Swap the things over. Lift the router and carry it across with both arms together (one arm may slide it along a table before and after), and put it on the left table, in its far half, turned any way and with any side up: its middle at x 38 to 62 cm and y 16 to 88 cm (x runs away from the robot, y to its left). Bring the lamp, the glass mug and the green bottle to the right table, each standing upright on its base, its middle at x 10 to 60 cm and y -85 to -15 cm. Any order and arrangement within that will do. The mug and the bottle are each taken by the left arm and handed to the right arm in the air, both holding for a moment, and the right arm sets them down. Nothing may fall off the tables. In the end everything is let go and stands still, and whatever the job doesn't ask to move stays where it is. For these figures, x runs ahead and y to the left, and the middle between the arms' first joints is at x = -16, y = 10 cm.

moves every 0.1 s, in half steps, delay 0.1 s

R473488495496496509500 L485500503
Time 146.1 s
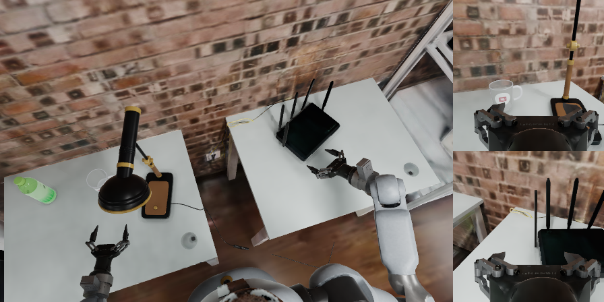C565 R585767371447556564576497565102e628738234 L396773307496528596600500504102e435741152

R445476487494492521500 L469500504
R416460482491492527500 L447500508500498500500
R396450478488494530500e500502510 L437504508498496500500
R385440476488494530500e529468510 L424502512
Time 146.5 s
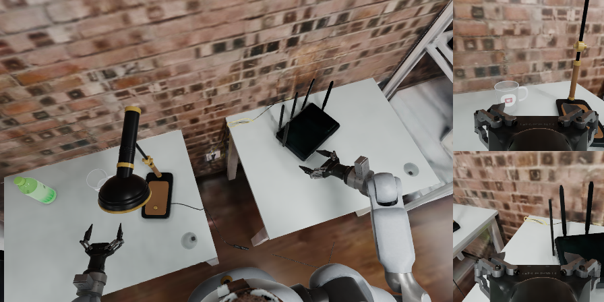C565 R573761368436550558572514568102e628739236 L389773308496528596600500504102e431741155

R390448470484494528500 L414502512498496500500
R384450465483492527500 L406504512
R380450467481492527500 L406506512
R376446466481490527500e532454545 L402504514498496500500
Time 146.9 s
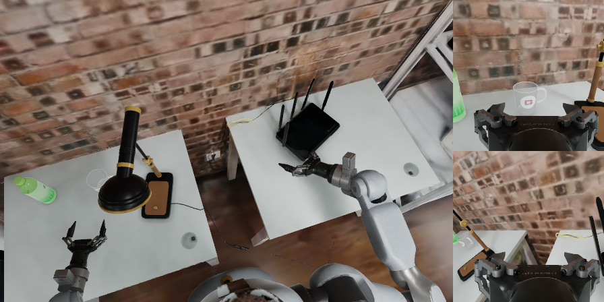C565 R549749363424539551564538566102e634732240 L373773311495529596600500505102e422742161

R376444466479490526500e522468553 L402504514498494500500
R376442466477490526500 L406504512
R374440465477488526500 L406506512498496500500
R374436465477488526500e499488579 L404506512
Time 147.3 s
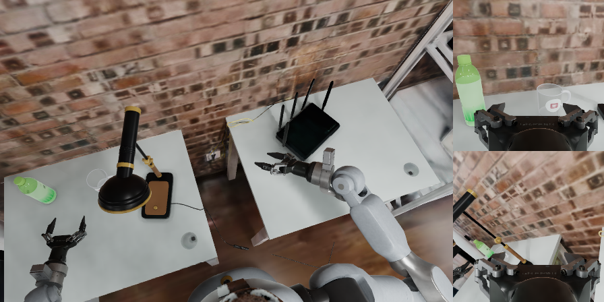C565 R524737356414530540550562561102e637727251 L354772315493530595600501508102e412742169

R376436466477488526500e497484587 L406506512498496498500
R378442466473486523500 L406506510498494498500
R378440466471484523500 L410506511
R376432468473484523500e445532595 L417506510498496500500
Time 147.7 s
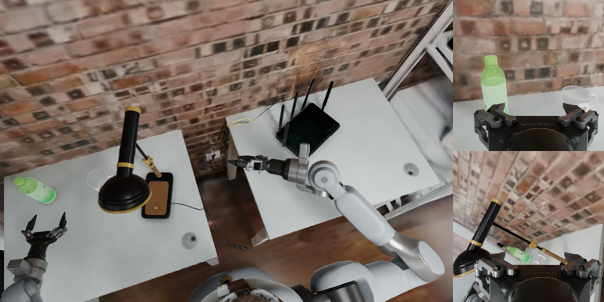C565 R499725349406520528532582549102e633729268 L335772318491530595600500510102e402740178

R375434470471484523500e438524598 L419508509
R377438470470482521500 L431508507
R375436470468482520500 L438506504498496498500
R383438475468482518500e408522588 L448506504
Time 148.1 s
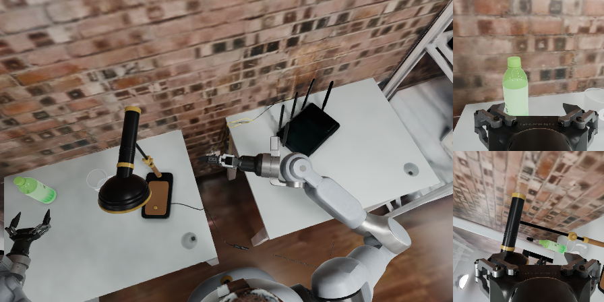C565 R473712343401509513512595530102e619736286 L321773320489531595599500511102e395737188

R388442476468480516500e411508583 L456506504
R405466488480486508500 L465506501
R413482495491492504500 L473506501
R435492500 L485504501
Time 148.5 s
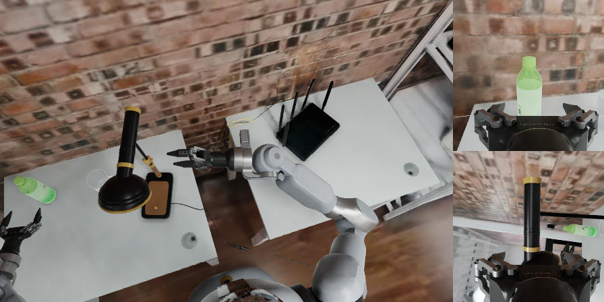C565 R452702339400501501501599513102e601740300 L313773321489531594599500512102e391736193

R451498499 L494502499
R475500501
R492500498e498492508
Re505490507
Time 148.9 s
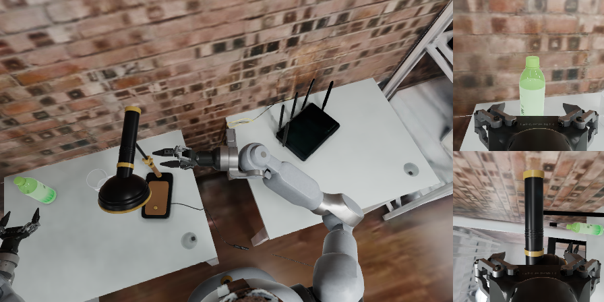C565 R444701338400500500500599512102e593742304 L311773321488531594599500512102e390735195

hold
hold
hold
R470500498500504500500
R442502497500506500500
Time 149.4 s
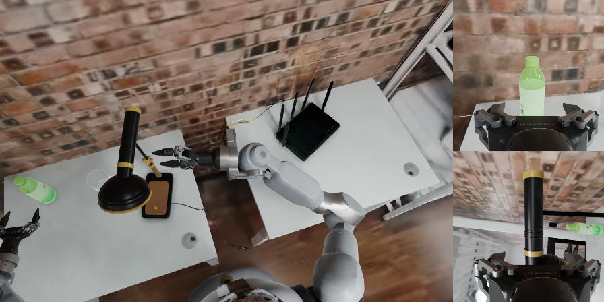C565 R443702339400500501500599512102e592741305 L312773321488531594599500512102e390735195

R414502490500502500482
R407502498498500500482
R419502499498498500478
R436504502500500500487
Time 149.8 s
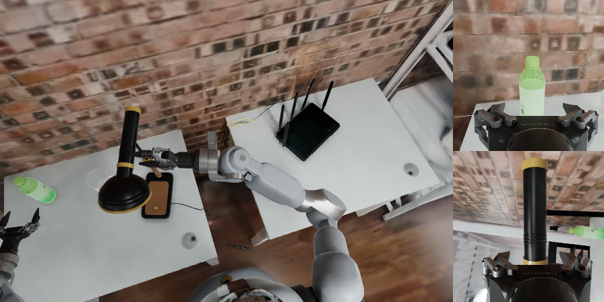C565 R427702338400500503500599512085e580743308 L312773321488531594599500512102e390735195

R467502502500500500460
R490500498500500500460
R500500502500500500460
R498500500500500500460
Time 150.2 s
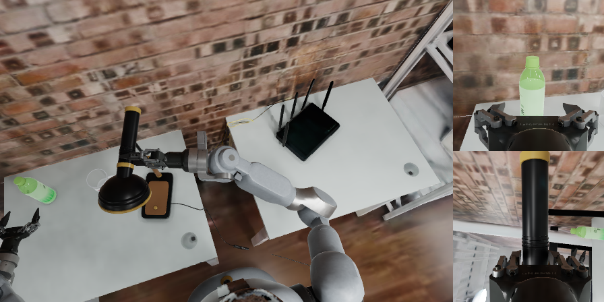C565 R421702338400500503501599512045e573743310 L312773321488531594599500512102e390735195

R498498500500500500460
R500498500500500500460
R500498500500500500460
R500484500
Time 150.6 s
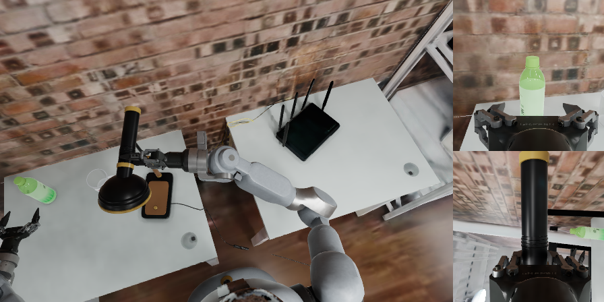C565 R421702339400501503501599512043e573743310 L312773321488531594599500512102e390735195

R500470500
R500450500
R500432498
R503436496503498507490
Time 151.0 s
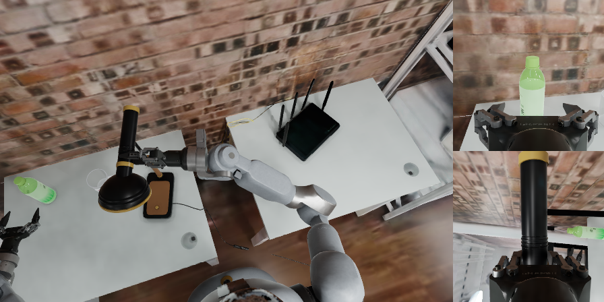C565 R421701339400504503504599511043e572741311 L312773321488531594599500512102e390735195

R503454496502498509490
R502472498
R502476498
R500474498
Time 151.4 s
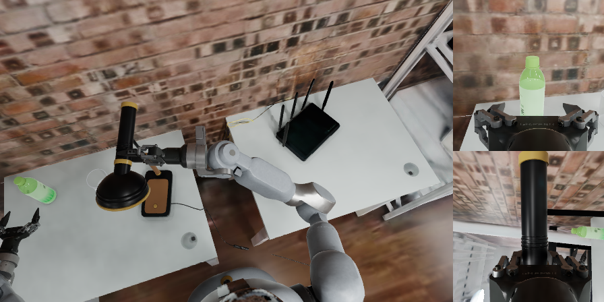C565 R421697339400503503503599511043e572740313 L312773321488531594599500512102e390735195

R500474498
R502478498e503492507
R502486498e505492507
R500494498
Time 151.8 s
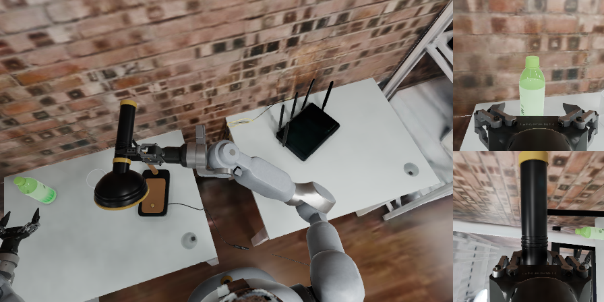C565 R421694339400501503501599511043e572740313 L312773321488531594599500512102e390735195

hold
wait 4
R519492506500506500490 L495506524
R539486510500512500490 L489514547
R569476513500520500490 L488518573500498500495
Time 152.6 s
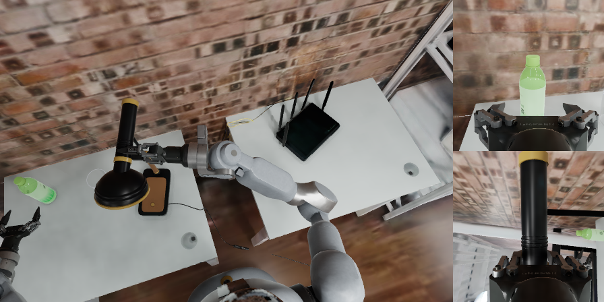C565 R423693340400500506501599511043e574739313 L311774324489532594599500512102e390735198

R590470517500524500490 L485528587500498500495
R612460520502530500490 L488526585500498498490
R626454524502534500490 L486526573500498498493
R630452523502536498490 L487518555500498498493
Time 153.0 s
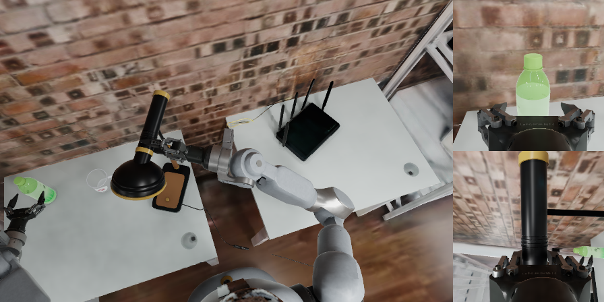C565 R443687345403501525503599510043e587739309 L309779341488532594599501512094e388736216

R630452523502536498490e564500465 L490516541
R630452523504536501490e558500464 L492508521500500498460
R632452525502536500490 L498502508500500500460
R633458530502536498490 L498502500500498500460
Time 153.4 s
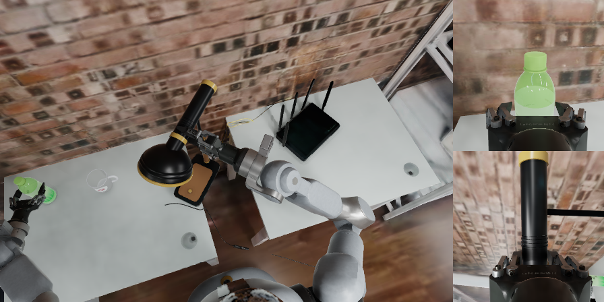C565 R469677351413501549506599508043e601738302 L308782348488532594599500512071e388734227

R632458532504534499490 L500498502500500500460
R634464536502534498490 L498498502500500500460
R637468539502534498490e550492455 L500500502500500500460
R638472543502532498490e541504447
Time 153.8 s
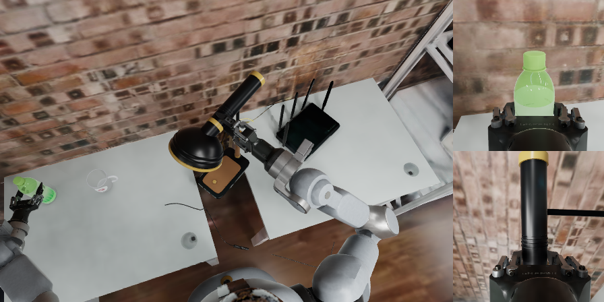C565 R496669357427501568508599507043e615733295 L307782348488532594599500513063e388734227

R638474545502530500490
R640480547500528498490 L500484500
R641484550500528498490 L500470500
R644488554500526500490e496534456 L498452502
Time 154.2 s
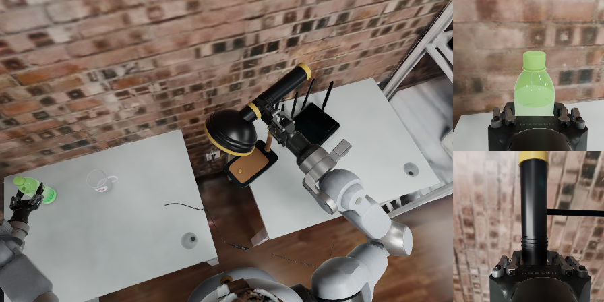C565 R522664364441501581509599506043e622734285 L308781348488533594599500513063e388734226

R646492555500524500490e482542466 L499444504
R646496557498524502490 L502462502
R646498557498524500490 L502482502
R644502556498520500490
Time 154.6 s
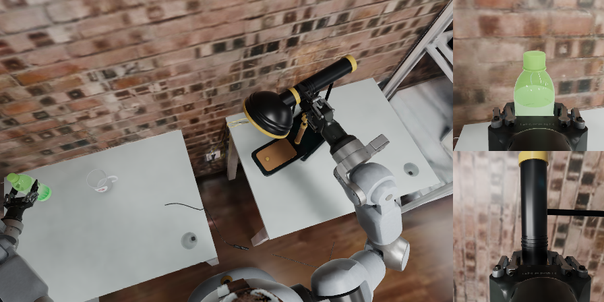C565 R550661374453500588511599505043e621740278 L307773348488532594599500513063e387733222

R644506556498518502490e484520489
R644510558498518502490e484518497
R642510558498516502490
R642510558498516502490
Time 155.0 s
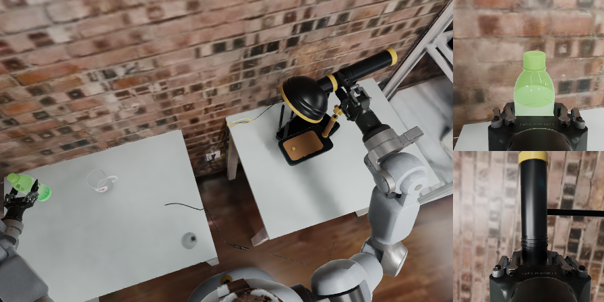C565 R577662385463500593512599504043e619743276 L307773348488532594599500513063e387733222

R641514560498518502490
R637518561498522500490
R635518561498522500490
R631522562498524500490
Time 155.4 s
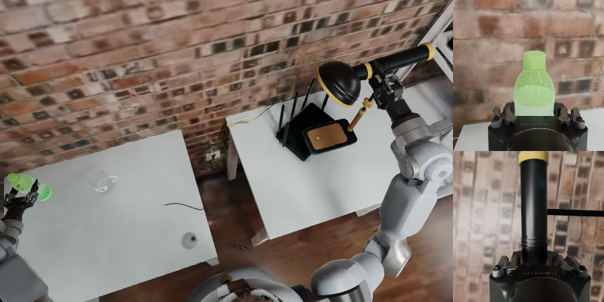C565 R604664396476500597511599502043e620742276 L308773348488532594599500513063e387733222

R632520564500526500490
R624526567498528500490
R619532570498532500490
R612536575498536500490
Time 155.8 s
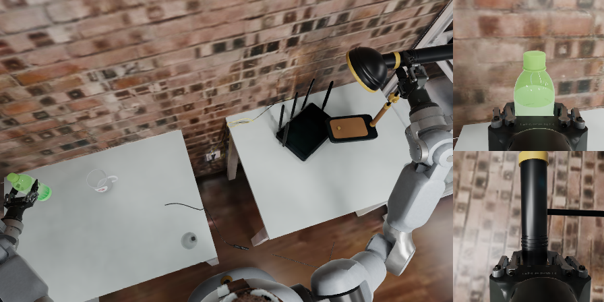C565 R631669410496500600511599500043e622739278 L307773348488532594599500513063e387733222

R608538576498540500490
R601546581498546498490
R596550584498550498490
R587558586498550498490
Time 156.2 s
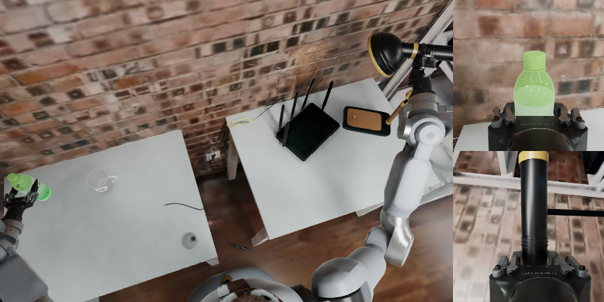C565 R654678425529500596510599497043e620736284 L307773348488532594599500513063e387733222

R583560587498550500490
R573562577496546499490
R564560567496540499490
R546556546498526498490
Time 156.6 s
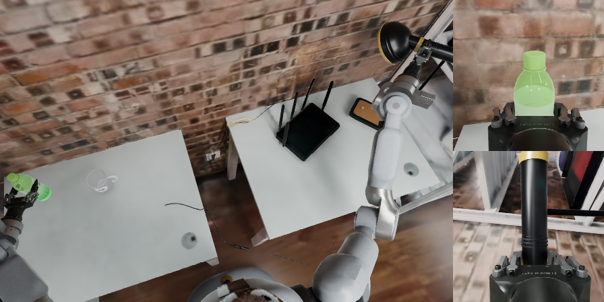C565 R671691441560501580508599493043e613732299 L307773348488532594599500513063e387733222

R527558528498514498490
R515548509496508497490
R506532501
R502510498499500496540e490508500
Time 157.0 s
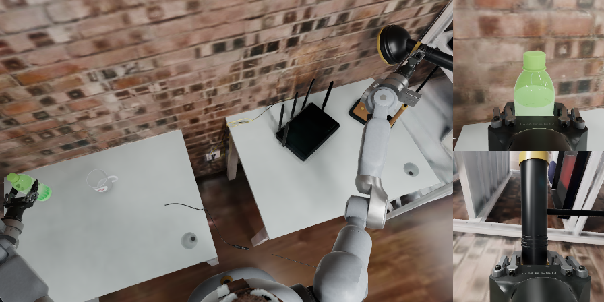C565 R676701446567501574507599492043e606730306 L307773348488532594599500513063e387733222

R502508498498500498540e492508500
R505510497498502500540
R498520502494500499535
R498524502494500499521
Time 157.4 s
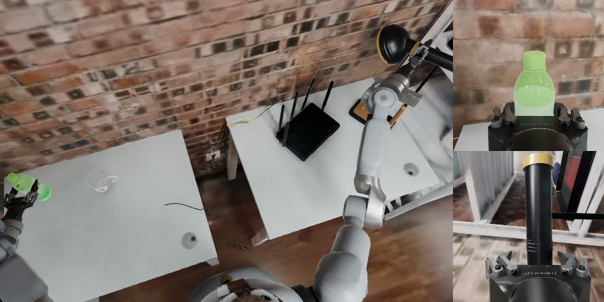C565 R677699446568498574508600495086e605731307 L307773348488532594599500513063e387733222

R498524502494500499511
R500518502
R500514502
R500508500
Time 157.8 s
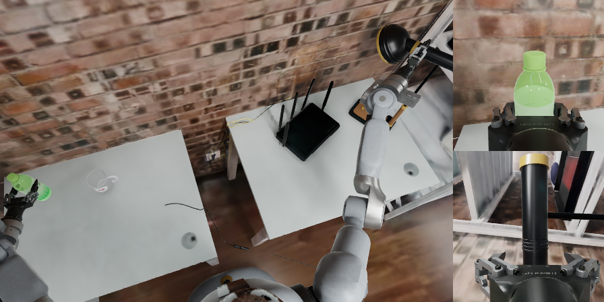C565 R676701446568500574508599493101e605731306 L307773348488532594599500513063e387733222

R500504500
hold
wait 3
R481500480 L520500494
R463500460 L539498487500504500490
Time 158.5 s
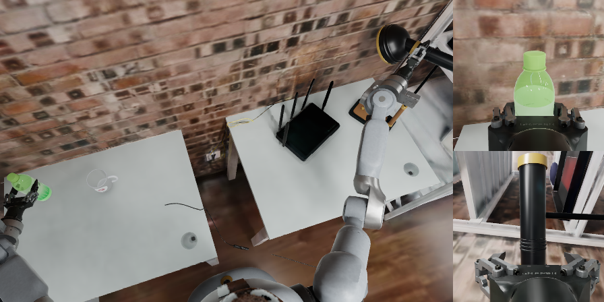C565 R676702445568500573508599492101e605732305 L308773348488532594599500513063e387734221

R435498435500498498500 L573496481500510500490
R416498419498496498500 L590490477502512500490
R396508419496486489500e499572412 L613490473502514502490
R387516423495478483500e495570401 L624488471500514502490
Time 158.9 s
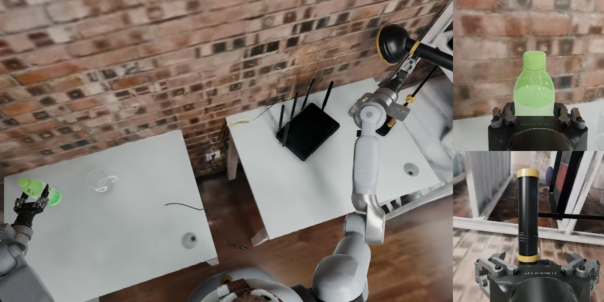C565 R663704432566501575510599490101e608742292 L322773342493532594600499508063e391738207

R384538427491474482500 L632488471500516500490
R383538431490470476500 L630484470502516500490
R382544436491468472500 L629488474502516502490
R383550441491468472500 L632488479502518502490
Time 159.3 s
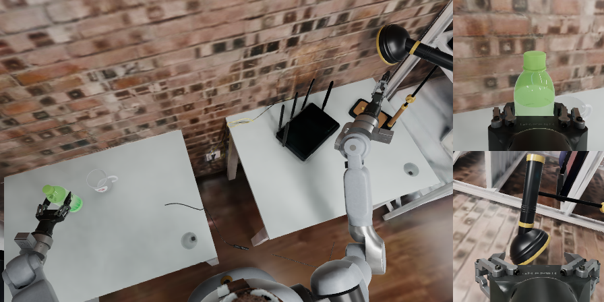C565 R639711418550497586528595487101e610752271 L347772335502532595600499498063e397741191

R381552442492468470500e513512392 L633486487502520500490
R381548440492468470500e512504398 L632486493500520500490
R383552441491468472500 L632486503500520500490
R383548441494468470500 L632488511502522500490
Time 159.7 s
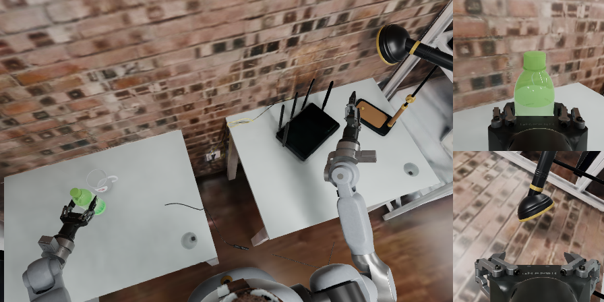C565 R615722407528494596550586490101e613753250 L373770333514532594599500485063e402742182

R381552442494468470500 L632492523502524500490
R379550442494468468500 L628494531500524500490
R379548442494470468500 L627488537500522500490
R379550440494470468500e519474457 L627488537500522500490
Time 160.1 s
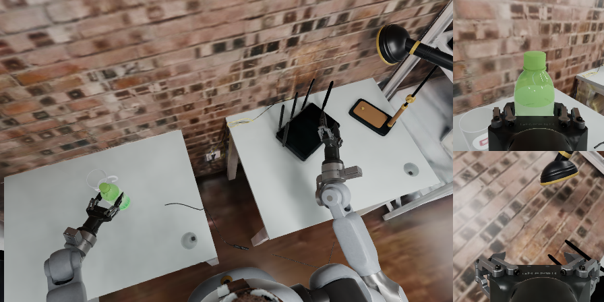C565 R591732395505495600570572501101e619748236 L398768338529532590595500470063e403743183

R377548442496468469500e517476465 L627490537502520500490
R381550440496468469500 L625492538502518500490
R379550440498468469500 L627494537500518500490
R379548440497468471500 L625490538500516500490
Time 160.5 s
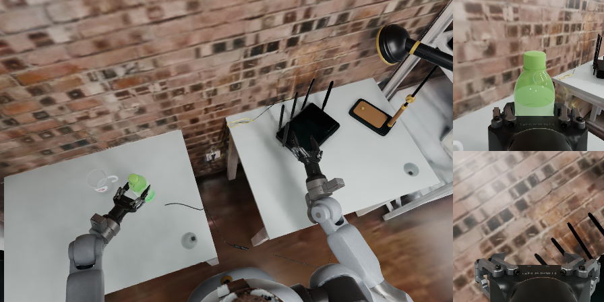C565 R566742383482499598583553516101e623743230 L424767345541532585590500457063e404747191

R379550440497468471500 L623490538502516500490
R379546440499466471500e512490511 L625492538502516500490
R377548440499464471500e507496516 L617494537500514500490
R381546440499466471500 L616492535500514498490
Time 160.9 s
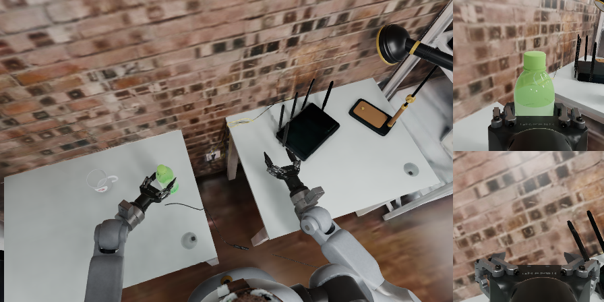C565 R541753371460506591587534536101e627739231 L448766353549532581585500448063e407753202

R381542440501466474500 L598492529502512500490
R379542440501464474500 L584498527500510500490e507508548
R381544440499464473500 L565500523500508500490e500502541
R385540443501464474500 L551500518500506500490
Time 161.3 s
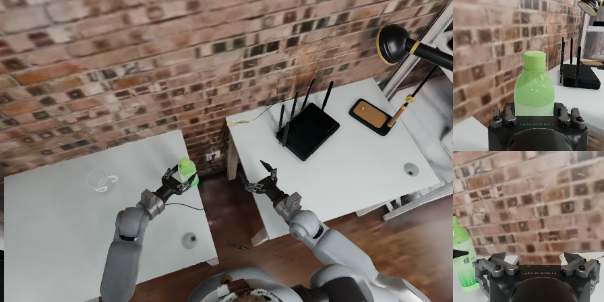C565 R517763359441517579581517557101e628740238 L468765359556532577581500441063e410756212

R396534449502466478500e479526543 L534502513
R411532456502470480500e474528538 L527502509500502500490
R429526466503478486500 L513502505
R442518473504482489500 L504502503e485490505
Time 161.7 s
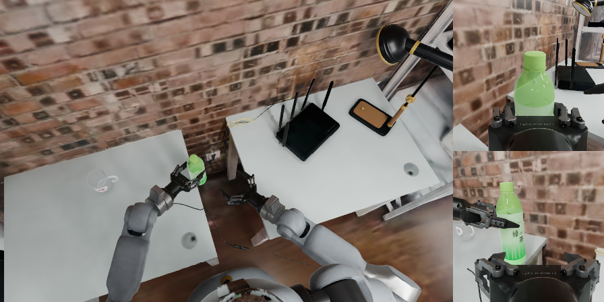C565 R497771349428527564567503574101e625744247 L475765361558531575580500439063e412757217

R459514480502488492500 Le481488504
R472506488501492496500
R485504495
R496500499
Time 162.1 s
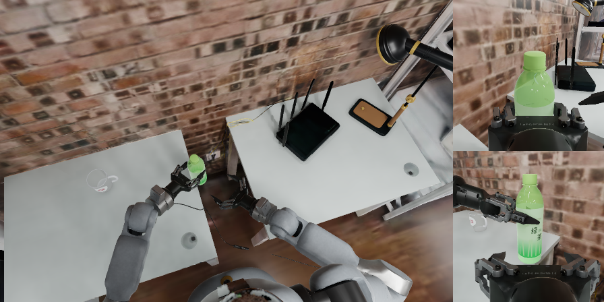C565 R489774345425530559561499579101e622746251 L475765361558532575580500439063e410755217

hold
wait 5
R480506508
R462512519
R437520539500500500495
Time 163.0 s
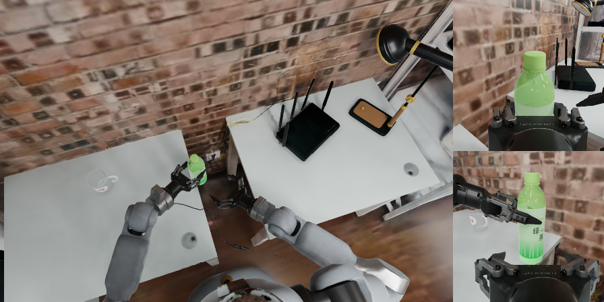C565 R487775346425530558561499579101e619749253 L475765361558532575579500439063e410755217

R427528553500500500495
R429526553500500500491
R436526549500500500493
R448520539500500500493
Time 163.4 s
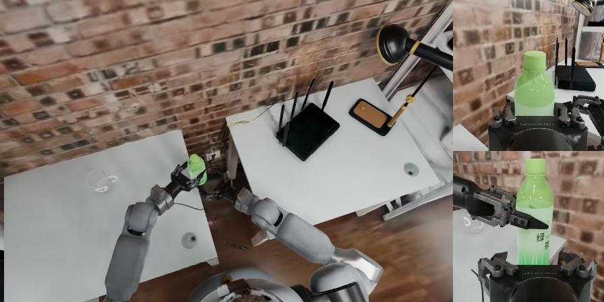C565 R473779355425531558561499579094e606757261 L475765361558532575579500439063e410755217

R460518529
R479510516500500500460
R491504504500500500460
R498500500500500500460
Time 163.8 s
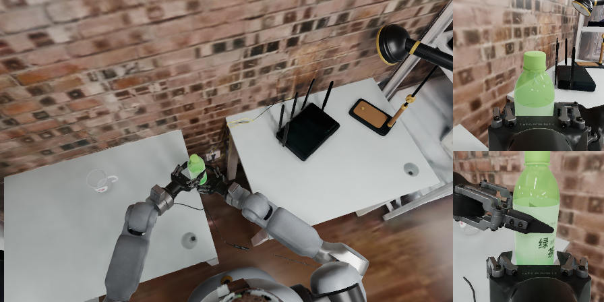C565 R467782360425531558561499579071e599760265 L475765361558532575579500439063e410755217

R498500500500500500460
R498500500500500500460
R498500500500500500460
hold
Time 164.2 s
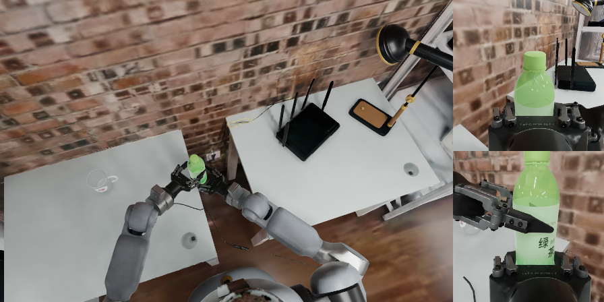C565 R467782360425531558561499579062e599760265 L475765361558532575579500439063e410755217

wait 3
L500500500500500500540
L500500500500500500540
L502500498500502500535
L502500498500502500516
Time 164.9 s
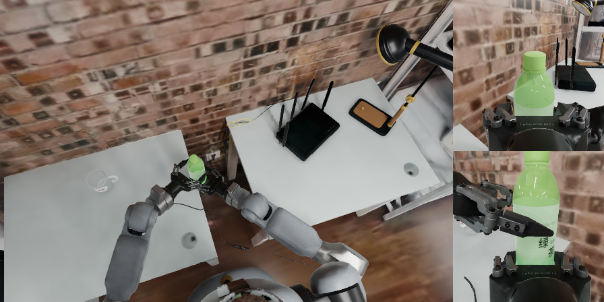C565 R467782360425531558561499580062e599760265 L475765361558532575579500439092e410755217

L498500500
hold
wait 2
L483490480
L467482459
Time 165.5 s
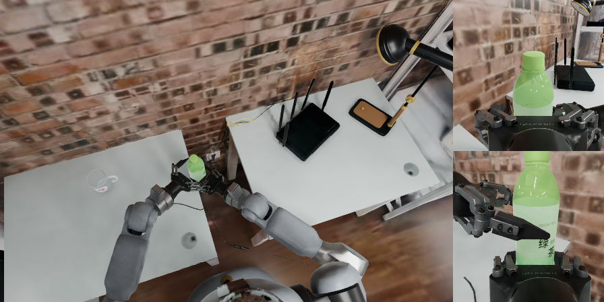C565 R467782360425531558561499579062e599760265 L474765360558532575579500439101e408755216

R520500492 L439478435
R541498479 L426476420500498500500
R574500488500504500490 L397496431502494500500
R593496502500506500490 L387514443502492500500e461446415
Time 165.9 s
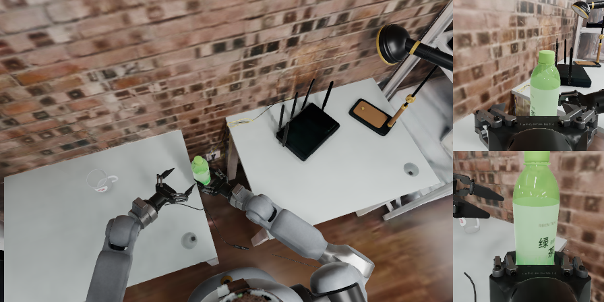C565 R473782359425531559561499579062e604758263 L460761348557531576580500440101e401748202

R621496517500510500490 L371540461500488500500e470452433
R634494524500512500490 L369548471500490500500
R639498527500512498490 L366558476498488500500
R637494527500510498490e562448455 L361556479498488500500
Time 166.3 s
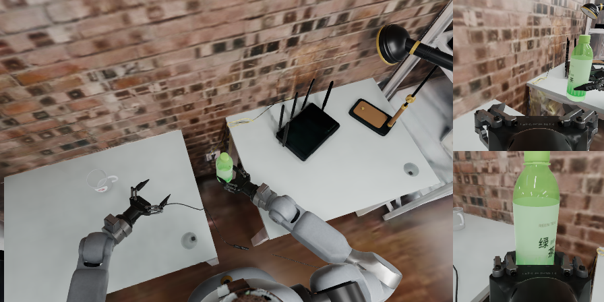C565 R497781363429530564567499574062e619749256 L435767340553529580583500445101e396740190

R639496529500512498490e554448453 L366558478498488500500
R641496531500514500490 L361560481498486500500
R641500531498512498490 L365562480498488500500
R643502532498512498490 L363562482498488500500
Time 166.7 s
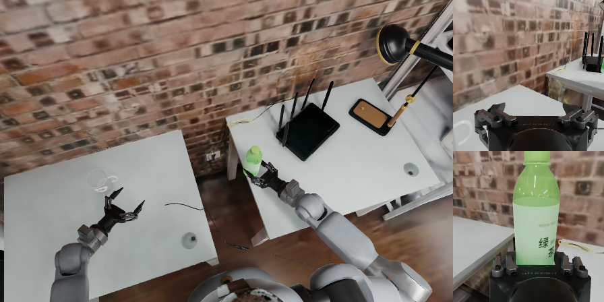C565 R525779369435530570573499568062e630737248 L409777336547529583587500451101e395737187

R643500532500514498490e530456463 L360560485500488500500e503516529
R643504530498516498490e520466461 L360562487500488500500e503520539
R643502530498520498490 L367562491500484498500
R645500528500520498490 L377558493500482498500
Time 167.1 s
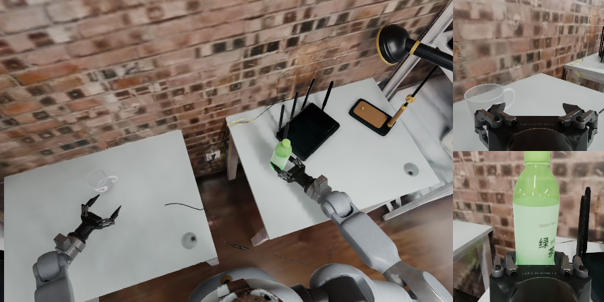C565 R554778376443530576580499560062e636728241 L383788333541527587590501457101e395739193

R642500523500522498490 L402554493500484498500
R646502524498524498490 L415544496500484498500
R644502522498528500490 L439534498500488498500
R646502522500530500490e486512465 L458528498500492500500
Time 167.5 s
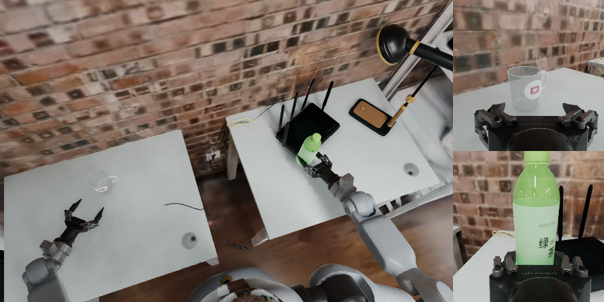C565 R583777381456530585589499546062e638724235 L363796333532525591594500467101e395742201

R646504516500534500490e481520464 L480516498
R646504514500538500490 L494508497
R645506510498542500490
R645506508498546500490
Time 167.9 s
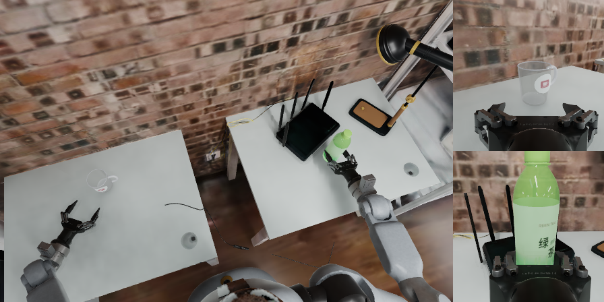C565 R613777385479530593597498522062e635727229 L359798333529525592595500470101e395743204

R641508507500548502490
R639510507502548502490e468546498
R641514509502550500490e465552512
R641518509500552500490
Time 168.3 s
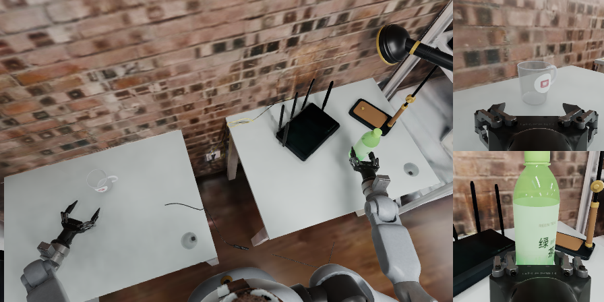C565 R643779387513531594599498487062e631733228 L359798333529525592595500470101e395743204

R635526510500554502490
R633534509500556502490
R616546510500552502490
R606552510500548502490e453554583
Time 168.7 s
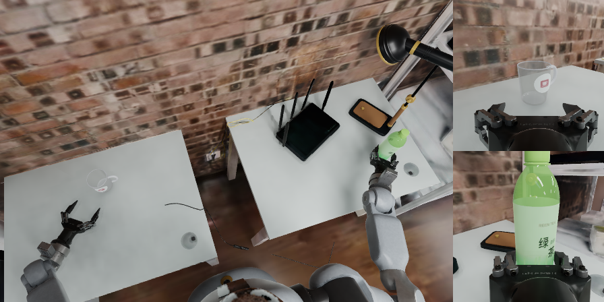C565 R672784388549530582586498449062e624743237 L359799333529525592595500470101e395743204

R568562507500532502490e457542565
R536568503502518502490
R515562497500508502490
R505550497
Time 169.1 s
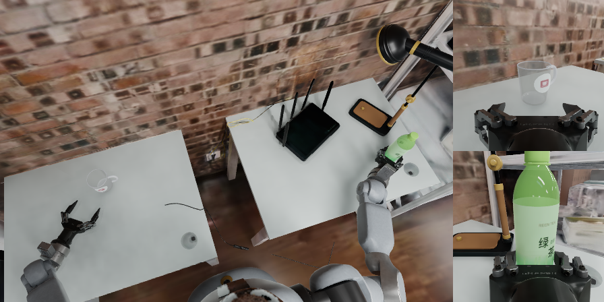C565 R685794389564530571574499433062e617751249 L359799333529525592595500470101e395743204

R500524500498500500540
R498512500498500500540
R496506499500500500535
R498504500500500500516
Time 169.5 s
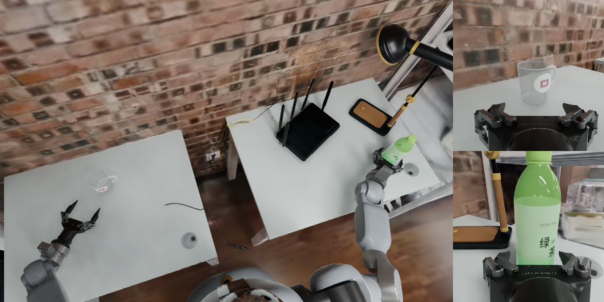C565 R686798389565530570574499432092e616752251 L359799333529525592595500470101e395743204

R498506498
R498504500
R498504500
hold
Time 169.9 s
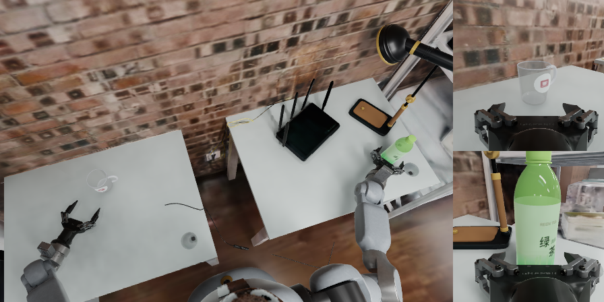C565 R685799389565530570574499432101e616752251 L359799333529525592595500470101e395743204

hold
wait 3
R478490477 L510506522
R458480453 L518514542
R439472435 L525516570
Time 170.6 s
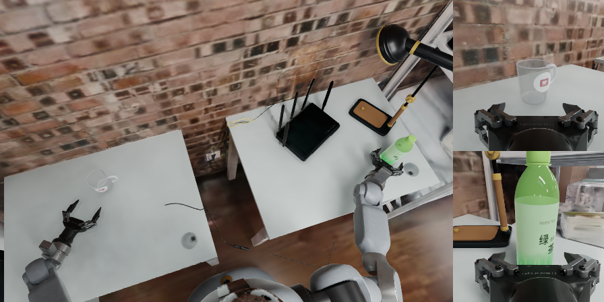C565 R683798386565530570573498432101e615752247 L361800335530526592595500469101e396743207

R432464430 L522518586
R436466439 L522516584
R447470449 L517516572
R473480472 L509514557
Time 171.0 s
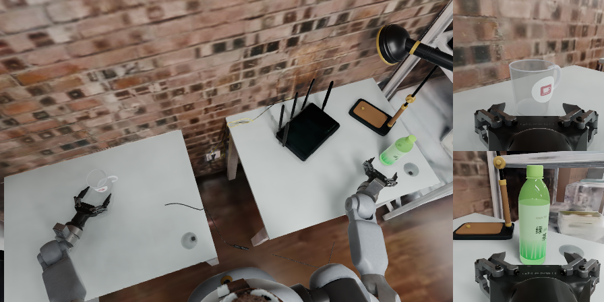C565 R671793373565531570573498432101e614752232 L367804351530526592595500469101e398746220

R491492492 L507508546
R502496498 L500504522500498500460
L497500507502498500460
L494500501502498500460
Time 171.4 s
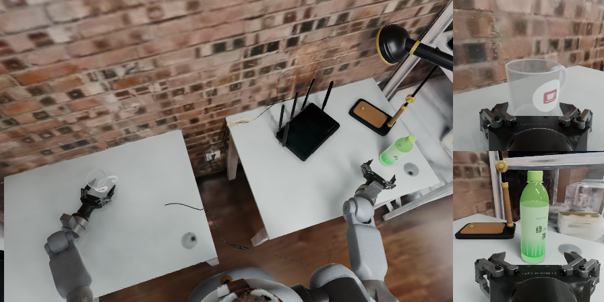C565 R668791371565531570574499433101e613751229 L369806359530525592595500469087e400746228

L496500501500500500460
L496500499500500500460
L496500499500498500460
L496484499
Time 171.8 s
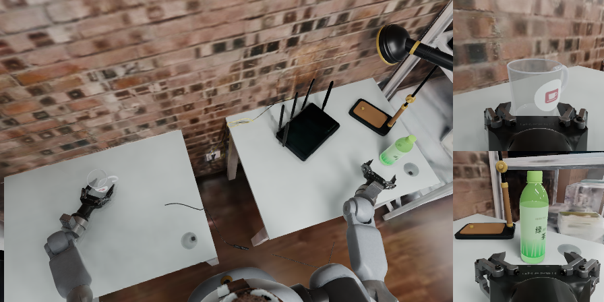C565 R668791371565530570574499432101e613751228 L369806359530525592595500469082e400746228

L498470500
L500452502
L501436506
L501454506
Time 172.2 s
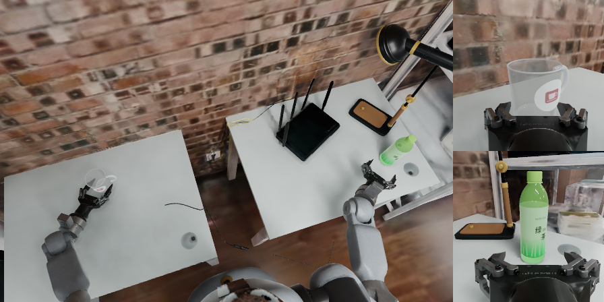C565 R668791371565530570574499432101e613751228 L368801358529527592596499470082e399746224

L503476507
L503492505
L501492504
L501492504
L502492502
L502494502
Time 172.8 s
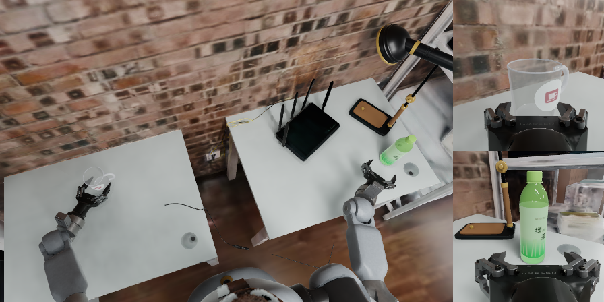C565 R669791371565530570574499432101e613751228 L368798358529526592595500470082e398746222

L500496502
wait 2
R478496500500492500500 L522498502500502500490
R458494498498486502500 L546496503
R425490496498478502500 L581496503500506500490
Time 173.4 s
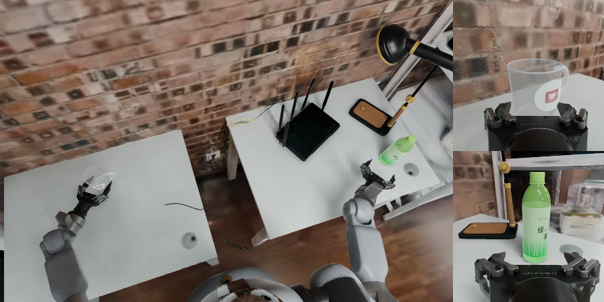C565 R666791370562531572576499435101e614750226 L371797359529525592595500470082e398746220

R401486497498470502500 L601492505500508500490
R377486493498464502500 L617488506500510500490
R367484491496460501500 L625488506502510500490
R363484492496458501500 L629490507502510500490
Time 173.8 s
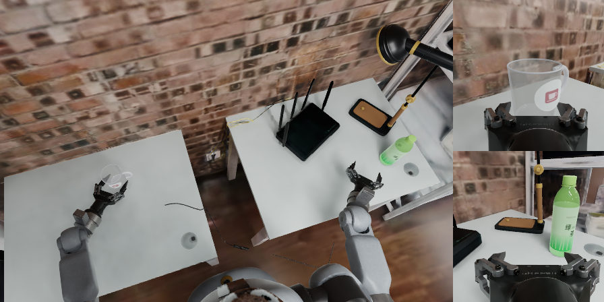C565 R645788370545533583588499453101e616745218 L390796360533525591594500466082e402750213

R365482492496460501500e510470467 L629492505500510500490
R363482490496458501500e511472474 L627488506500510500490
R363480490498456502500 L627488506500510500490
R365482490498454500500 L626490504500510500490
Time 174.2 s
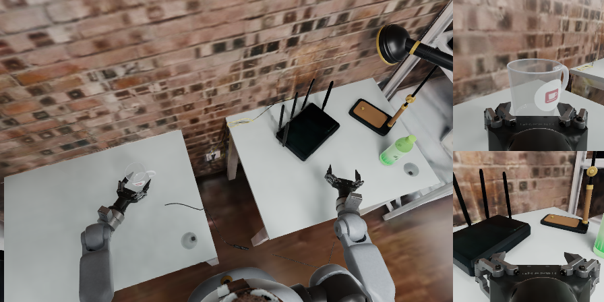C565 R617784368518535592598499482101e620738212 L414794362538525589592500461082e407754209

R363480490498454500500 L626490504500510500490
R364480488498452500500 L626490504502508500490e541524498
R364480488498448500500 L626490504502508500490e545526501
R368480487498446498500 L626492502500508500490
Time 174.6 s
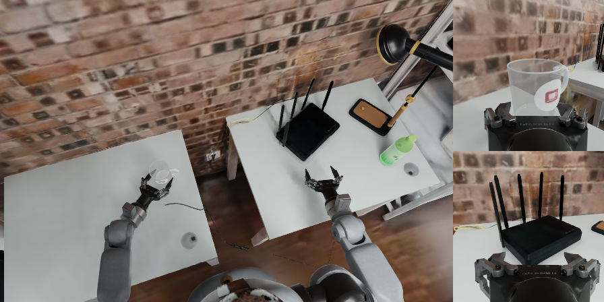C565 R589780366485537592599499516101e627730214 L439793363543525587590500456082e414758208

R370478487500444498500e535478550 L622488503500508500490
R368478487500442500500e535484564 L624488504500510500490
R374478490500442500500 L624492504500510500490
R374476490500440498500 L611490505502508500490
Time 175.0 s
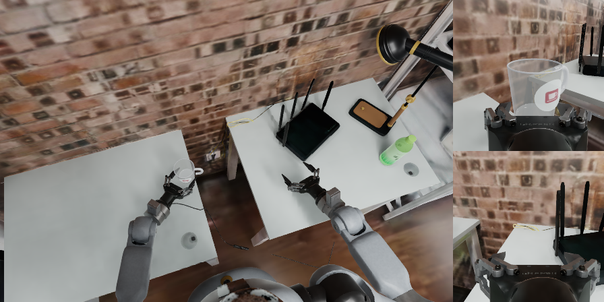C565 R561775363449537578584500555101e635725225 L463791364547526584587500451082e421762210

R374476490500442498500 L601488503502506500490
R376474488500446498500 L581492503500506500490
R376474486499450496500 L571490503
R386474488498460491500 L548494503
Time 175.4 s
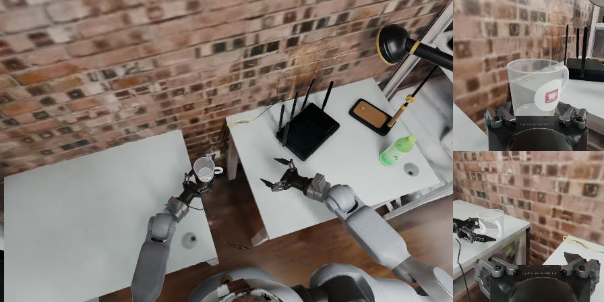C565 R534770360422538550554499584101e640722247 L482790365551525582585500448082e428765213

R396470490498468489500e473530588 L543496500500504500490
R412472489498474491500e468534569 L522498500
R424470491499482496500 L508498500
R444480493499488496500 L502502498
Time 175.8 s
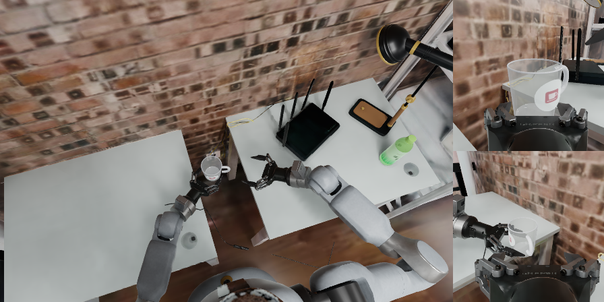C565 R514766357416544532535499594101e636726264 L488789365552525582584500446082e430765215

R457484492499490496500 L504502499
R478492496500494498500 L504502499e487496504
R492496498 L502502498e487496504
hold
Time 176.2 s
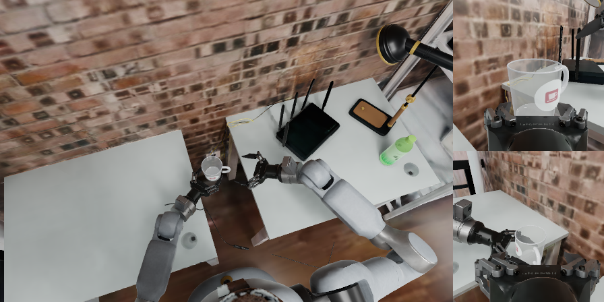C565 R507763356416546527530498595101e633729270 L488789365552525581584500446082e429765215

hold
hold
hold
hold
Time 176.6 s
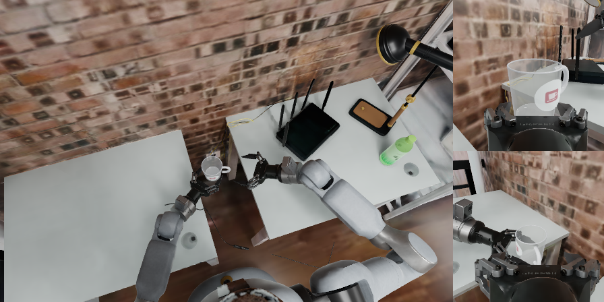C565 R507763356416546527530499596101e632729270 L488789365552525581584500446082e429765215

hold
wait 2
R479508502
R456516506
R432530513
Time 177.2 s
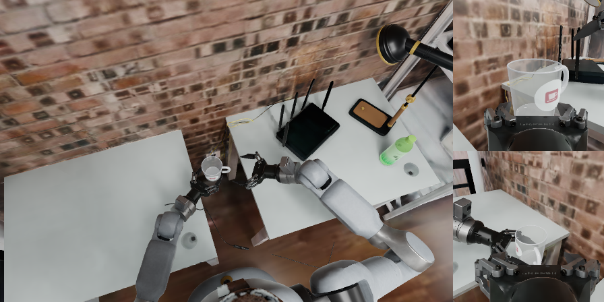C565 R505765356416547527529498596101e630732272 L488789365552525581584500446082e428765215

R418540523
R418542523e440542545
R426538522e447530545
R445532520
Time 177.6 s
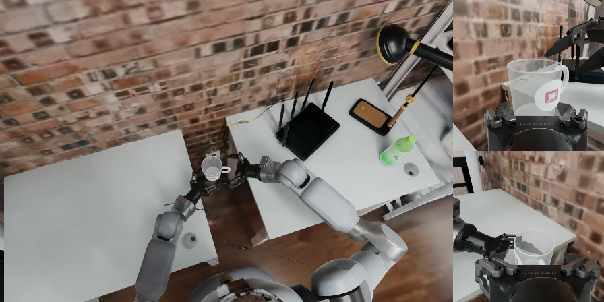C565 R489772360416546527529498596101e619741279 L488789365552525581584500446082e428765215

R457524514
R478512510500500500460
R493504503498500500460
R502500502500500500460
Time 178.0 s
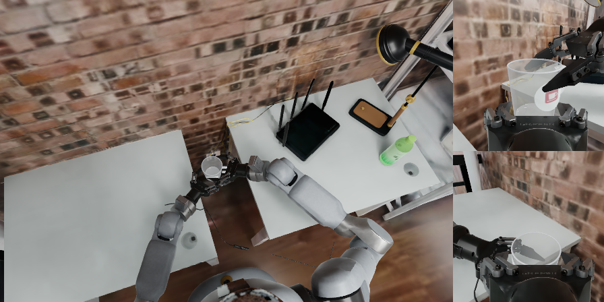C565 R482776362415546526529499596086e613744283 L488789365552525581584500446082e428765215

R500500500500500500460
R500500500500500500460
R500502500500500500460
hold
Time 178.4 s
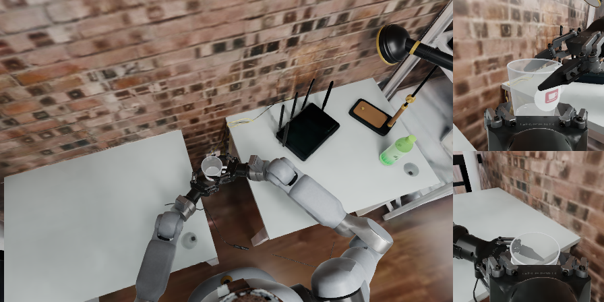C565 R482776363415546526529499596080e613744283 L488789365552525581584500446082e428765215

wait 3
L502500500500500500520
L502500500500500500520
L502500500500500500518
R500494500 L500502498500500500506
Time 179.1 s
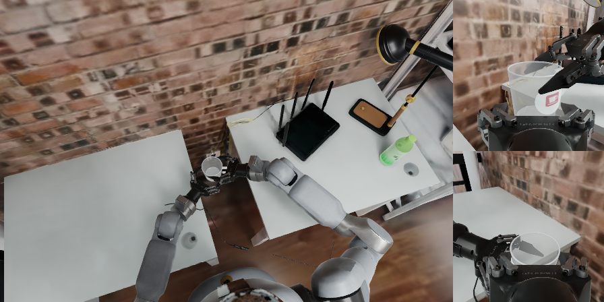C565 R482777362416547526529499596080e613744283 L488789365552525582584500446098e429765215

R500494500
R500494500
hold
L486496477
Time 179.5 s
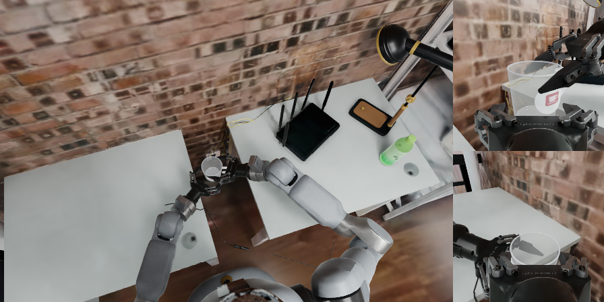C565 R482777362415546526529499596080e613744283 L488789365552525582584500446101e428765214

L470490454
R527500497500504500490 L455480426503502505500
R551500491 L451470407508504510500
R584502500500520498490e564464451 L479474421522510525500
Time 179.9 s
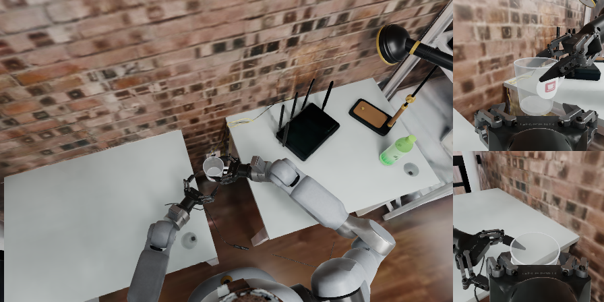C565 R485776362416546527530499595080e616743280 L481787354552525581584503445101e423762205

R604500510500536498490e570462432 L507482442531516539500
R620502513500544498490 L530494463534520545500
R623500516500548500490 L537502477538520548500
R627500516500552500490 L546510495537522550500
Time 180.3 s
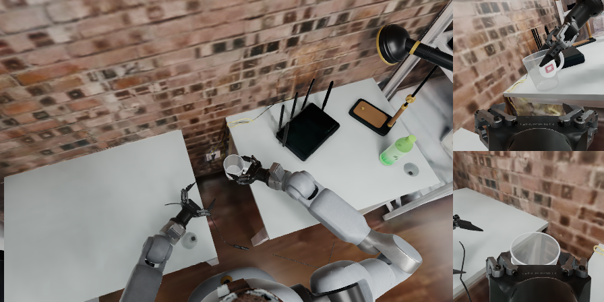C565 R508776366427547550556499583080e628737266 L482785343555523581570540441101e414756196

R628500513500554500490 L546518505537522550500
R628502504500556500490 L542526526537522550500
R626502500500556500490 L541538539535522552500
R623502487500558502490e495502411 L532540557537520550500
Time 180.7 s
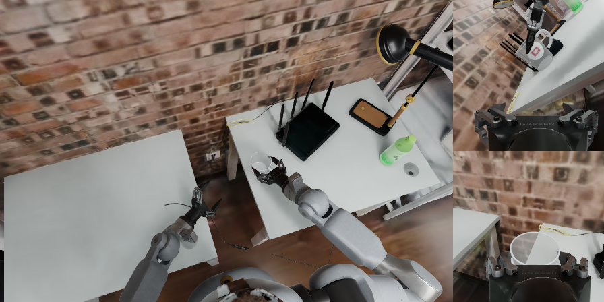C565 R536777369454547575584498554080e633734248 L492788346559522577537578449101e412756204

R624500481500560502490e484510413 L524544566538520548500
R620506470498558502490 L513548568534518543500
R622506469500560502490 L506546566533516539500e520506573
R620510468502560502490 L502542553528512532500e519504559
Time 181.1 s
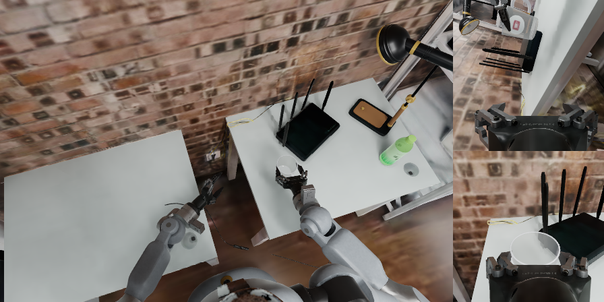C565 R563778366491547588599498512080e628737230 L498795358563521574501596472101e414758220

R620516470502560502490 L501536545522508525500
R605530475500554502490 L500528533515506519500
R589538481500546500490 L499518524511504514500
R551550489500528500490 L497510514505502507500
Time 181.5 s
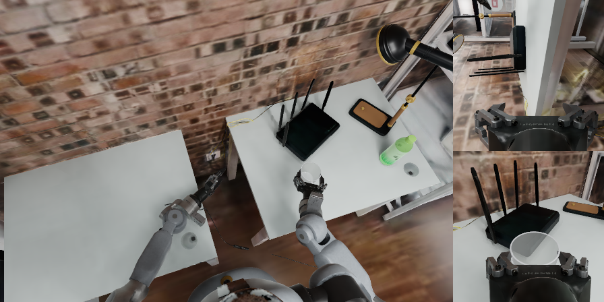C565 R587782360526546585596499471080e617745220 L499801366565520574483598488101e417758229

R521562496500512500490 L497506506
R507554497 L498502502
R502540498
R498518502498500500523
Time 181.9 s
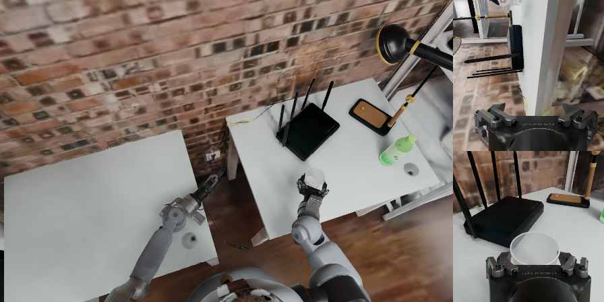C565 R592792359534546582593499462080e612749218 L499802367565521573481598489101e417758231

R498506502500500500523
R498504498500500500520
R499508496498500500507
R498508498
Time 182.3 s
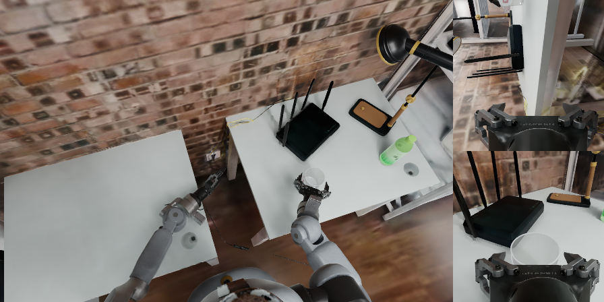C565 R592792359534546582593499462101e612749219 L499802368565521573481598489101e417758231

R498506498
hold
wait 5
R490488478
R482474454
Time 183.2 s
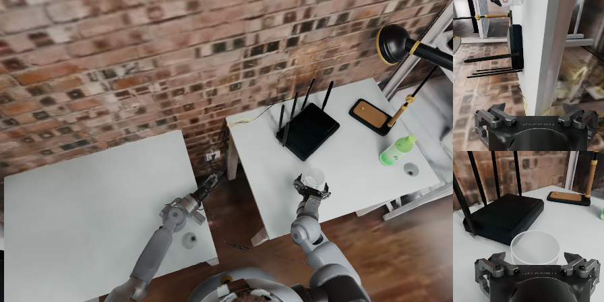C565 R592793358535547581592498462101e611748218 L499802368565521573481598489101e417758231

R470460433
R466450422
R489446443502494502500
R515446466500492502500
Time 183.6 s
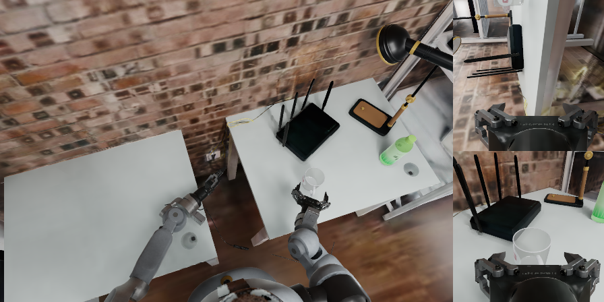C565 R588785345534547582593498462101e613743209 L499802368565521573481598489101e417758231

R560452518502490498500e542446484
R583464555502486500500
R604484585505482497481
R603498601507478493481
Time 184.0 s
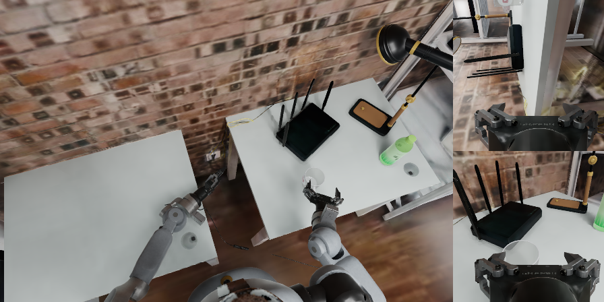C565 R598778350525547585596501472099e621733207 L499802368565521573481598489101e417758231

R600522607505478493465
R591532611505476495475e539494573
R586538614507478497463e531506583
R586540614507482497475
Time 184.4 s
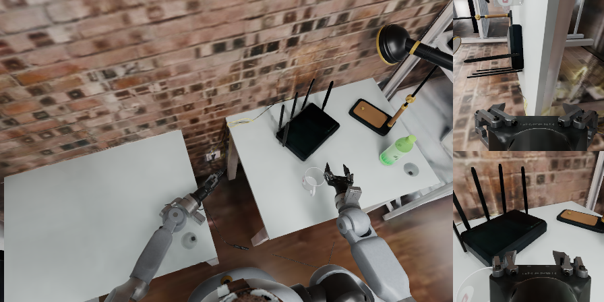C565 R614783372509543590600500490060e631729220 L499802368565521573481598489101e417758231

R582546616505486497464
R579546617505488497476
R577544617502492498466
R579542617500498498477
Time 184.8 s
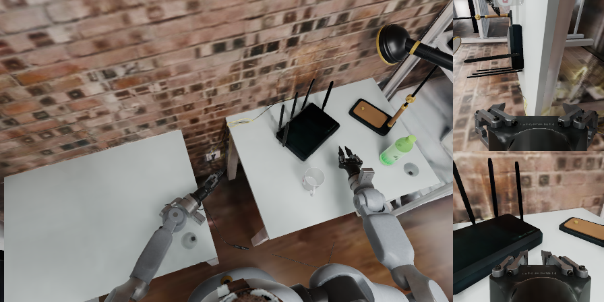C565 R628792396498539592600500502018e634731241 L499802368565521573481598489101e417758231

R569534607500502498489
R561530597
R548524579
R541520563
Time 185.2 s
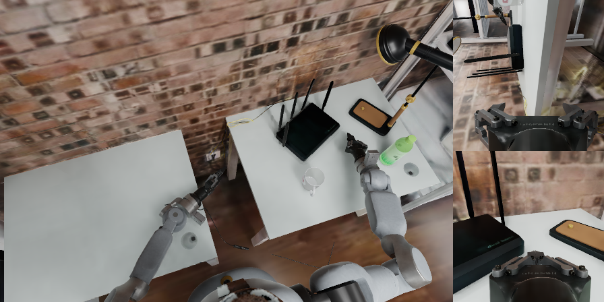C565 R640799416498539592600498503000e629736263 L499802368565521573481598489101e417758231

R529514540
R521508529
R510504514
R503500505
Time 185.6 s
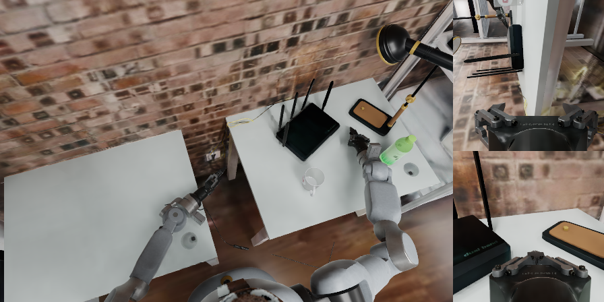C565 R645802424499539592600498502000e625738274 L499802368565521573481598489101e417758231

hold
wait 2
R491506515
R483516527
R472522539
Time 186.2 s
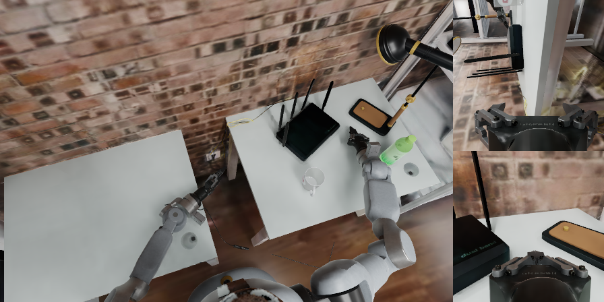C565 R644803426499539592600498502000e623739276 L499802368565521573481598489101e417758231

R471526545500502500500
R467522534502500502500
R465520522502496502500
R467514494500486500500
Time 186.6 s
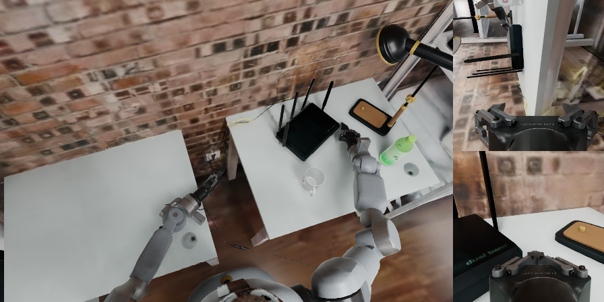C565 R637808433498538592600499503000e616741284 L499802368565521573481598489101e417758231

R460502476500480500500
R449502458498472500500
R436502451498466500500
R444498454500470498500
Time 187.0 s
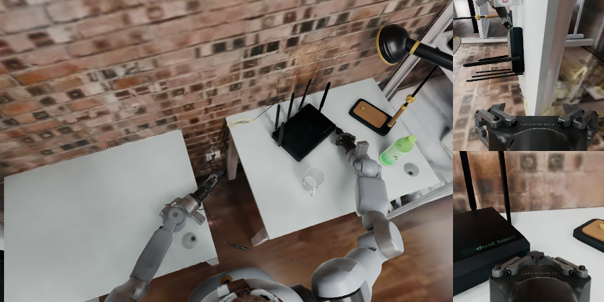C565 R628809428483539591598499519000e618740282 L499802368565521573481598489101e417758231

R447500459500472500500
R454500467500476500500
R463500470500480500500
R477500483500488500500
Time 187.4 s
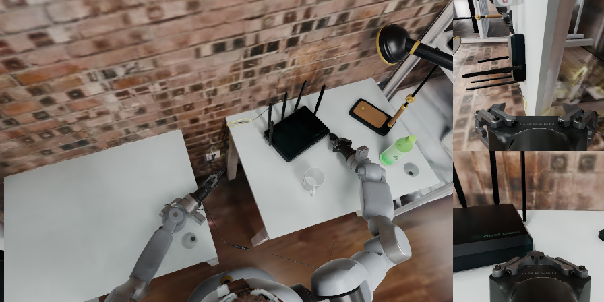C565 R619809420467539586593499536000e622739278 L499802368565521573481598489101e417758231

R489500494
R494500497
R494500499
R494500499
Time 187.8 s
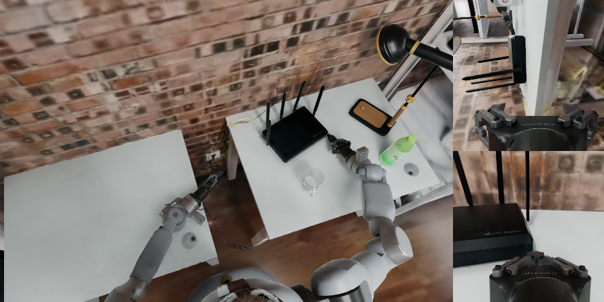C565 R618808419465539585592499539000e622739277 L499802368565521573481598489101e417758231

R494500499
R494500499
R496500499
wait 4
R514500503498500500500
R529500506496502497500
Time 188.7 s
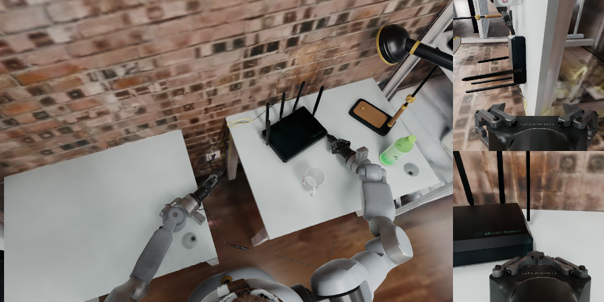C565 R617809419464539585592499540000e622738278 L499802368565521573481598489101e417758231

R532496525489506494500
R527490542481510492500
R504476564474514489500
R490474571468514486500
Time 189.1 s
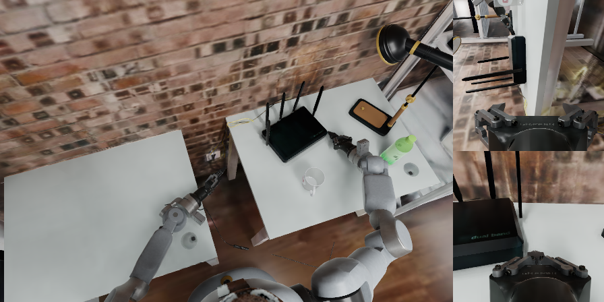C565 R620810424469551580593500536000e621735284 L499802368565521573481598489101e417758231

R473466574472514488500
R476470571473516491500
R468482551479510494500
R468482539485508495500
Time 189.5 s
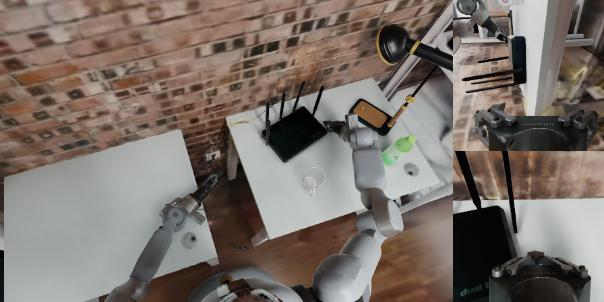C565 R615806436481570569596499528000e615731297 L499802368565521573481598489101e417758231

R464494505493494497500
R450496484500480500500
R452504464498474498500
R439506458498468500500
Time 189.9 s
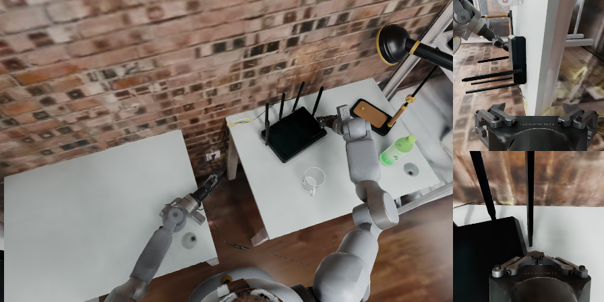C565 R606804437477573564594498535000e613729302 L499802368565521573481598489101e417758231

R429508456498466500500
R431512456498468500500
R426514453498466502500
R424516451496466501500
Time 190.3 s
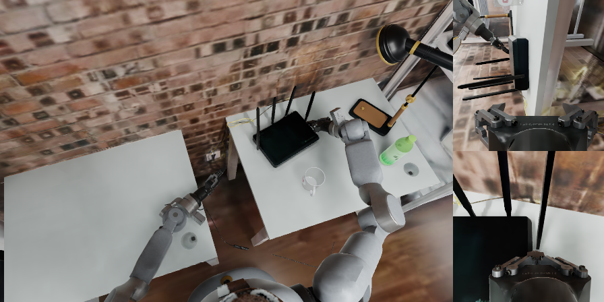C565 R592803430463573557583498556000e616728299 L499802368565521573481598489101e417758231

R429512454498466500500
R431508458500466500500
R436508463502472502500
R441506468503474505500
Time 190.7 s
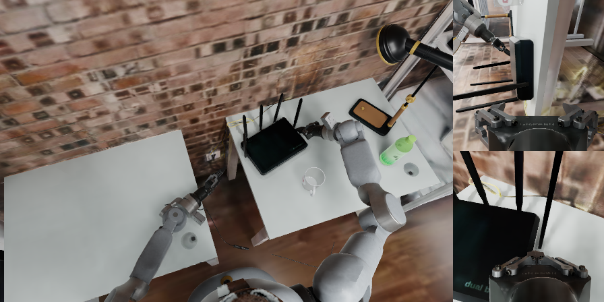C565 R578804421450573546567498574000e617727299 L499802368565521573481598489101e417758231

R450506472503478507500
R461506478503484507500
R480504490501492504500
R493504497
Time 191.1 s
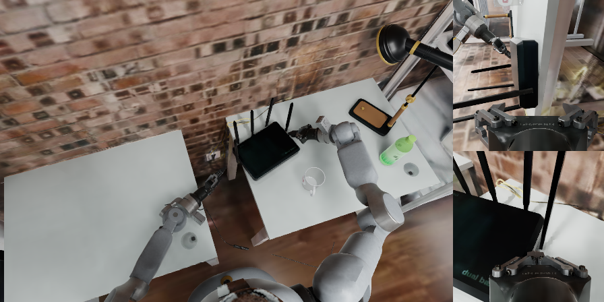C565 R569805416442571540556498583000e616728299 L499802368565521573481598489101e417758231

hold
hold
hold
hold
R488502489502494502500
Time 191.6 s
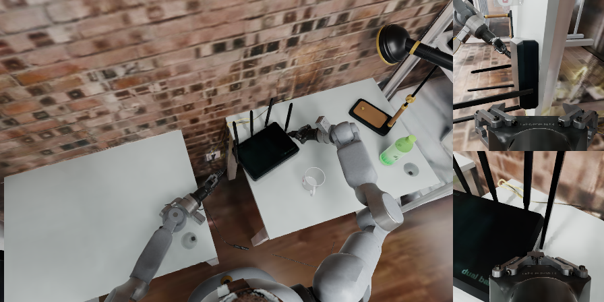C565 R569805416441570540555499583000e615728300 L499802368565521573481598489101e417758231

R478502477502486502500
R470504466503482507500 L522504500
R465504461504478509500 L543508500
R469506461502480509500 L559514520
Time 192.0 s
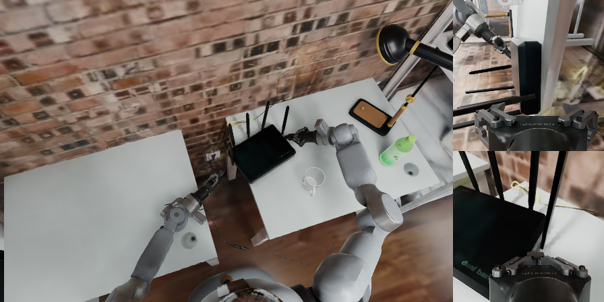C565 R564806411435567535546499589000e615729299 L501802368564521574481598489101e419759232

R474504468503484507500 L555520541
R480504476502492502500 L540514546
R484504479 L527514538
R490500488 L510512520500498500460
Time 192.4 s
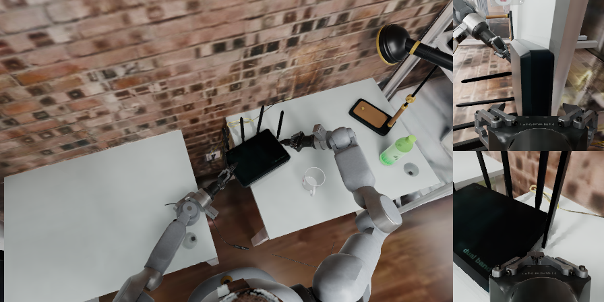C565 R559807405430564530538499593000e615730298 L512805375565520573481598489101e427760239

R498496498 L503504507500500500460
R504496501 L498502502500500500460
R504496501 L500500502500500500460
R504496503 L498502500500500500460
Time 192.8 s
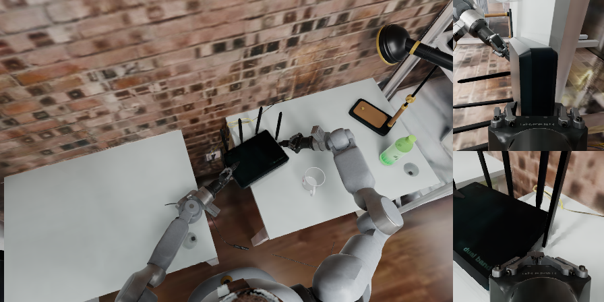C565 R557807404429565529537499593000e616730297 L513805377565520573482598489060e429760242

R504496503 L498502500500500502460
R504498503 L500502500500500502460
R504498503 L500502500500500500460
R496498499 L500490500
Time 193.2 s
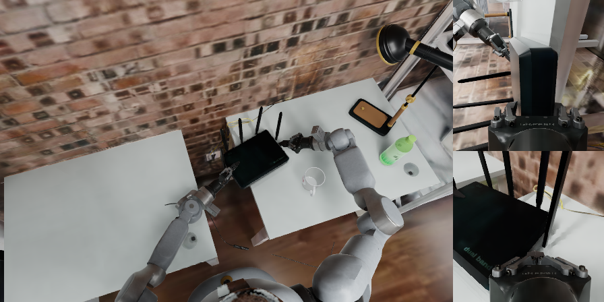C565 R557807404429565529537499593000e616730297 L513805377565520573482598489060e429760242

R491498496 L502478502
R494496497 L507454505
R496496499 L513434507e478488506
R498484500 L515420509e476488510
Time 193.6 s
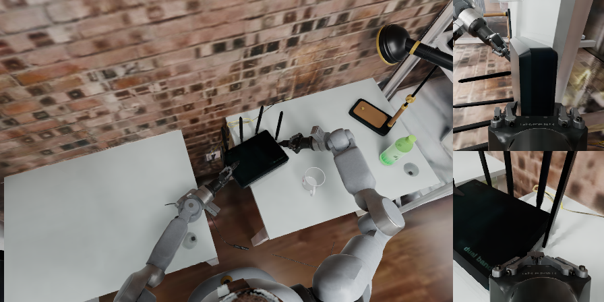C565 R557806404430565530538499593000e617730296 L513802377564523573480597487059e428760241

R498470500 L519418506504502499460
R494458501 L518430501505502497460
R492458500 L512436500505502497460
R490472500 L508460502503502496460
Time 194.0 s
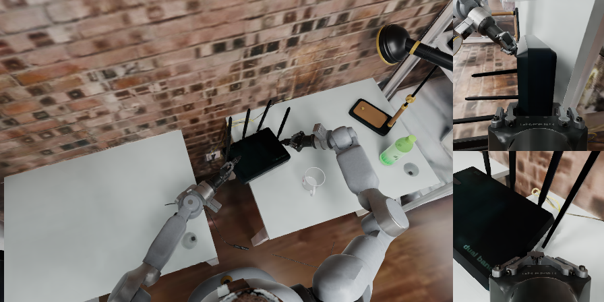C565 R559802404431566530538499592000e619729295 L514791378564522574480597488053e424758242

R490486500 L508474502503500496460
R490492500 L508486500502500498460
R492494500 L508486500
R492494500 L509488498
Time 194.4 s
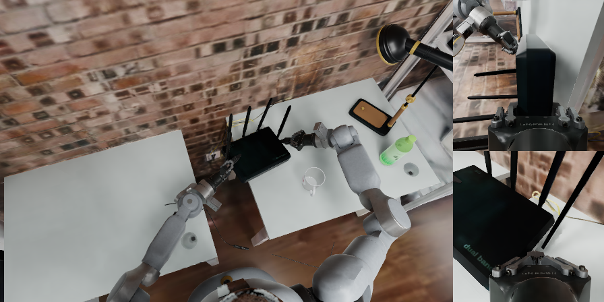C565 R558800404430565530538499592000e620728295 L514788378564522574480597488052e423758242

R492494500 L509488498
R492494500 L509490498
R492494500 L506494499
R492494500 L504496499
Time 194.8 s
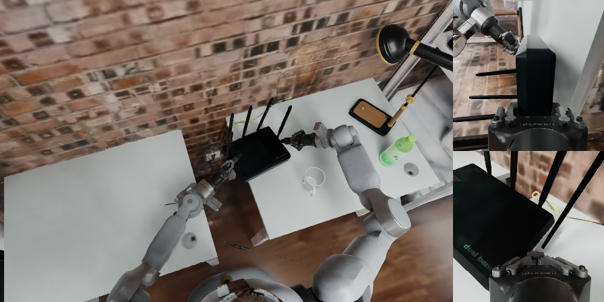C565 R558800404430565530538499592000e620728295 L514787378564521574481597489051e423758242

R494496499 L504498499
R494496499 L504498499
R494496499 L504498499
R494496499 L504500499
R494496499 L504500499
R494496499 L504500499
R494498499 L504500499
R494498499 L504500499
R494498499 L504500499
R474484495 L487488493
R456472494500496502500 L471476490
R429462490502494502500 L446464485500496498490
R413458487502494502500 L432462481
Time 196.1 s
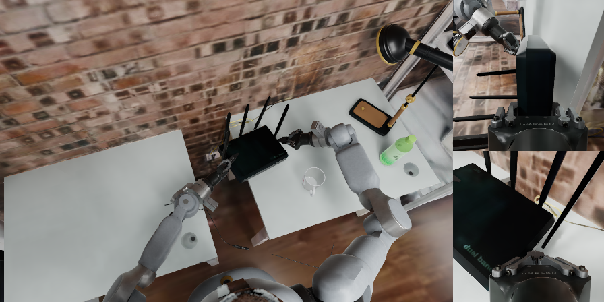C565 R553796403430565529537499593000e620728295 L510784377564521574481598489051e420757240

R393466485502492502500 L413470477500494500490
R383476483502490502500 L405478475500494500490
R377486482500490500500 L399486474500494500490
R377488482500492500500 L399490474500494500490
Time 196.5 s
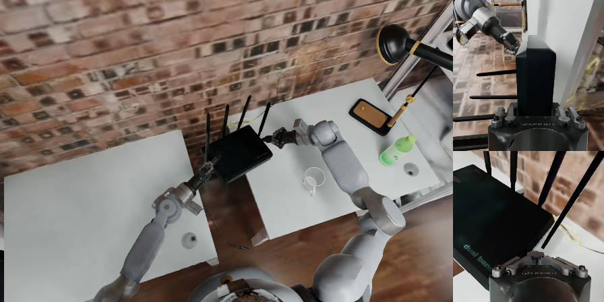C565 R533791400428565526533499594000e616730297 L491778373560520577482598488051e409753231

R375490482502492502500 L399492476500492500490
R377492482502490502500 L401494475500494500490
R377494480500490502500 L399496474500494500490
R375494482500492502500 L397496476500494500490
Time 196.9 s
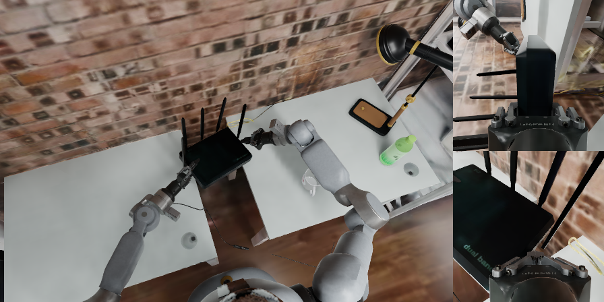C565 R510790398427565522528499596000e607734302 L469777368556520580483598487051e400747221

R375496482502492502500 L399498474500494500490
R375496482502490500500 L399500474500494500490e474474456
R377500480500490500500 L401502475500494500490e479476459
R377500480500492502500 L399502476500492500490
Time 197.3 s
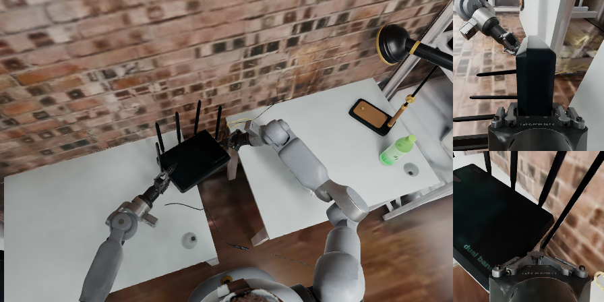C565 R487789395426565519523498597000e594738307 L447777363552520583483598487051e393741212

R377502480500492502500 L399506476498494500490
R378506478498492502500 L399508476498494500490
R376508480500492502500 L399510476500494500490
R377510480500492500500 L399514474500494500490
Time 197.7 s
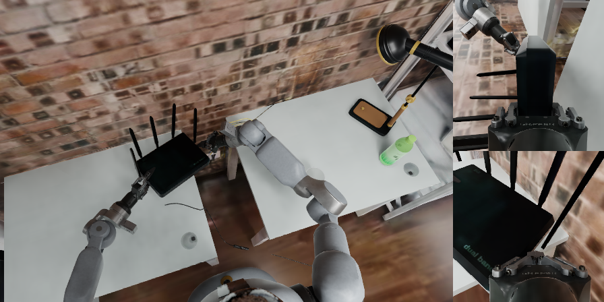C565 R463790392425564515519499598000e578739312 L426777358548520585484598486051e388735206

R384518480500492500500 L405520475500494500490
R392520481500492500500 L410524479500494500490
R420538482498494500500 L436540484498496500490
R441548487 L457550490
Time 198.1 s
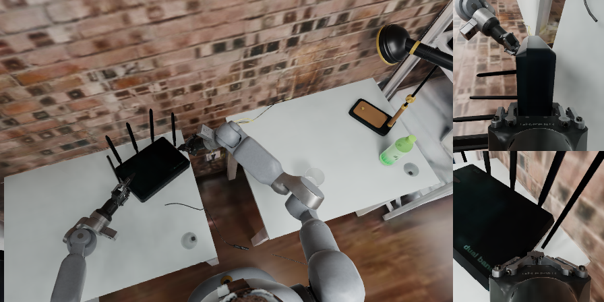C565 R443794389424564512514498599000e561738315 L407781354544520588484598486051e386731204

R471554490 L483556495
R485552493 L496554497e504510519
R493538495 L504540499e501504516
R493528493 L504530499
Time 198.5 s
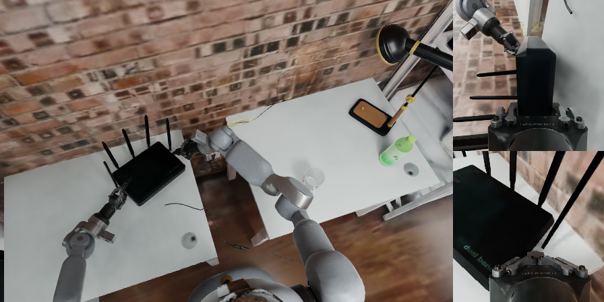C565 R438803389424564511513499599000e554738315 L403791353543520588485598485051e387734207

R499514504e496488509 L504514501498500502514
R508510512e499482514 L504508501495500503510
R510504512 L506510503492500509520
R518514514 L501510506489500514513e483476505
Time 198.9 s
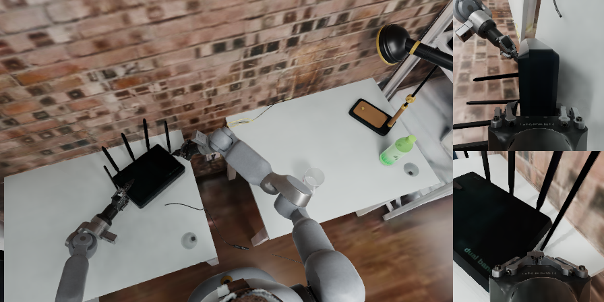C565 R437804389423563510512499599000e553736316 L404795353543524587483597482061e387734208

R527518517 L500512510484500517519e480472508
R537514528 L500512512484500519512
R551504530 L502510511487500516509
R562496528 L500506508489500512500
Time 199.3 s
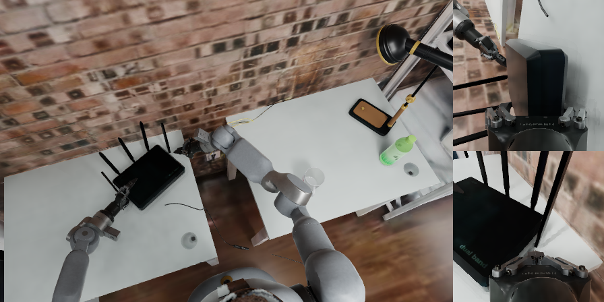C565 R440804391423563509511499599000e554735317 L405800354539539583471591471082e385730209

R571482524501502496514 L494498499497498506500
R576474519500502498512 L488492489
R574472516500502498540 L475496463
R571476512501502496539 L460494443
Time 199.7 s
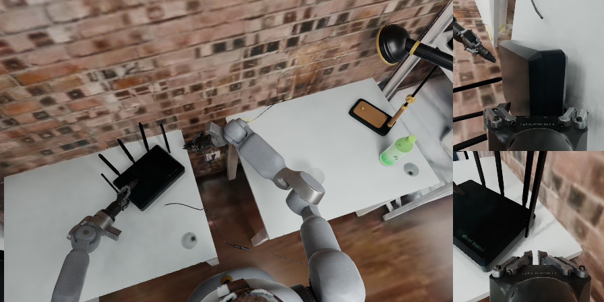C565 R452798395423563509511500599015e564734318 L405801352538543582468589468084e383728207

R561478512503502496540 L454494434
R557484511500502498537 L458494435
R548492507498502498540 L464478444506496499500
R543496510501502496531 L467468451509490498500
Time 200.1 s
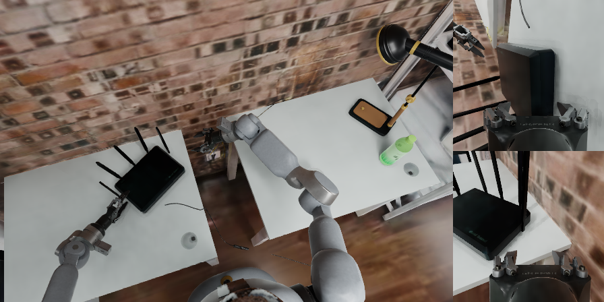C565 R462791396423563509511499599070e573733318 L397800339538542583469590469084e380720199

R533500508501502496525 L480458468513488494511
R529502508501504496513 L491452484515488495511
R519506508501504496507 L496458491513488496515
R515512507 L495462495511490496509
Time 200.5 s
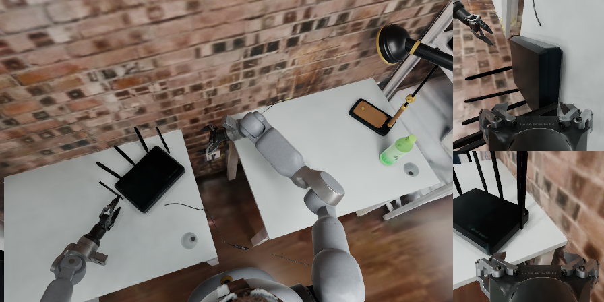C565 R466789396423563509511499599101e577732318 L393791333531532589474593475095e378712193

R513514507 L498480498507496497506
R513514507 L496494499
R513516507 L494498499
R513516507 L492500498
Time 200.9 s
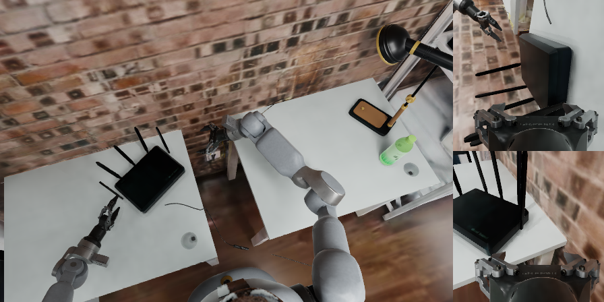C565 R466788397423563510511499599101e577732318 L394788333530528591477595478101e378710191

R511512504 L492500500
R507508503 L494498501
R504504503 L496500499
L496500499
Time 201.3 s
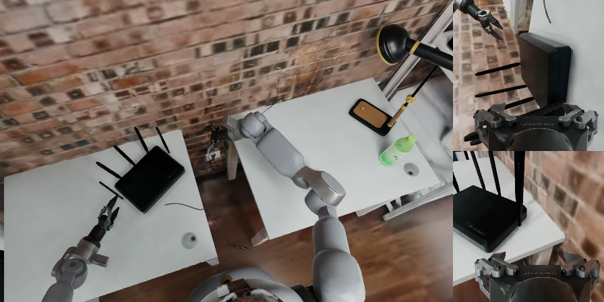C565 R468790397424564510512499599101e578732318 L393788333529528591477595478101e378710191

hold
hold
hold
hold
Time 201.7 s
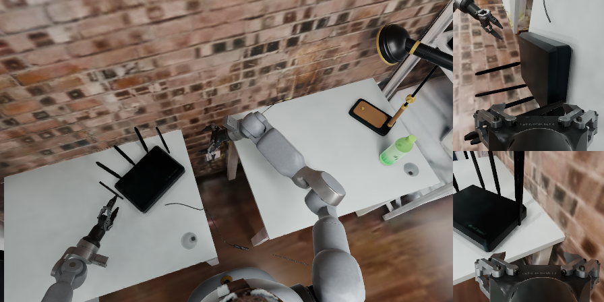C565 R468790397424564510512499599101e578732318 L393788333529528591477595478101e378710191

hold
hold
hold
hold
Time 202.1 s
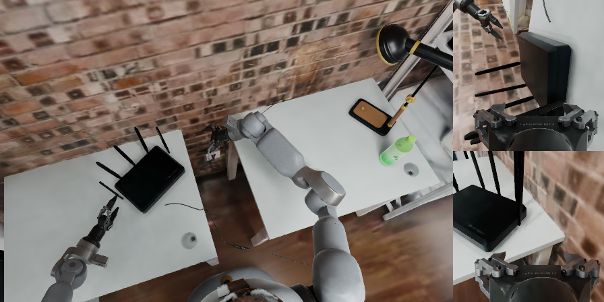C565 R468790397424564510513499599101e578732318 L393788332529528591477595478101e378710191

hold
hold
hold
hold
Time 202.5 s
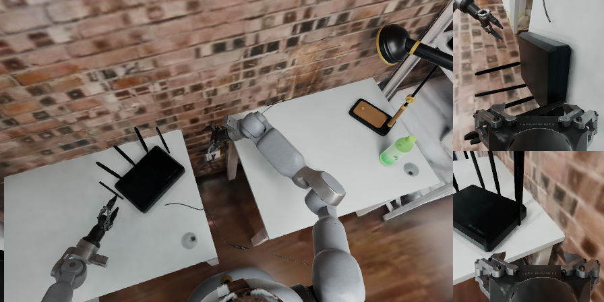C565 R468790397424564510513499599101e578732318 L393788332529528591477595478101e378710191

done
